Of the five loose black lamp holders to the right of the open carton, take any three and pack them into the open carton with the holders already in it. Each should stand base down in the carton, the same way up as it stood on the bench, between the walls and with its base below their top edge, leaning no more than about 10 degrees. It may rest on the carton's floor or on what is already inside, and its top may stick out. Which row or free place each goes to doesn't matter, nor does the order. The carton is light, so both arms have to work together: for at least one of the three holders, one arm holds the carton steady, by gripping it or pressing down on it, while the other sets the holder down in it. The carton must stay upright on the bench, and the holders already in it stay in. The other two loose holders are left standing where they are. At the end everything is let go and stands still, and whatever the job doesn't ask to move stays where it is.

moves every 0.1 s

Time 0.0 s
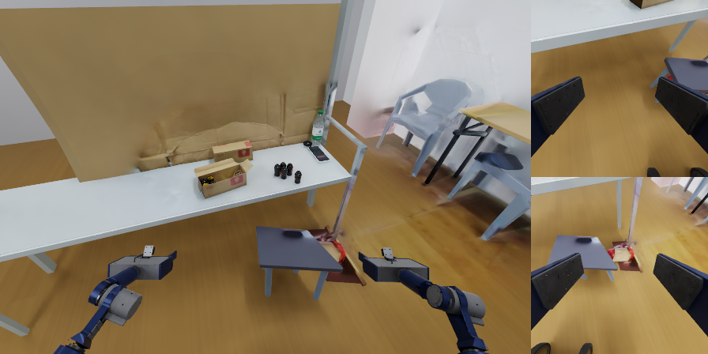C539 R598687364500567574600502498087e599636235 L406687367501567574600500499086e398636238 E500539

R500494497497499500461 L510493499500505500460
R500485496494499499461 L517487497500509500460
R500478494491498499482 L526480495500514500460
R500473492489497499495 L533476494500518500473
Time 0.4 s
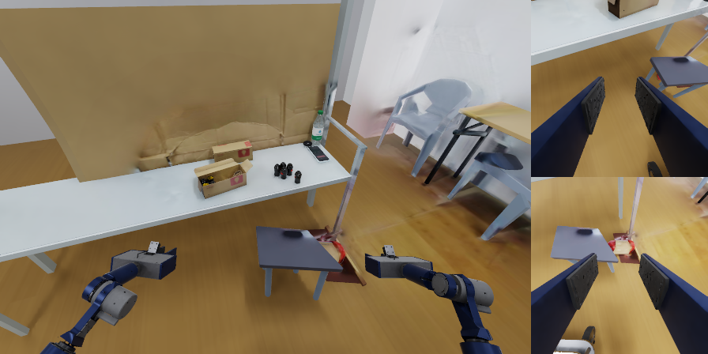C539 R597682360498576565600502501049e599636240 L416680366514567573598499482032e391635239 E500539

R500471492488498498500 L535475493500519500488
R500472492488498498500 L534475493500519500500
R500472492488497499500 L535473494501519501500
R500471492488497499500 L535473495501519501500
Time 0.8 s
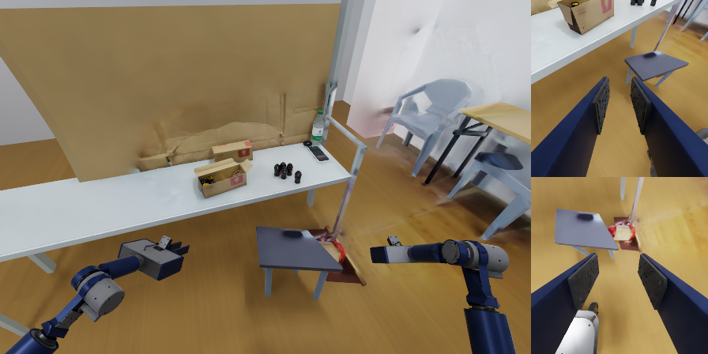C539 R597671356498587549600501503048e602633253 L433669362534566567589500454025e378630246 E500539

R501471492488497499500 L535473495501519500500
R501471492488498498500 L534473496500519500500
R500471492488498498500 L534473496500519500500
R500471492488497499500 L534472496501519501500
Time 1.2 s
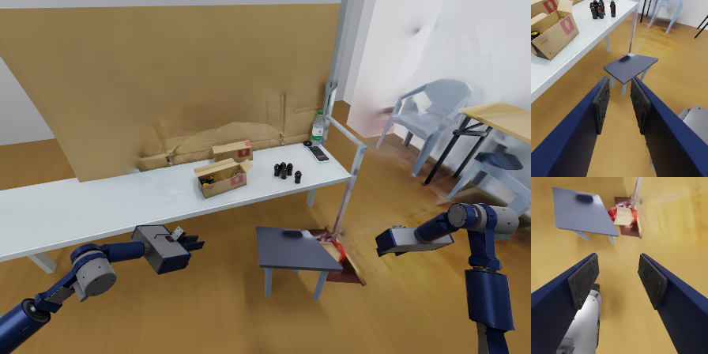C539 R598660351498595531600500506048e605627269 L449657360553565554572500430024e369623259 E500539

R500472492488497499500 L534472495501519501500
R500472492488497499500 L534471496501519500500
R500476493490497499500 L528476498501515500500
R500481495493498499500 L522481499500511500500
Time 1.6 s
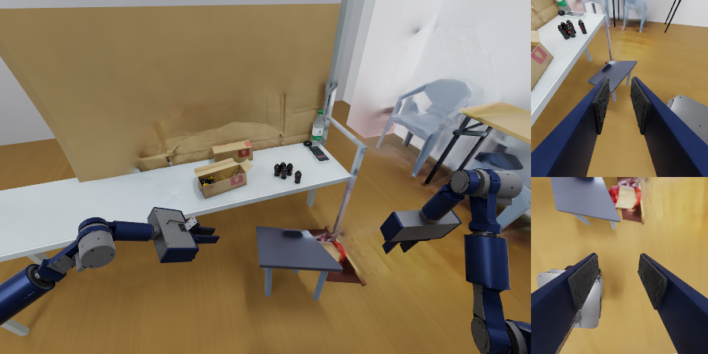C539 R597650347498599515600501509048e606619281 L463646357565564540551502414024e366615273 E500539

R500489498497499499500 L510491500500506500500
R500496501 L501497502
R500499502 L498501502
R500499502 L498501501
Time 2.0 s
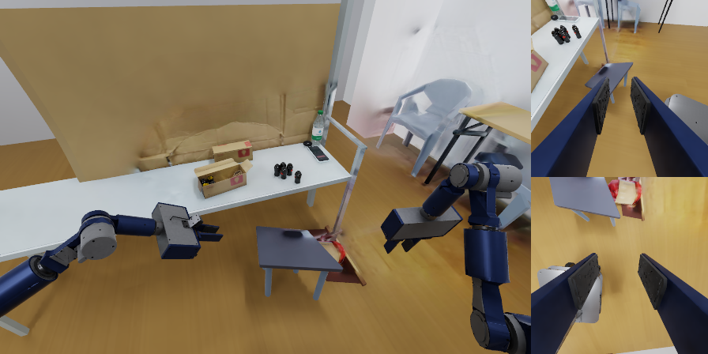C539 R598648347499599513600500509048e606617283 L465644357567564538548502412024e367614276 E500539

R500498501 L498501501
R500499501 L498501502
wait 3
B505502503
B509504505
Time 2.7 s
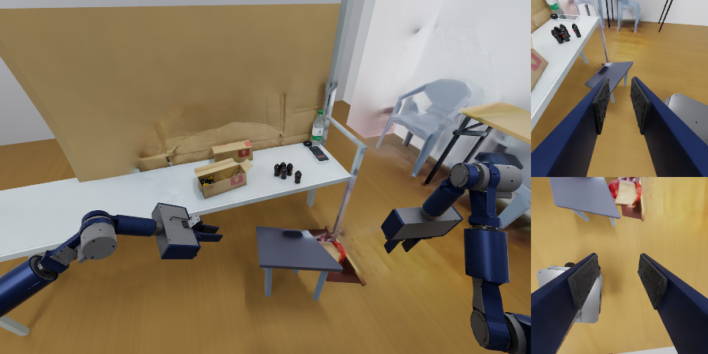C539 R597648347499599513600500510048e606617284 L464644357567564538548502412024e367614276 E500539

B514505507
B517506508
B518507508
B518507508
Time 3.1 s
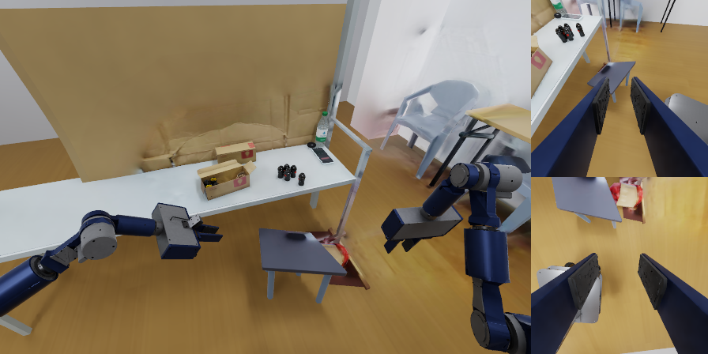C539 R596647348499599513600500510048e605616285 L463643358566564538548502413024e366612276 E500539

B518507508
B518507508
B518507508
B518507509
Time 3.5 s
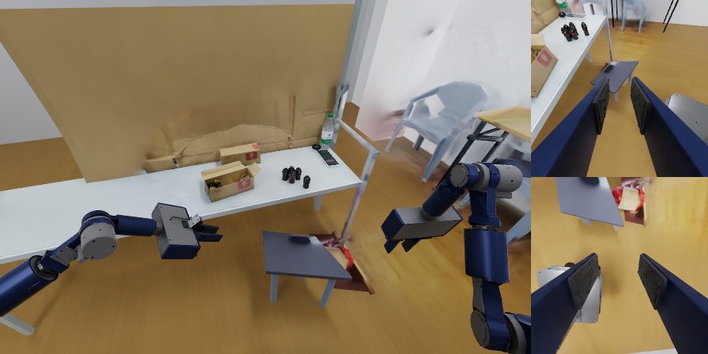C540 R595650351499599513600500510048e603619288 L461646361567564538548502412024e364615280 E500539

B518507509
B518507508
B519507508
B519507508
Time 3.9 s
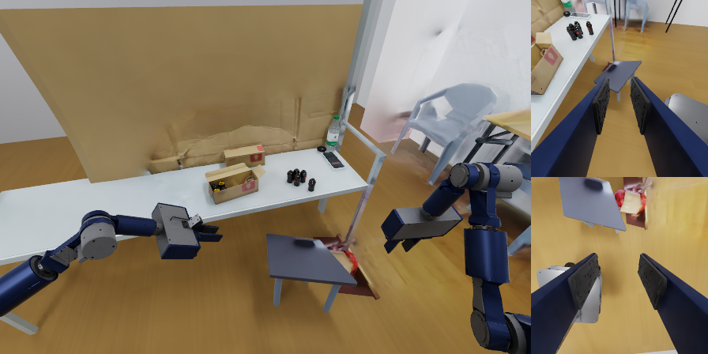C539 R598646351499599513599500510048e607615288 L464642360566564539549502413024e367611278 E500539

B519508508
B518508509
B518508509
B518507509
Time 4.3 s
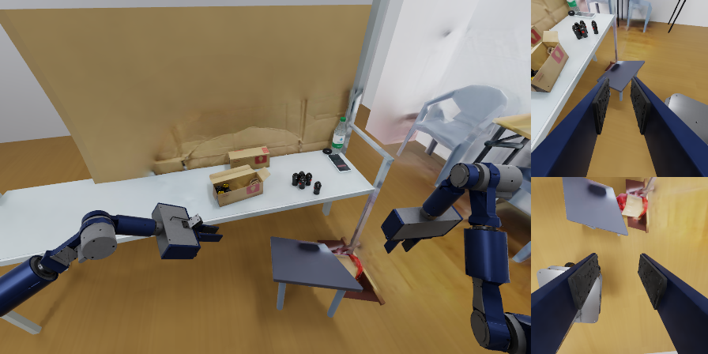C540 R600648352499599513599500511048e609617288 L467644360566564539549502413024e370613277 E500539

B518507508
B518507508
B518507508
B518507508
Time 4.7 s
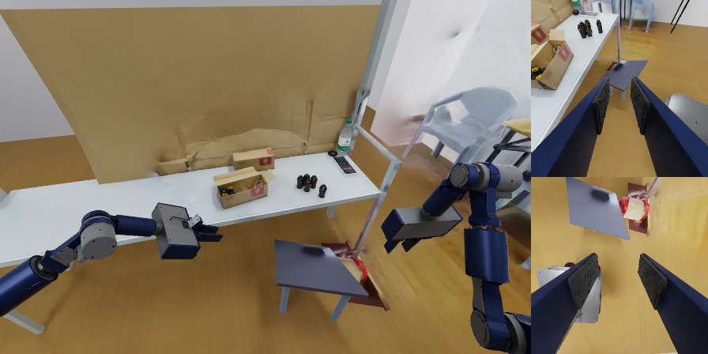C540 R595653348499599513600500509048e603622284 L461649358567564538548502412024e364618277 E500539

B518507509
B519507509
B519507508
B519507508
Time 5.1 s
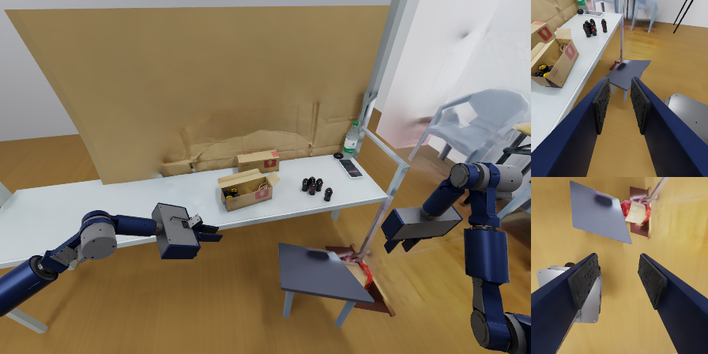C540 R597651349499599513599500510048e606620286 L464647359566564539549502413024e367616276 E500539

B518507508
B518507508
B518507508
B518507509
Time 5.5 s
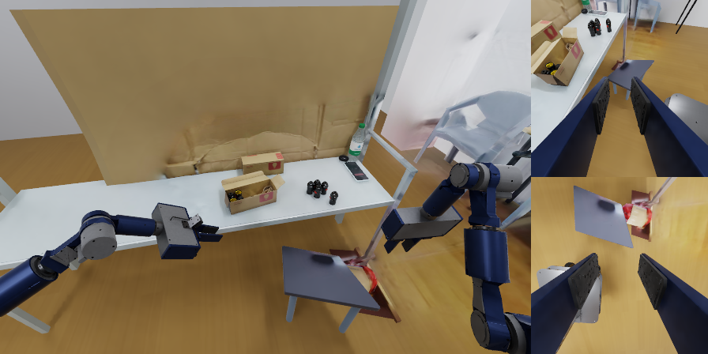C540 R597654348499599513600500510048e605623285 L463651359567564538548502412024e366620277 E500539

B518507509
B518507509
B518507509
B518507508
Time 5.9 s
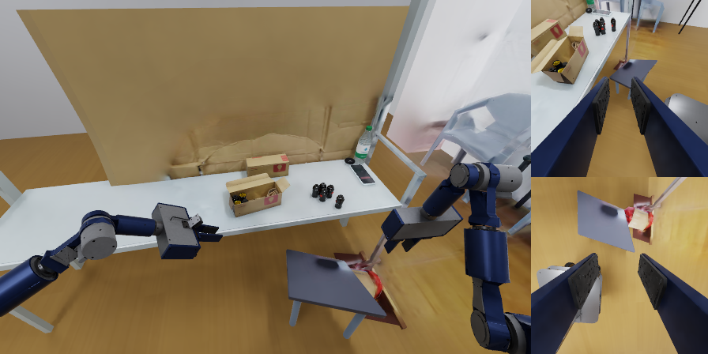C539 R597650350499599513599500510048e606619287 L464647359566564538549502413024e366616277 E500539

B519507508
B519507508
B519507508
B518507508
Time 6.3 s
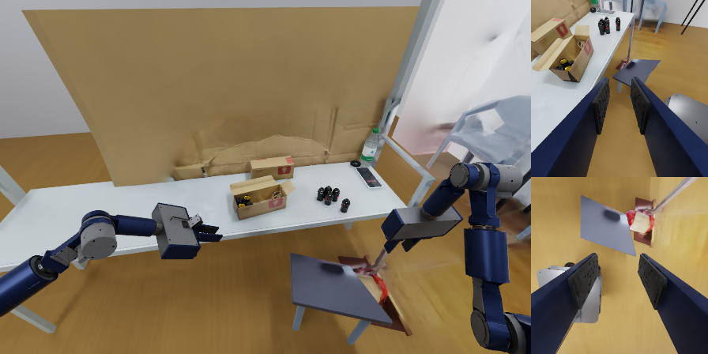C539 R598649351499599513599500511048e607618288 L465646360566564539549502413024e368615277 E500539

B518507508
B518507508
B518507509
B519507509
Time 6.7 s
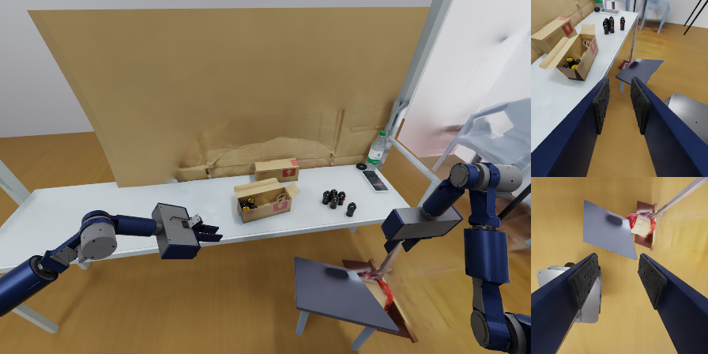C540 R596649348499599513600500510048e605618285 L463645358566564538548502412024e366614277 E500539

B519507509
B519507509
B518507508
B518507508
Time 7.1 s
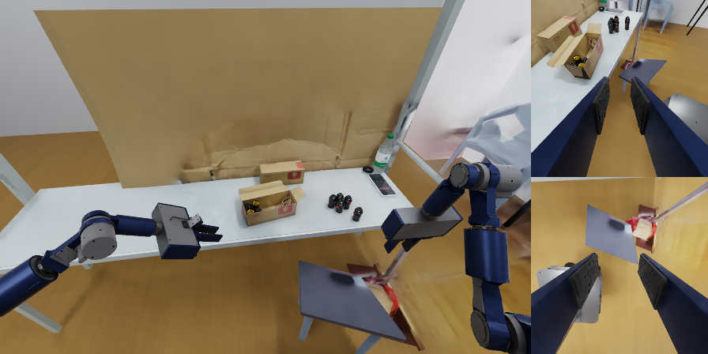C539 R599650350498599513599500512048e609619287 L465646357566564540550502414024e370615273 E500539

B518507508
B518507508
B519507508
B518507508
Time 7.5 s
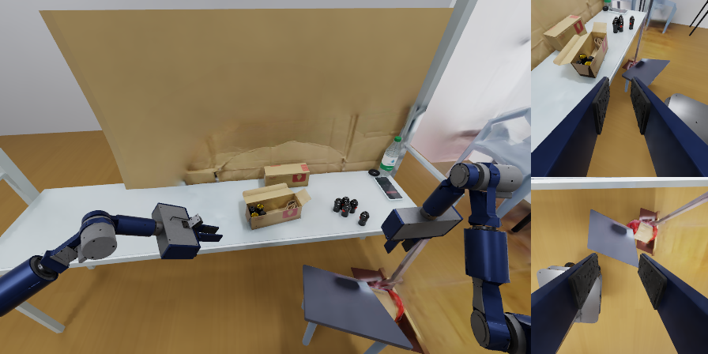C540 R597650349499599513599500510048e606619286 L464647358566564539549502413024e367616276 E500539

B518507509
B518507509
B518507508
B519507508
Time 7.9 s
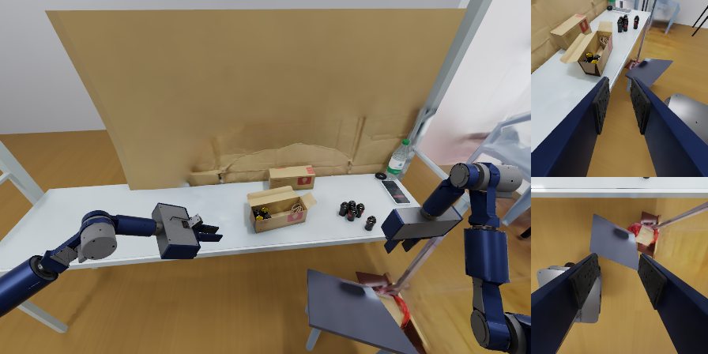C539 R595650349499599513599500510047e604619286 L462646359566564538549502413024e365615277 E500539

B519507508
B519507508
B519507509
B518507509
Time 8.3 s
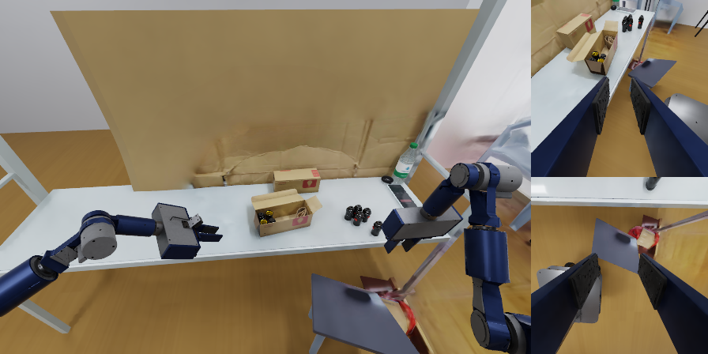C540 R597651347499599513600500510047e606619283 L464647357567564538548502412024e366616276 E500539

B518507508
B518507508
B518507508
B519507508
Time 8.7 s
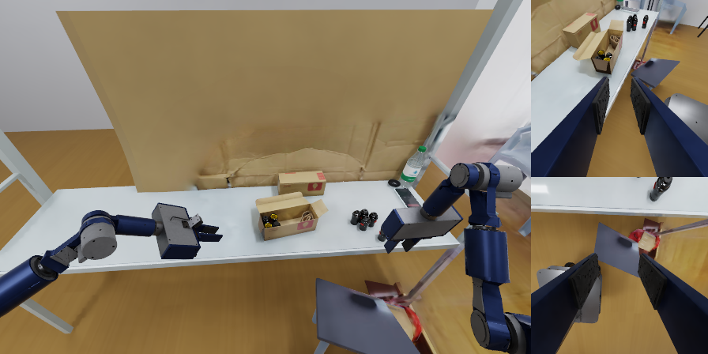C540 R592654347499599513599500510047e602623284 L459650356566564538549502413024e362619275 E500539

B519507509
B519507509
B519507509
B518507509
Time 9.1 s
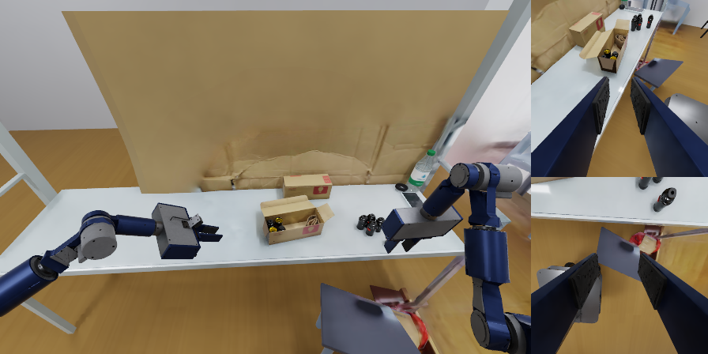C539 R596650349499599513600500510047e605619285 L463646359567564538548502412024e365615277 E500539

B518507508
B518507508
B518507508
B519507508
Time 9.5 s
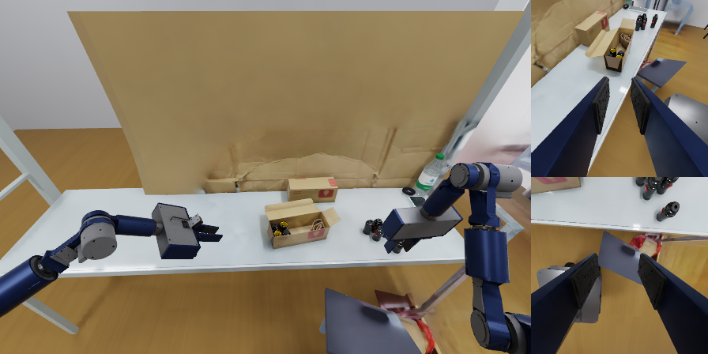C539 R599648350499599513599500511047e608617287 L465645358566564539549502413024e369614276 E500539

B519507508
B519507508
B519507509
B518507509
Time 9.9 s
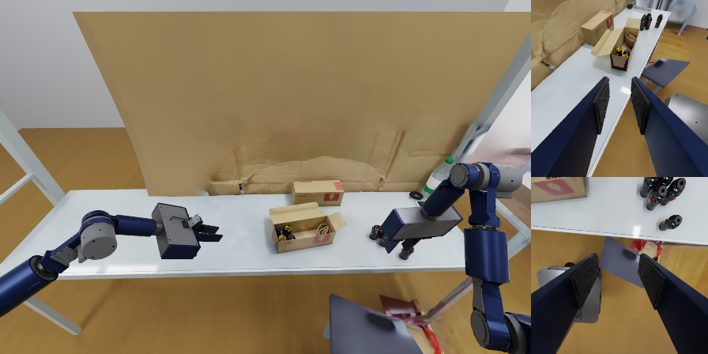C540 R598651343499599513599500510047e607620280 L465647352566564538549502413024e368616271 E500539

B518507509
B518507508
B518507508
B519507508
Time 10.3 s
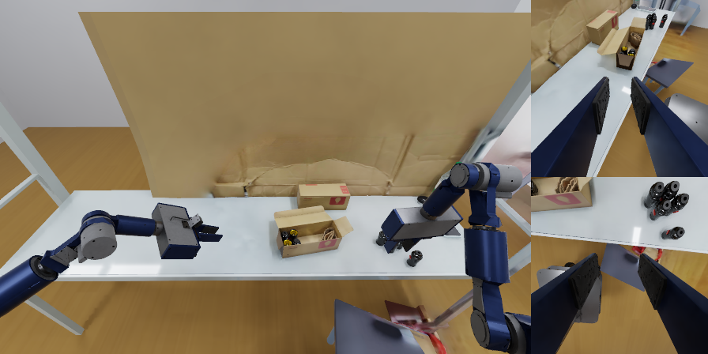C538 R594647351499599513599500510047e604615287 L461643360566564539549502413024e364612278 E500539

B519507508
B519507509
B519507508
B518507509
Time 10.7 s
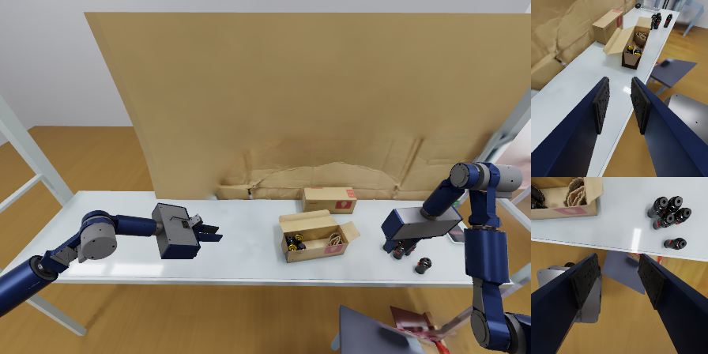C539 R598649349499599513600500510047e607618286 L465645359567564538548502412024e367614278 E500539

B518507508
B518507508
B518507509
B519507508
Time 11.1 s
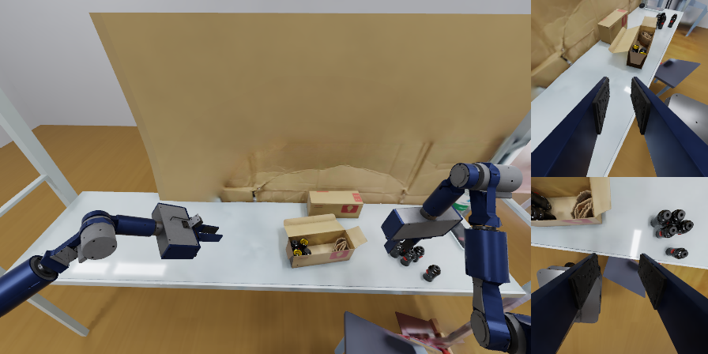C540 R597651352499599513599500510047e606620289 L464647361566564539549502413024e367617279 E500539

B519507508
B519507509
B519507508
B518507509
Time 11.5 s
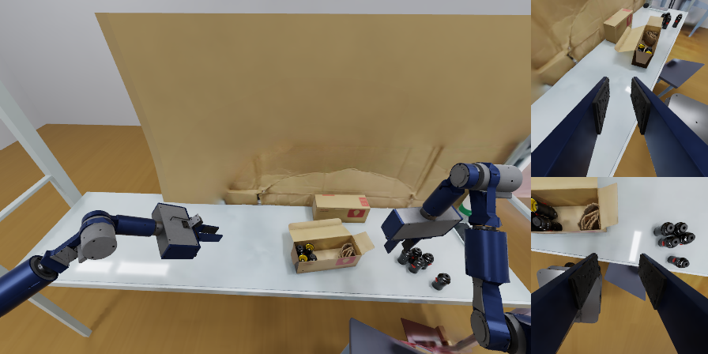C539 R593650353499599513600500510047e602619290 L459646363566564538548502412024e362615281 E500539

B518507509
B518507508
B518507508
B514505506
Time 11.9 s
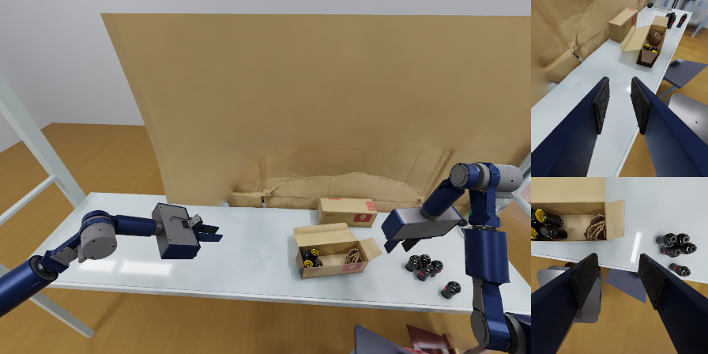C540 R598649349499599513600500509047e606618285 L464645359567564538548502412024e367615278 E500539

B509503504
B505502502
hold
hold
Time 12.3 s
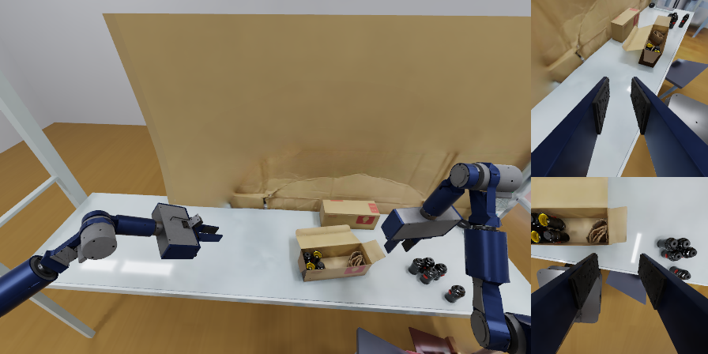C539 R598650351499599513600500509047e607619287 L465646361567564538548502412024e368616280 E500539

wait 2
L502502501e503502501
L509507505e511505503
L519513510500501499500e522509507
L531519513500503499500e532512510
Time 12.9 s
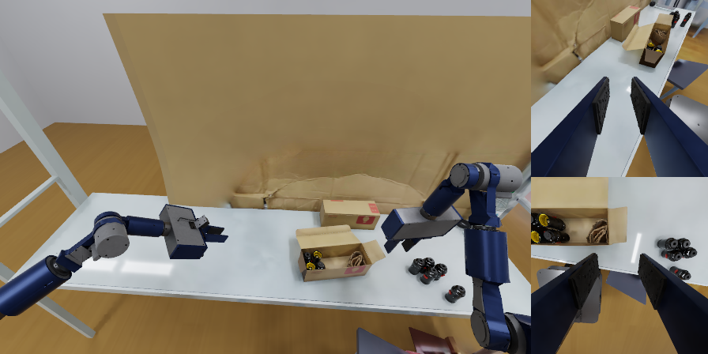C539 R598650351499599513600500509047e607619287 L470651364567564537547501412024e374618282 E500539

L542523514499504499500e542513513
L553524511499505498500e550512514
L562524507500507498500e556510513
L570523500500508499500e561505513
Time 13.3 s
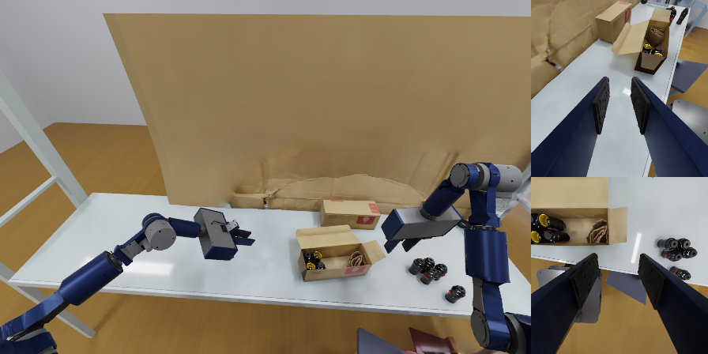C539 R598650351499599513600500509047e607619287 L493662367571564530539500408024e395622287 E500539

L577519493500510499500e564500513
L580515486500512500500e564495511
L579509480500512500500e561490509
L574504476501512500500e555487506
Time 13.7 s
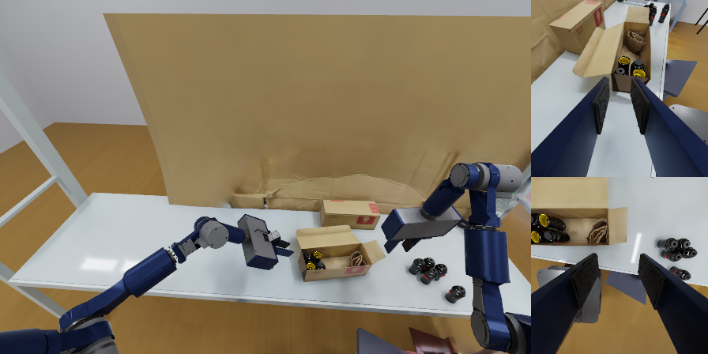C539 R598650351499599513600500509047e607619287 L524669360575564518523500403024e420620290 E500539

L565500475502511500500e548486503
L554497476502510500500e540487501
L539497480502508500500e529489500
L523497488501504500500e516493500
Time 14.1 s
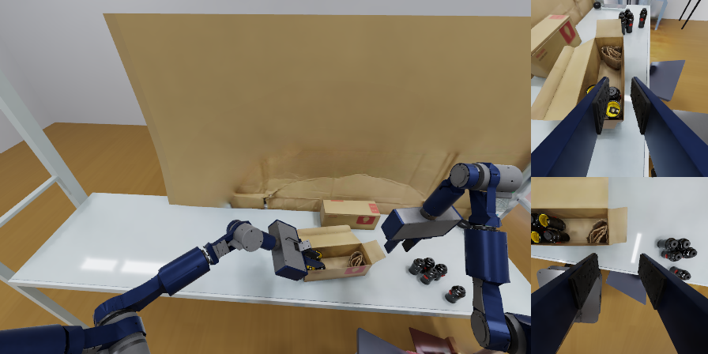C539 R598650351499599513600500509047e607619287 L544668351577564510511503401024e435615291 E500539

L509499495e506497500
L502499499
hold
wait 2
R512507501498505501500e504500499
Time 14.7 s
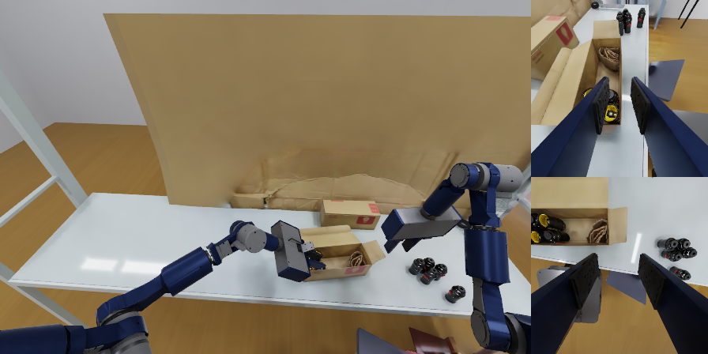C539 R599650351499599513600500508047e608619287 L545668350576564510510504401024e436615291 E500539

R544525500495517502500e514503493
R583544493493532502500e526506484
R609556480492541502500e534506479
R613555467492541501500e535504478
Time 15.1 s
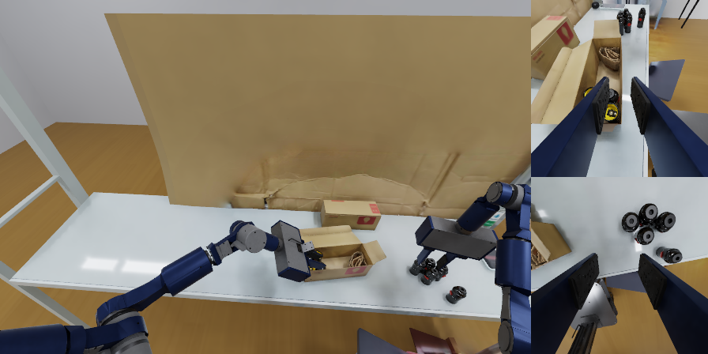C539 R634669346499600504593502462047e617621281 L545668350576564510510504401024e436615291 E500539

R598543463494535500500e531501481
R563526472497522500500e520500487
R525510487499509500500e508500495
R504502497
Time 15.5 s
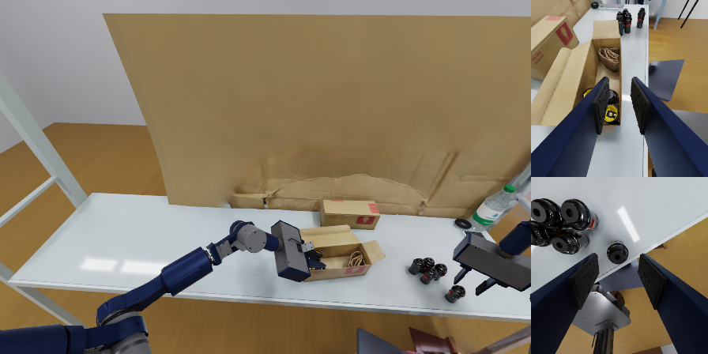C539 R656678335500600499579500438047e625621276 L545668350576564510510504401024e436615291 E500539

hold
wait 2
R500504501 L501505500
R500508501 L501510500
R499509500 L502510499
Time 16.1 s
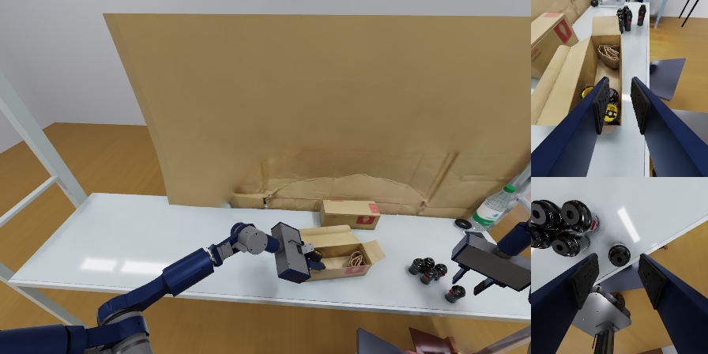C539 R656680336500600500579500438047e624621276 L545671351576564510510504401024e437615291 E500539

R499508500 L502508499
R499507500 L502507500
R500504500 L501504500
R500504500 L501503500
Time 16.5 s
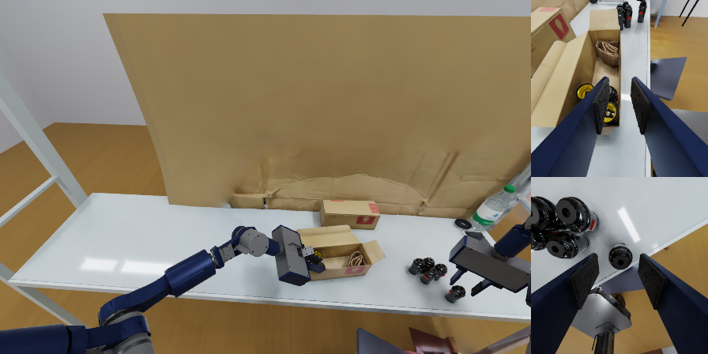C539 R656682337500600500579500438047e624622276 L546674350576564510510504401024e438614291 E500539

R500505500 L501505500
R500506500 L501506500
R500505500 L502505500
R500505500 L502504500
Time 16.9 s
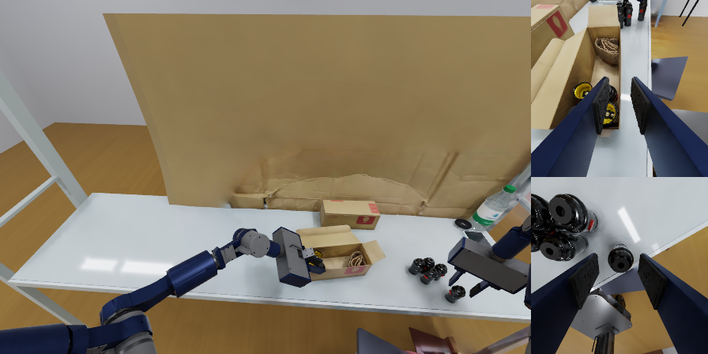C539 R656684337500600500579500438047e623622275 L546676350576564510510504401024e438614291 E500539

R500505500 L501503500
R500504500 L501503501
R500504499 L501504501
R500504499 L501504500
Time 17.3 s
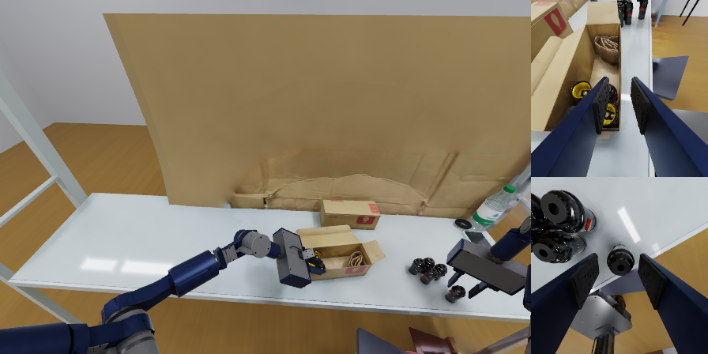C539 R656686336500600500579500438047e623622275 L547678350576564510510504401024e439613291 E500539

R500505500 L501504500
R500505500 L501503500
R500504500 L501503500
R500504500 L501503500
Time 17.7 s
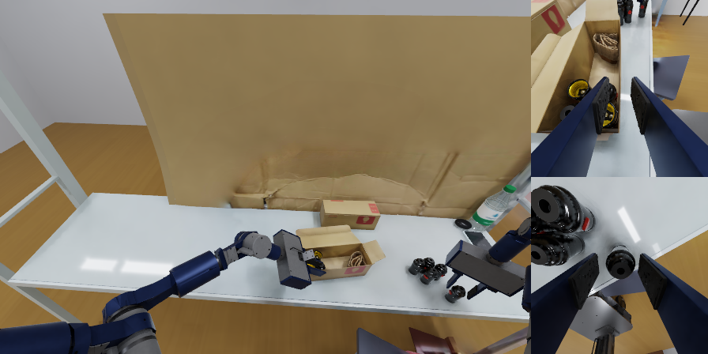C539 R656688337500600500578500438047e623622275 L547679350576564510510504401024e440612291 E500539

R500504500 L500502500
R500503500 L500501501
R500502500499500500473 L500501500500501500475
R500501499499500500473 L501500500500501500475
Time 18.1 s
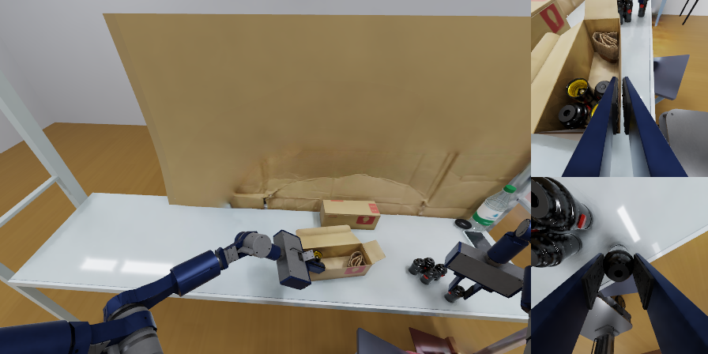C539 R656689336500600499578500438033e622623275 L547680350576564510510504401003e440612292 E500539

R500500500500500500488
R500500500500500500488
R500500500500500500488
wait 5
R500487500
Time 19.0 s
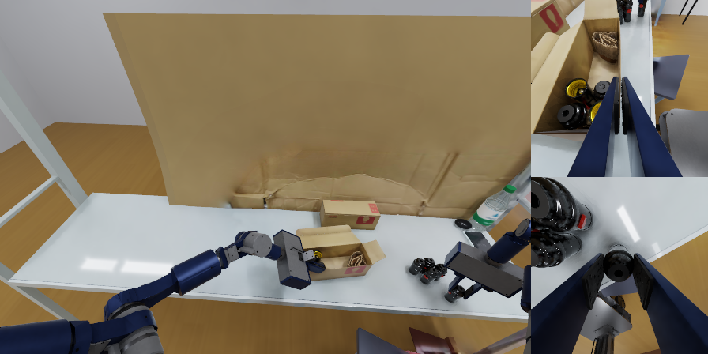C539 R655689336500600498579499438033e623622275 L547680350576564510509504401002e441611292 E500539

R500474500
R500459500
R500449500
R489448504501491500490
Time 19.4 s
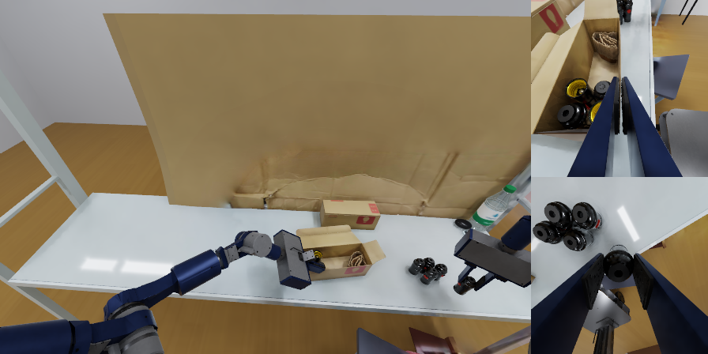C539 R654671336500600499580499440033e625619278 L547680350576564510509504401002e441611292 E500539

R477451507501483500490
R467458510500481500490
R461463512500481500490
R459464512501486500490
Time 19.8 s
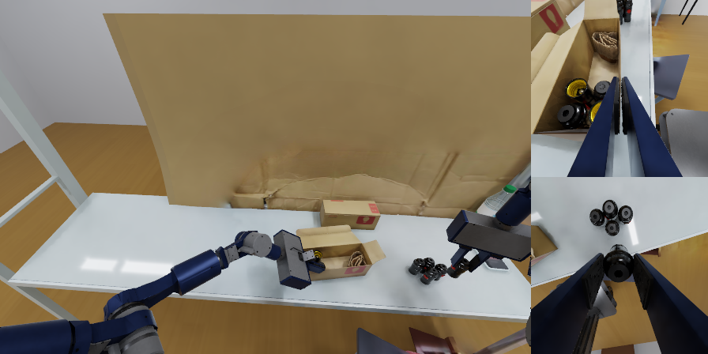C539 R641654341500600499593500463033e625614284 L547680350576564510509504401002e441611292 E500539

R458465512501491500490
R458465513500492500490
R459464513500492500490
R476479508500496500490
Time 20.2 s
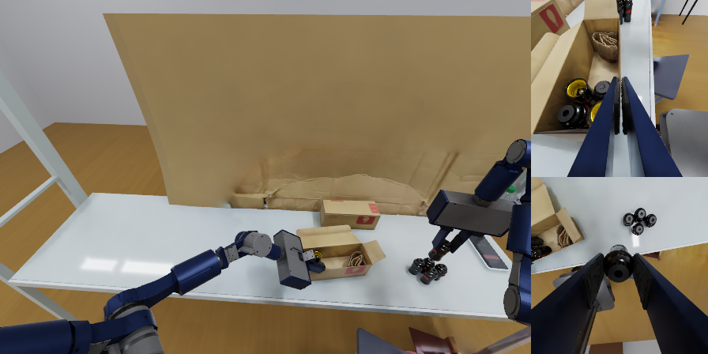C539 R624640346500600499597500474033e620609293 L547680350576564510509504401002e441611292 E500539

R493494503
hold
hold
R493505504500499500490e495502501
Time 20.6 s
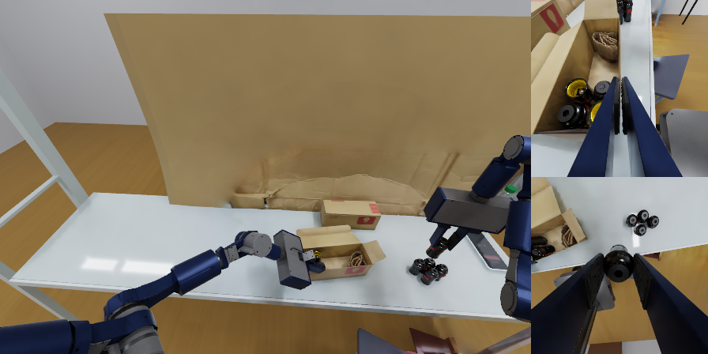C539 R623639346500600499597500474033e617608294 L547680350576564510509504400002e441611292 E500539

R473517515499496501490e481503505
R446531526498492503490e465503509
R421540532498488503490e451502511
R405541532499485502490e443498511
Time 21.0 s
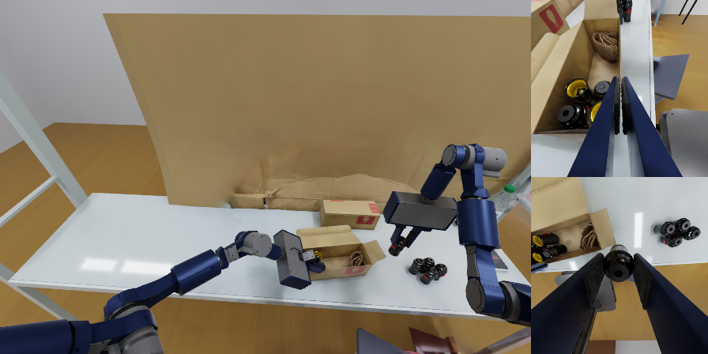C539 R598653358497600496599502487033e603609298 L547680350576564510509504401002e441611292 E500539

R398537526500484500490e441494509
R403529518502484498490e445491506
R421520510503486498490e456492503
R451511505502491499490e473494501
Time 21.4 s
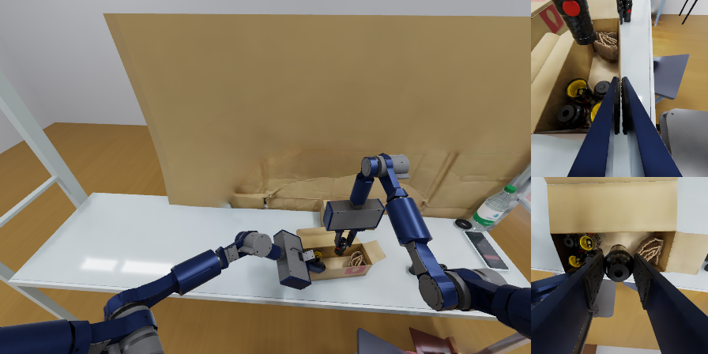C539 R563665365500600498600501508033e583606300 L547680350576564510509504401002e441611292 E500539

R481503502501496499490e490497501
R497500501
hold
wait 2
R501505500500501501490
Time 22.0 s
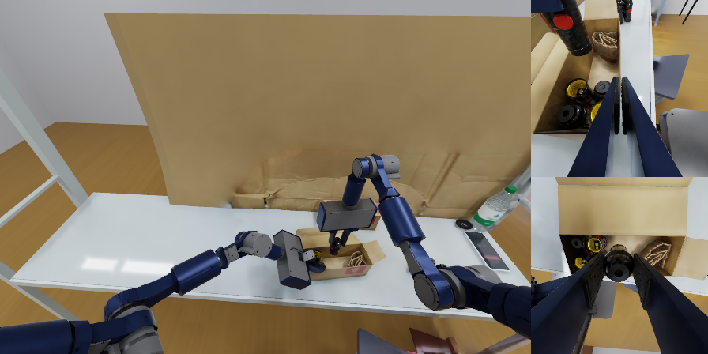C539 R560665365500600499599500510033e581606301 L547680350576564510509504400002e441611292 E500539

R502511500
R501513500
R500514500
R500515500
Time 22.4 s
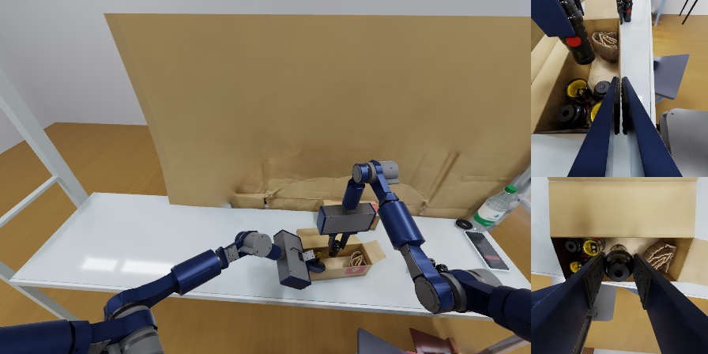C539 R561670366500600500600500509033e582607300 L547680350576564510509504400002e441611292 E500539

R500515500
R499514500
R499514500
R500510499
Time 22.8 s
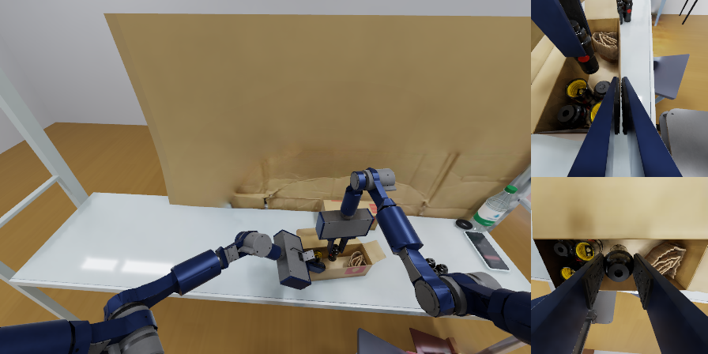C539 R561676366500600499600500509033e582608299 L547680350576564510509504400002e441611292 E500539

R500510500
R500512502
R500514502
R499514502
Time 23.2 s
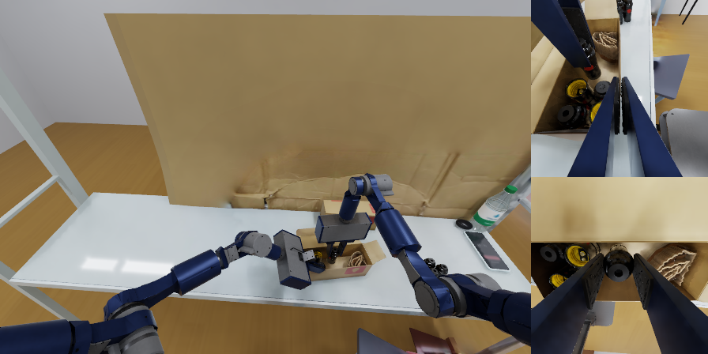C539 R561681366500600499600500509033e581608299 L547680350576564510509504400002e441611292 E500539

R499514502
R499514502
R500513502
R500509502
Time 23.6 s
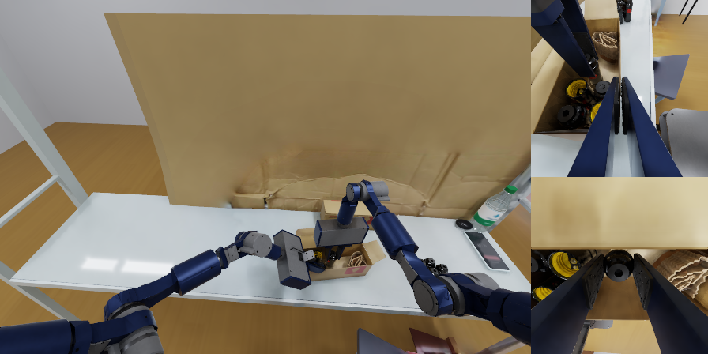C539 R561687367500600499600500509033e581608299 L547680350576564510509504400002e441611292 E500539

R500506501
R499503500500500500514
R500501500500500500509
hold
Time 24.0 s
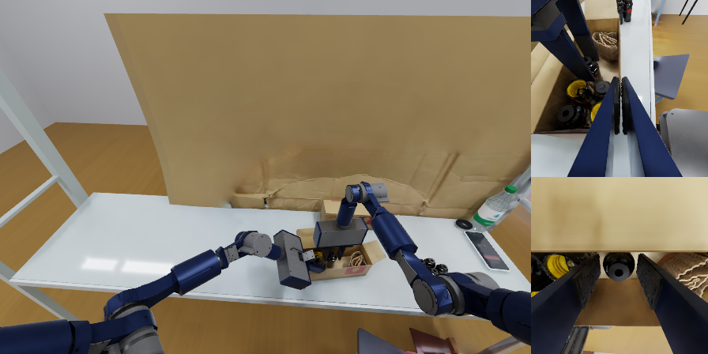C539 R561688367500600499600500509043e581608299 L547680350576564510509504400002e441611292 E500539

hold
hold
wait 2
R500488500
R500476500
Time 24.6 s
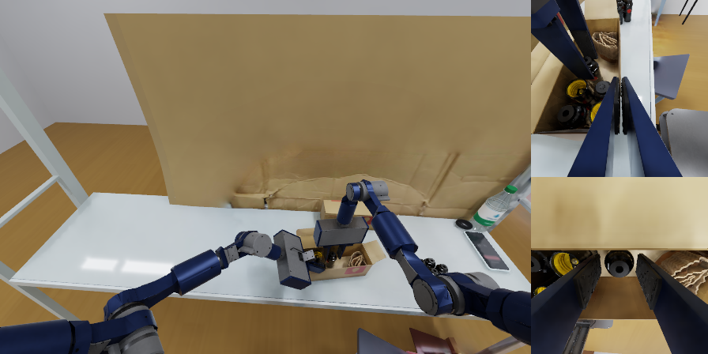C539 R561685367500600499600501509042e581607299 L547680350576564510509504400002e441611292 E500539

R500464500
R500456500
R512453500500509500505
R525453498500517500505
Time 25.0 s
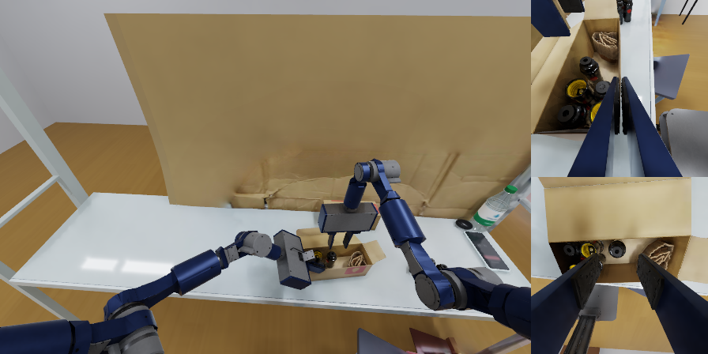C539 R564667366499600499600501501046e583606301 L547680350576564510509504400002e441611292 E500539

R536458497500519500500
R541463496500519500500
R526480497500511500500
R507495499500503500500
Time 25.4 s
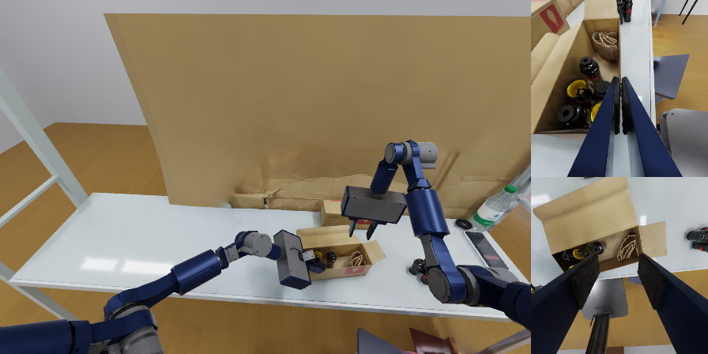C539 R576654366500600500598500480046e588605302 L547680350576564510509504400002e441611292 E500539

hold
hold
R505502501500503500500e502500500
R519507504500512500500e506501500
R537514506499523500500e512503499
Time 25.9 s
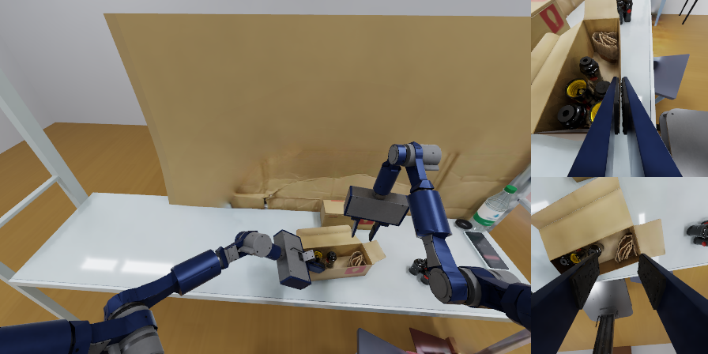C539 R581657366499600499595501468046e590606302 L547680350576564510509504400002e441611292 E500539

R554520505499533501500e519504498
R568524503499540501500e524505497
R578527499498545500500e526504497
R584527494499548499500e528503496
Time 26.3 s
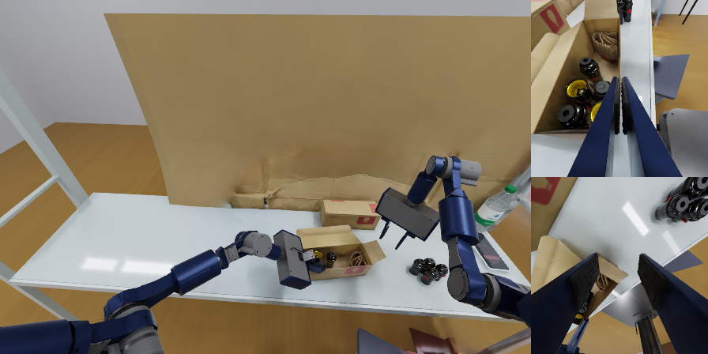C539 R610667367498600498558500419046e600607300 L547680350576564510509504400002e441611292 E500539

R585525488499548499500e529504494
R582522483499546499500e528502494
R574519480500541499500e526502493
R562515480500534499500e522502493
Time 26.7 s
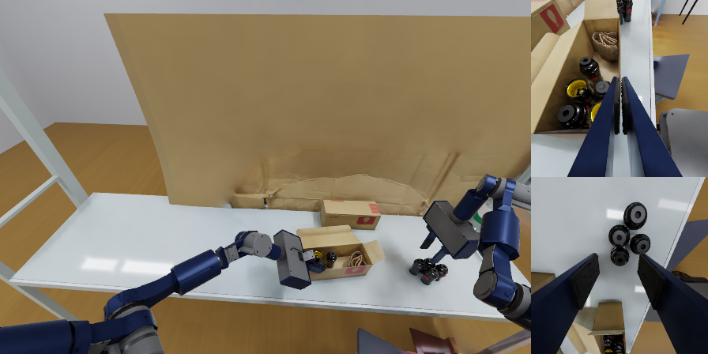C539 R642676359499600499498499400046e610608298 L547680350576564510509504400002e441611292 E500539

R547511484500526499500e516501495
R527506490500515499500e509501497
R510502496500506499500e503501498
R502500499
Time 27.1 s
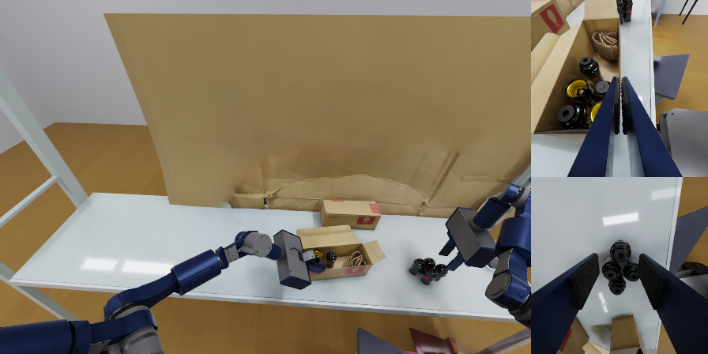C539 R653678356500600499478499402046e615608297 L547680350576564510509504400002e441611292 E500539

hold
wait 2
R502506498
R505511497
R504508497
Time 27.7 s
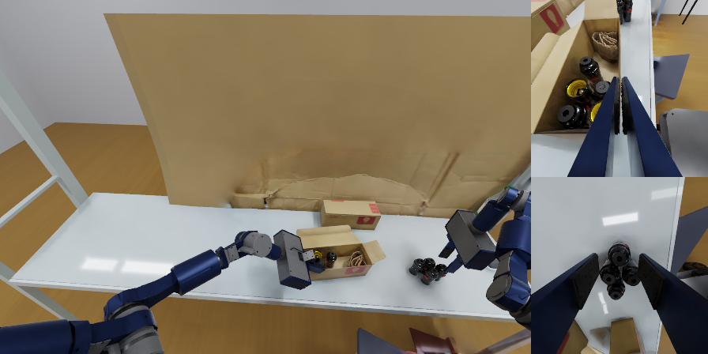C539 R653680355500600499478499402046e615609296 L547680350576564510509504400002e441611292 E500539

R502508499
R500512500
R500514500
R500514500
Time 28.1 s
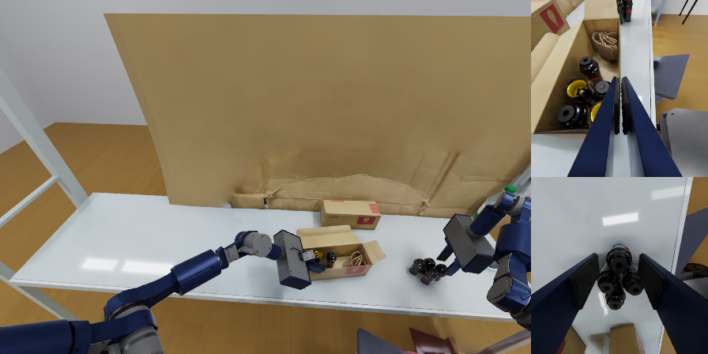C539 R654685355500600499478499402046e615609296 L547680350576564510509504400002e441611292 E500539

R500514500
R500511500
R500507499
R500503500500499500473
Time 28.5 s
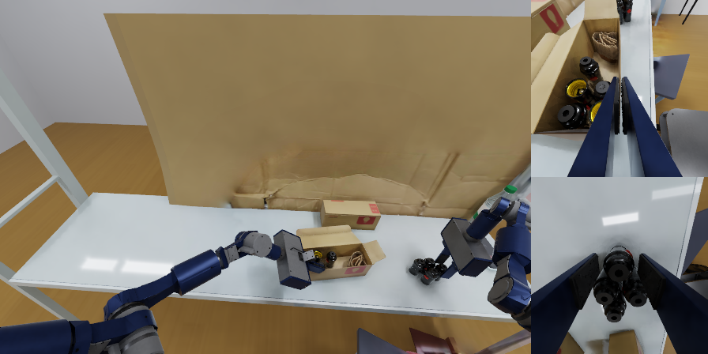C539 R654689355500600499478499402040e615609295 L547680350576564510509504400002e441611292 E500539

R500501500500499500473
R500500500500500500487
R500500500501500500487
R500500500500500500487
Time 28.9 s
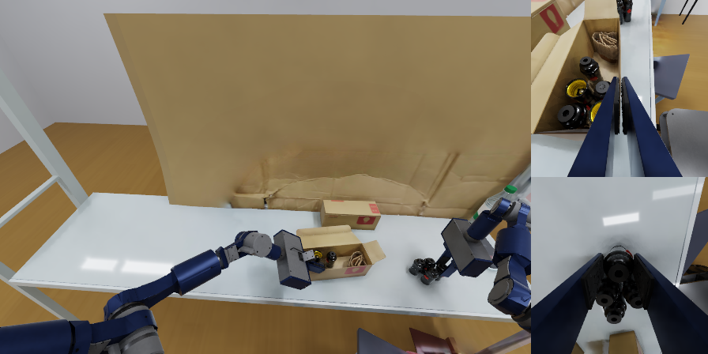C539 R654689355500600500479500402034e615609295 L547680350576564510509504400002e441611292 E500539

R501487499
R502474498
R502459499
R501450500
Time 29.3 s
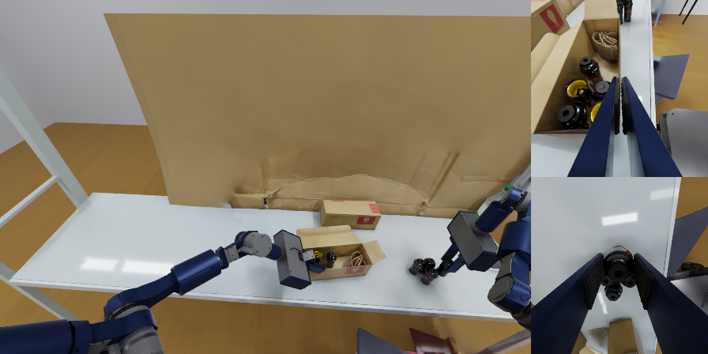C539 R654677354500600499478499402034e615609296 L547680350576564510509504400002e441611292 E500539

R488449501501492500490
R476452501501483500490
R464458501500481500490
R459463502500481500490
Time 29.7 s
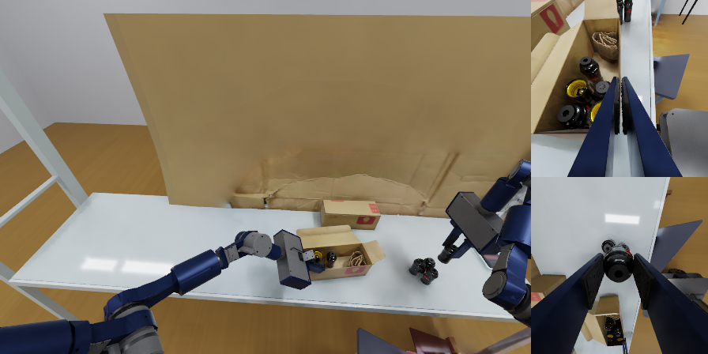C539 R644657354500600499501499400034e613607298 L547680350576564510509504400002e441611292 E500539

R456465502500481500490
R456465501501481500490
R475480501501489500490
R494495501
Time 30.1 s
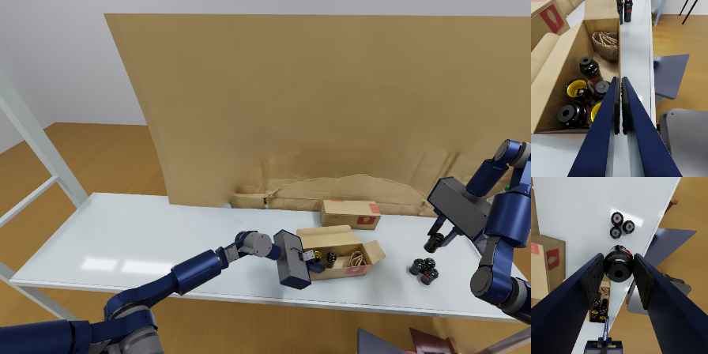C539 R630646355500600500522500402034e608606300 L547680350576564510509504400002e441611292 E500539

hold
hold
R492502502500495500490e497500500
R473509507499483500490e490503500
R449517513499467500490e481505499
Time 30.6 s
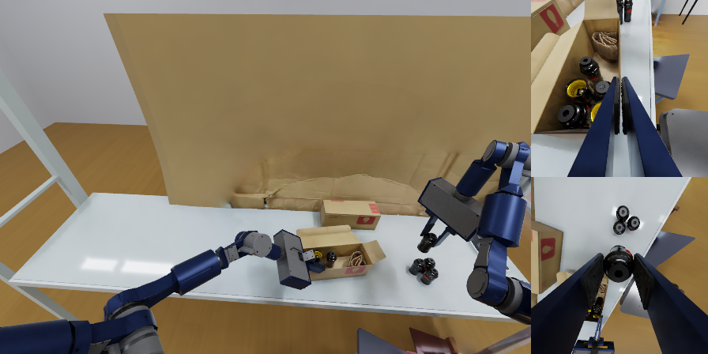C539 R623649357500600499539499408034e605607300 L547680350576564510509504400002e441611292 E500539

R426523514499454499490e473507498
R410525511499447500490e468508496
R402525504499444501490e466506495
R403523497500446501490e468506494
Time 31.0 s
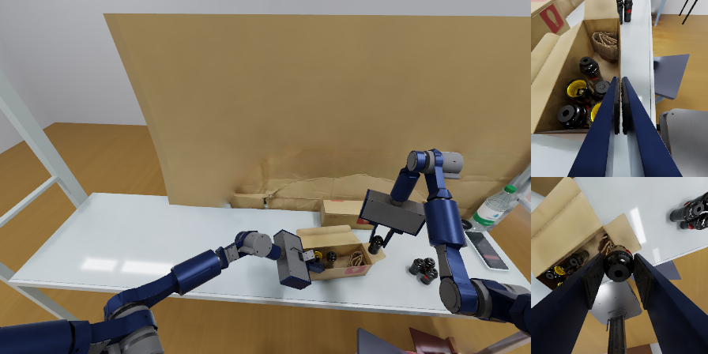C539 R586659362501600499593498463034e593610298 L547680350576564510509504401002e441611292 E500539

R412519491500452501490e472504494
R430514489500462501490e478503495
R457508491500477501490e486502496
R484503496500492501490e495501498
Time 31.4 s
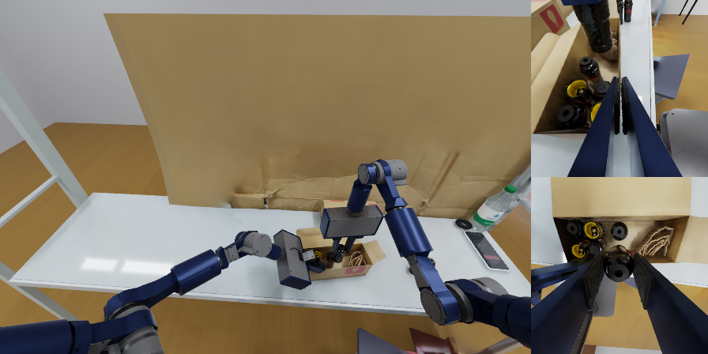C539 R561664358500600499600500509034e585611297 L547680350576564510509504400002e441611292 E500539

R497500499
hold
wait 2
R500506500
R500511499501500500490
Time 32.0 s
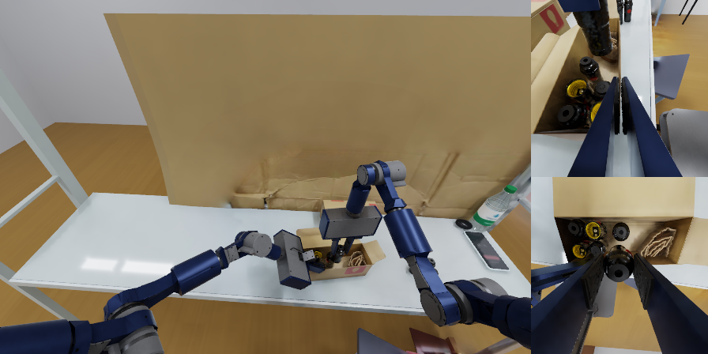C539 R561666358500600499600500509034e584611296 L547680350576564510509504400002e441611292 E500539

R500514499
R501514500
R500514500
R500514500
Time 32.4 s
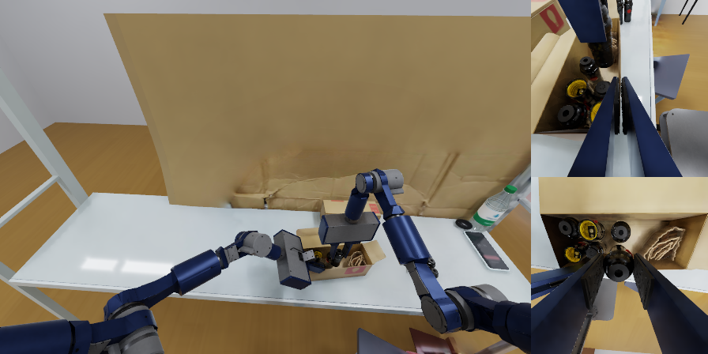C539 R561671358500600500600500509034e585613294 L547680350576564510509504400002e441611292 E500539

R500514500
R500515499
R500511499
R500510500
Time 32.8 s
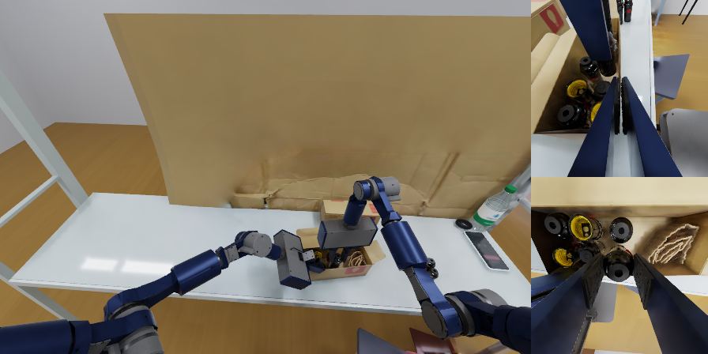C539 R561677358500600500600500509034e585615293 L547680350576564510509504400002e441611292 E500539

R500512500
R500514500
R500515500
R500514500
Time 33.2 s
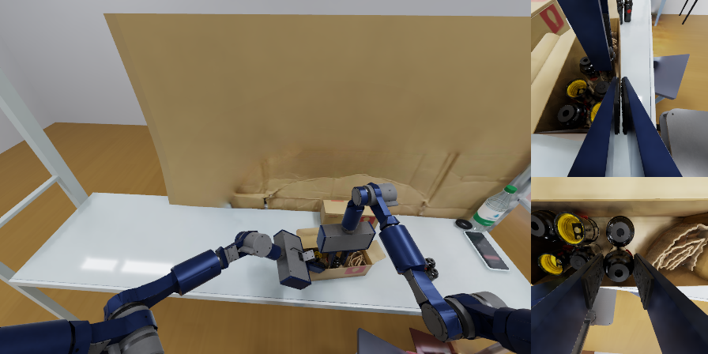C539 R561683358500600500600500509034e585616292 L547680350576564510509504400002e441611292 E500539

R500514500
R500513500
R500510499
R500507499
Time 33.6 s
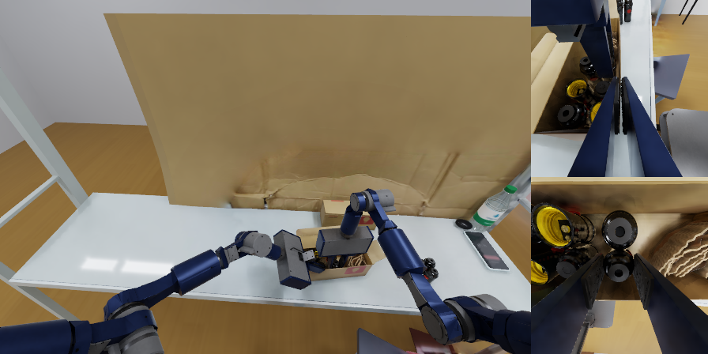C539 R561687358500600500600500509034e585616291 L547680350576564510509504400002e441611292 E500539

R500503500500500500514
R500501500500500500509
hold
hold
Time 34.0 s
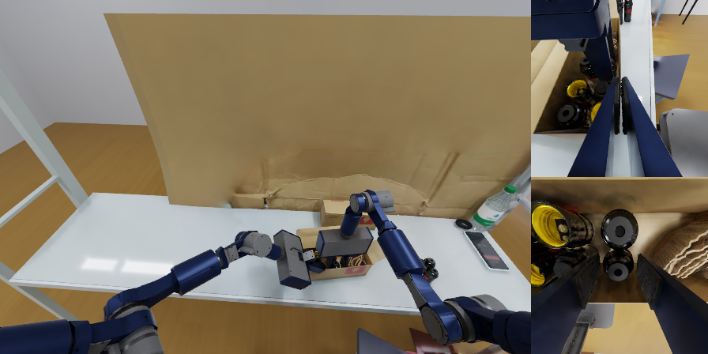C539 R561688358500600500600500509043e584616291 L547680350576564510509504400002e441611292 E500539

hold
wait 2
R500488500
R500476500
R500463500
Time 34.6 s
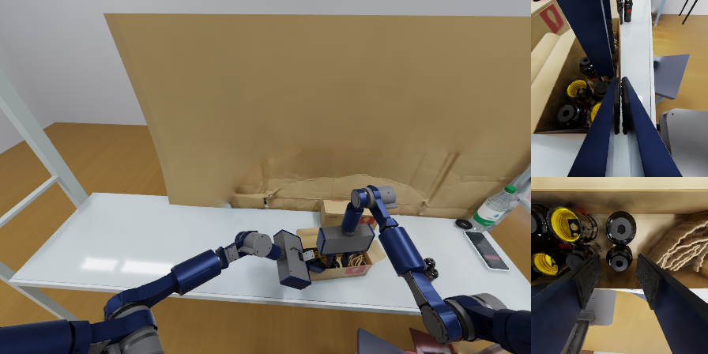C539 R561682357500600499600500509043e585616292 L547680350576564510509504400002e441611292 E500539

R500455501
R512453500500492500505
R524453499500483500505
R537458499500481499500
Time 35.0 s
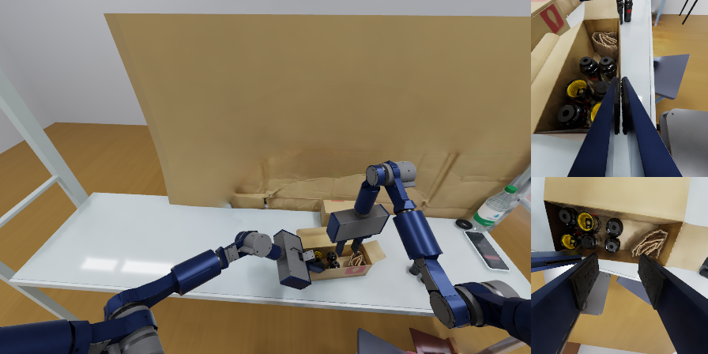C539 R568662357500600499597500525047e590612296 L547680350576564510509504400002e441611292 E500539

R542463499501482499500
R526479499501490500500
R508494500
hold
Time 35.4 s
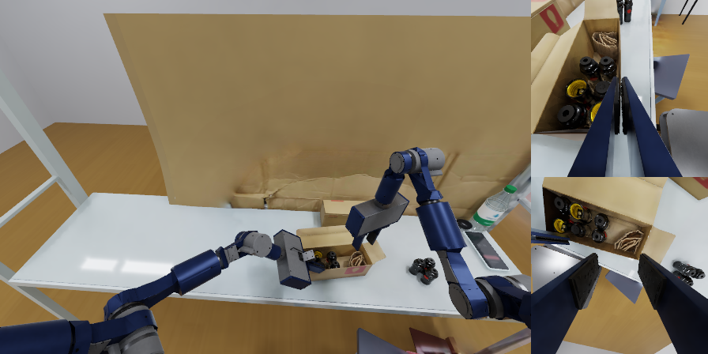C539 R577654357500600500593500537047e598610298 L547680350576564510509504401002e441611292 E500539

hold
R508504502499501500500e502501499
R529514505499505501500e510504496
R557527507499509502500e521508491
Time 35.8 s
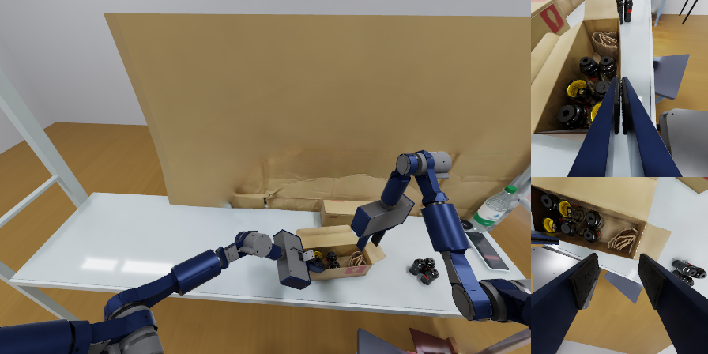C539 R585659358499600499594502533047e601611296 L547680350576564510509504400002e441611292 E500539

R582536505498511502500e529510487
R598539499499512500500e533509484
R605537490500513499500e535509482
R599530484500512498500e532506483
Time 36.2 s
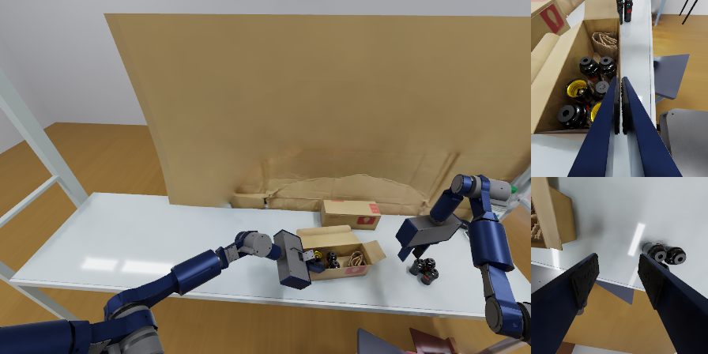C539 R625674356498600499599502517047e614614290 L547680350576564510509504400002e441611292 E500539

R581521483500509498500e526503486
R550512487501505498500e516502491
R520505494e506501495
R504501499
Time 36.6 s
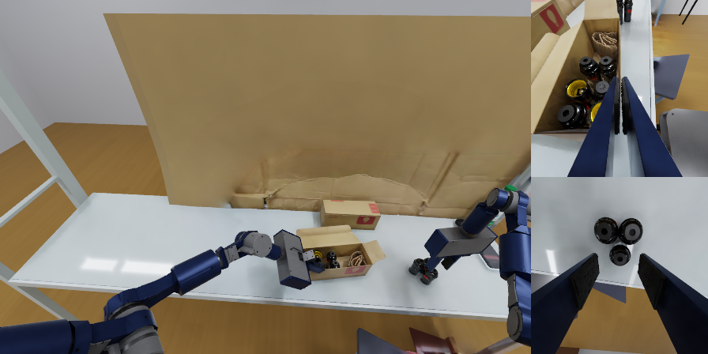C539 R643678352500600499599500510047e620616286 L547680350576564510509504401002e441611292 E500539

hold
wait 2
R500506498
R501512497499500501500
R502514496
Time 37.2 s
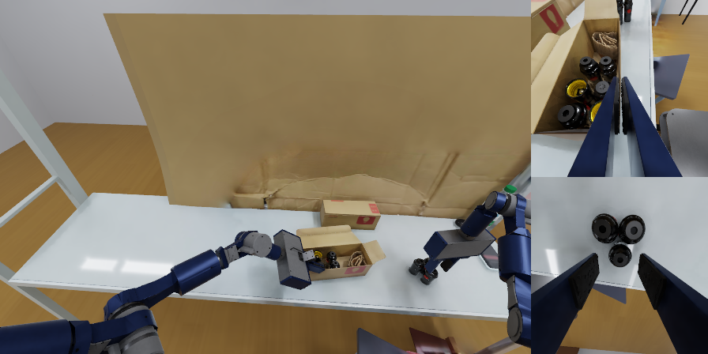C539 R643681351500600499599501510047e620616286 L547680350576564510509504401002e441611292 E500539

R501513498
R500513499
R500514499
R500514500
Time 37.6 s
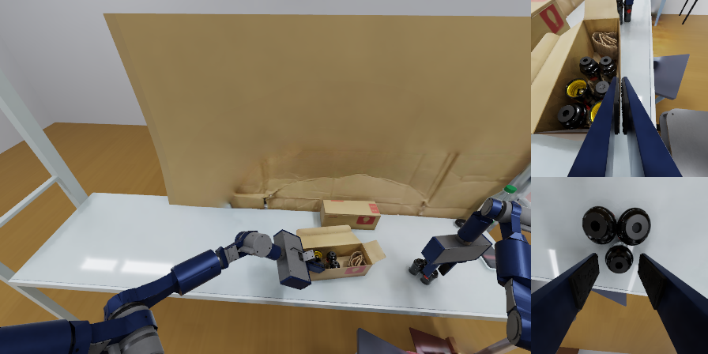C539 R643687351499600499599501510047e620617285 L547680350576564510509504401002e441611292 E500539

R500510500
R500506500
R500503500500500500473
R500501500500500500473
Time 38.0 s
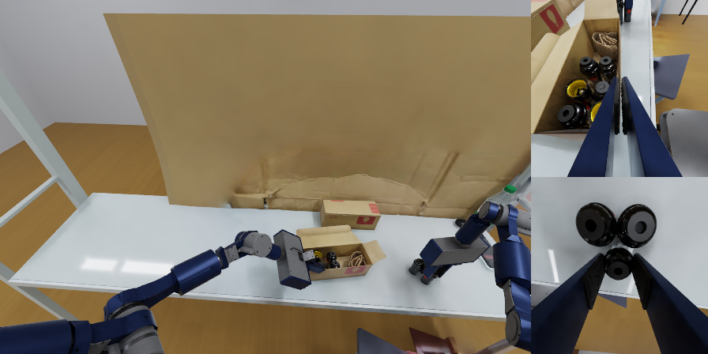C539 R643689351499600499599501510033e619617285 L547680350576564510509504401002e441611292 E500539

R500500500500500500488
R500500500500500500488
R500500500500500500488
R500487499
R500474497
R499460498
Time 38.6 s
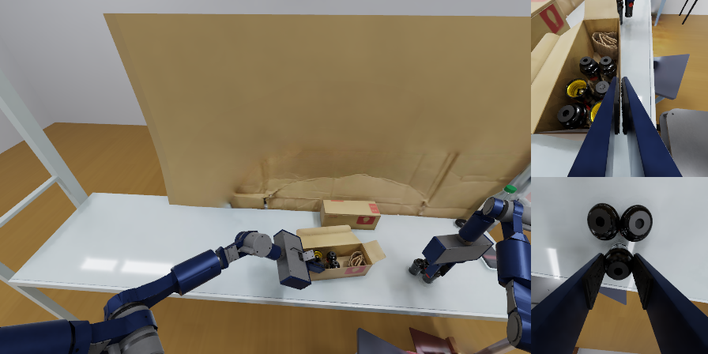C539 R642682349499600498599501511033e620617285 L547680350576564510509504401002e441611292 E500539

R500449500
R489448503500492500490
R477451505500484500490
R465458507501481500490
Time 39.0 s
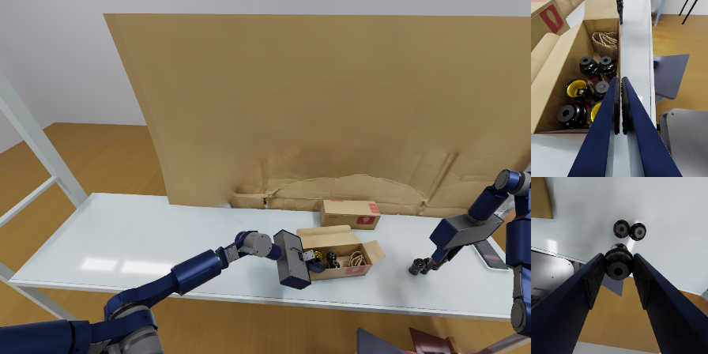C539 R636662351499600498597501525033e621612289 L547680351576564510509504401002e441611292 E500539

R460463508501481500490
R457465507500480500490
R457464508500480500490
R475479505500489500490
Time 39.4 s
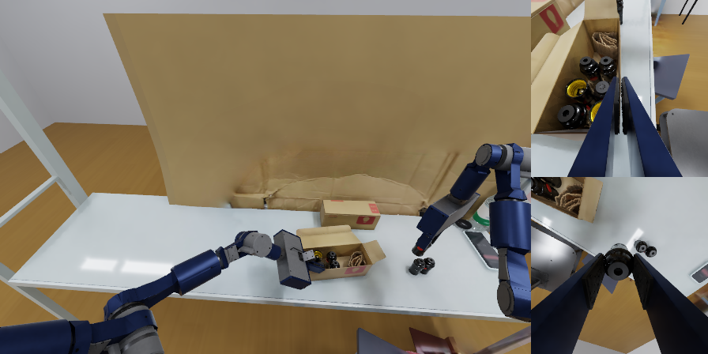C539 R619648354499600498586501550033e617608295 L547680351576564510509504401002e441611292 E500539

R494494502
hold
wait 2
R493503502500496500490e497501500
R476510508500485501490e490501502
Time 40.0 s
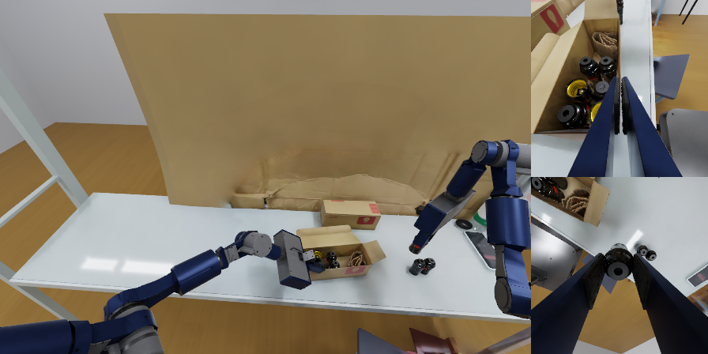C539 R617648355500600498583501556033e615607296 L547680350576564510509504400002e441611292 E500539

R453519513500472501490e481501505
R435526515500462501490e473501507
R425528514500457501490e468499508
R423526511500456500490e468497508
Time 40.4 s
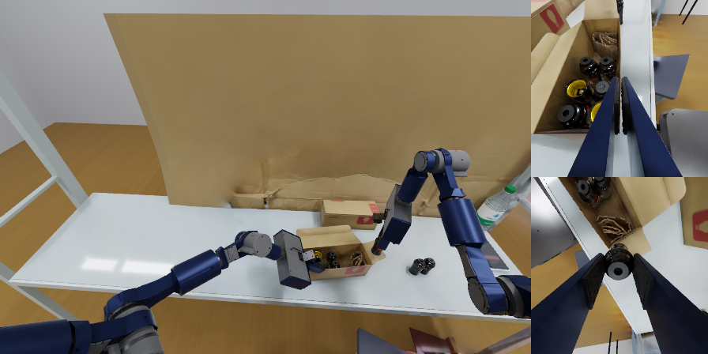C539 R590659361500600497539503592033e605607298 L547680350576564510509504401002e441611292 E500539

R429522506501460500490e471496506
R443517502502468500490e477498504
R464510500501480500490e486498502
R486503500500492500490e494498502
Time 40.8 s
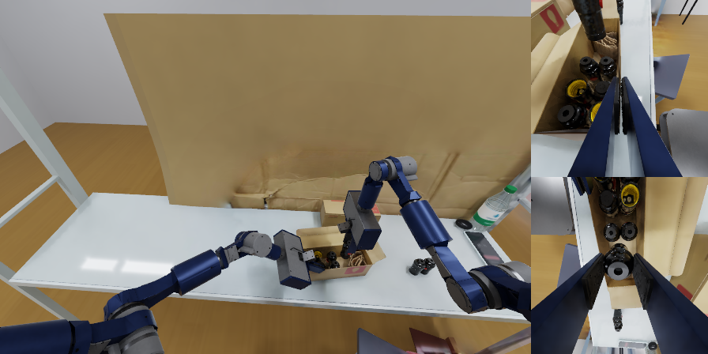C539 R569665362500600499500501600033e597606300 L547680350576564510509504401002e441611292 E500539

R498500500
hold
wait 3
R502505503
R504510506
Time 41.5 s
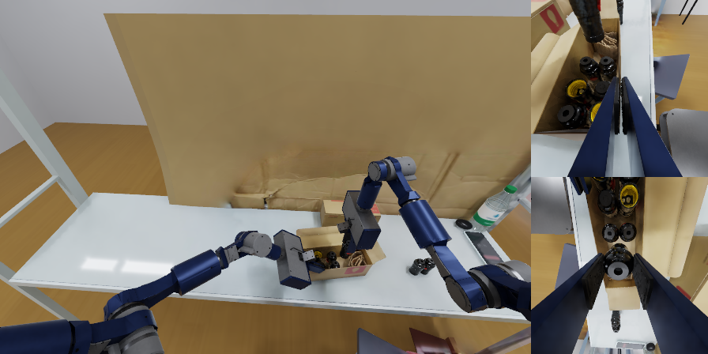C539 R570667363500600499499501600033e597606300 L547680350576564510509504401002e441611292 E500539

R503508504
R501509501
R500512500
R500514500
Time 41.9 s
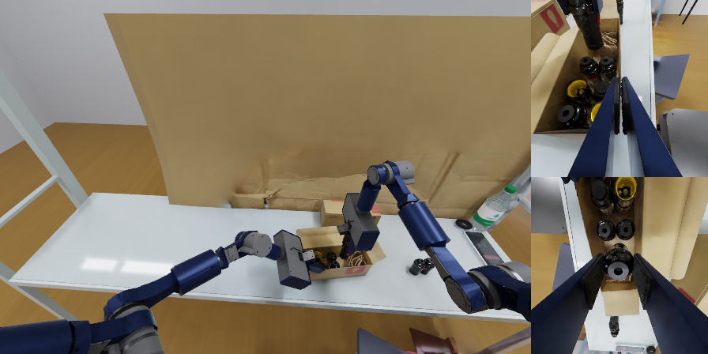C539 R571670364500600499500501600033e597607300 L547680350576564510509504401002e441611292 E500539

R500515500
R500514500
R500514500
R500510500
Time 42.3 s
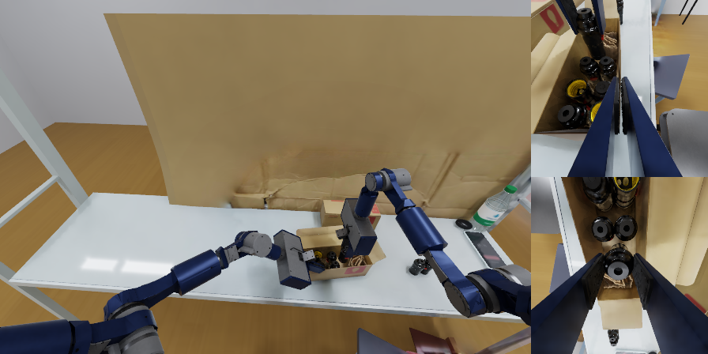C539 R571676364500600499500501600033e596608299 L547680350576564510509504401002e441611292 E500539

R500511499
R500513499
R500514499
R500514500
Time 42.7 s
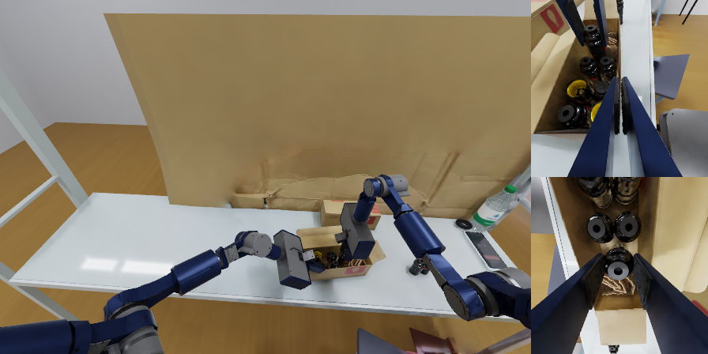C539 R571681364500600499500501600033e596609298 L547680350576564510509504401002e441611292 E500539

R500515500
R500515500
R500513500
R500509500
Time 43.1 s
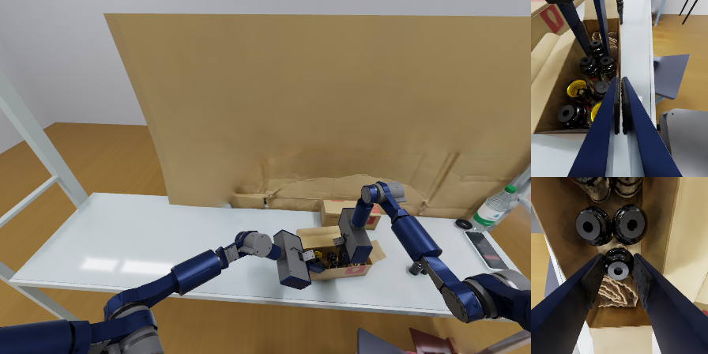C539 R571687364500600499500501600033e595610298 L547680350576564510509504401002e441611292 E500539

R499506500
R499503500501500499514
R500501500501500499509
hold
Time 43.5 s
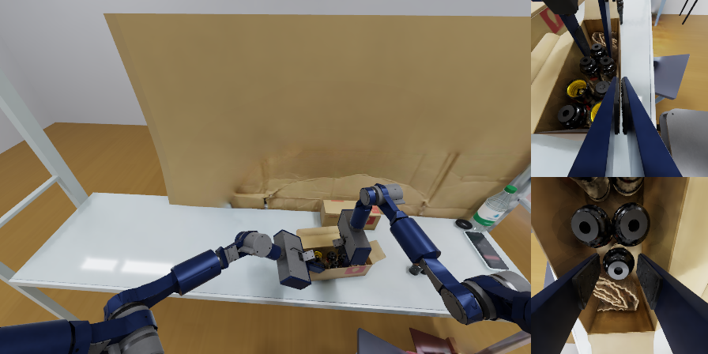C539 R571688364501600500499500600042e595610297 L547680350576564510509504401002e441611292 E500539

hold
hold
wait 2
R500494500 L500500500500500500523
R500488500 L500500500500500500523
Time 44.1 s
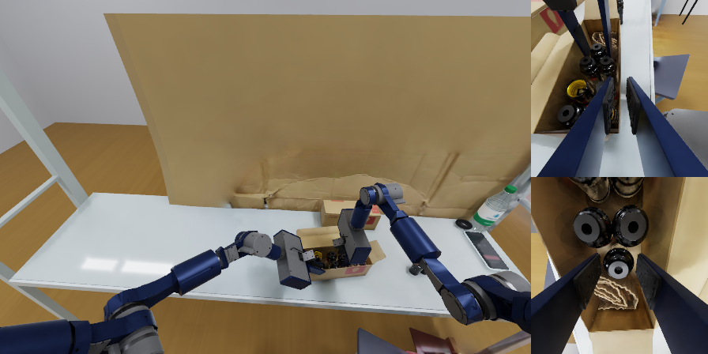C539 R571687364501600500499500600042e595610297 L547680350576564510509504401019e441612292 E500539

R500486500 L500500500500500500510
R500486500
R500472500 L495489500
R500458500 L490478499
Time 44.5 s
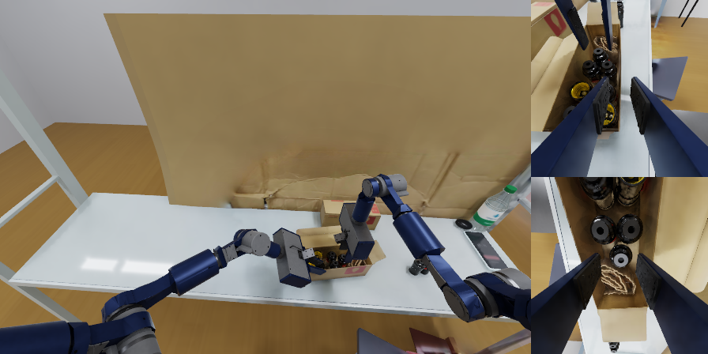C539 R570677364501600499499501600042e596609298 L546675351577563510510504401024e438613291 E500539

R507453502 L478471497
R514454502 L469467496
R519463502 L468471497
R521471503 L471475497
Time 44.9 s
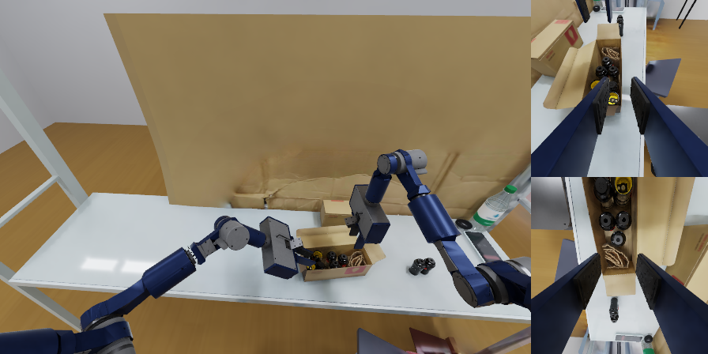C539 R576660365501600500500500600042e600604302 L535662350577563510509504401024e428619290 E500539

R513485502 L484487498
R504496501 L495498499
hold
hold
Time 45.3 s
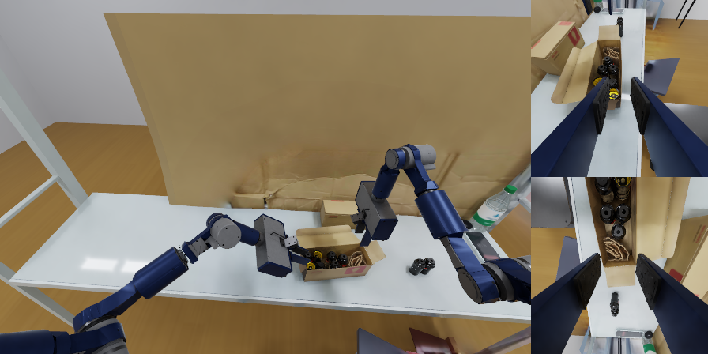C539 R579658365501600499500501600042e602603302 L532660349577564510509504401024e424620290 E500539

hold
hold
hold
hold
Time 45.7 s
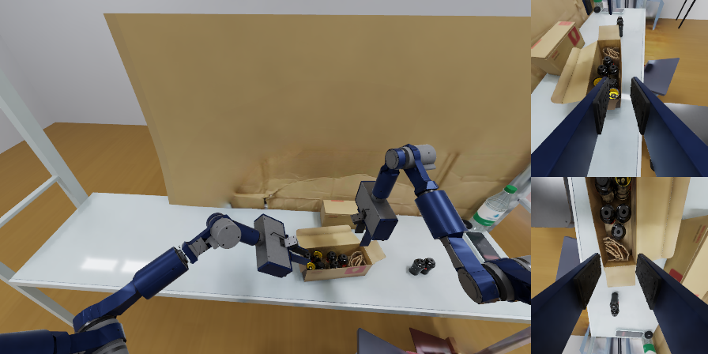C539 R579658365501600499500501600042e602603302 L532660349577564510509504401024e424620290 E500539

hold
hold
hold
hold
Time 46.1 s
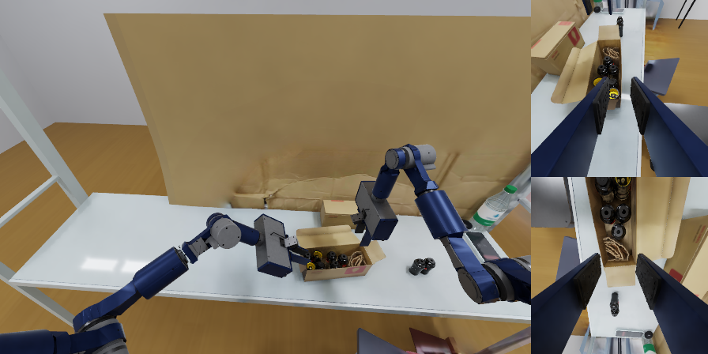C539 R579658365501600499500501600042e602603302 L532660349577564510509504401024e424620290 E500539

hold
hold
hold
hold
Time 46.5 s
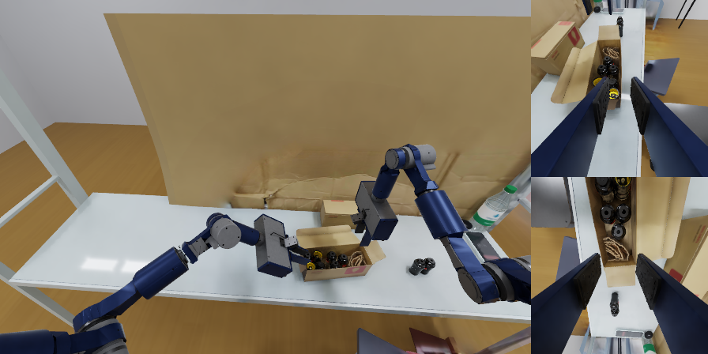C539 R579658365501600499500501600042e602603302 L532660349577564510509504401024e424620290 E500539

done
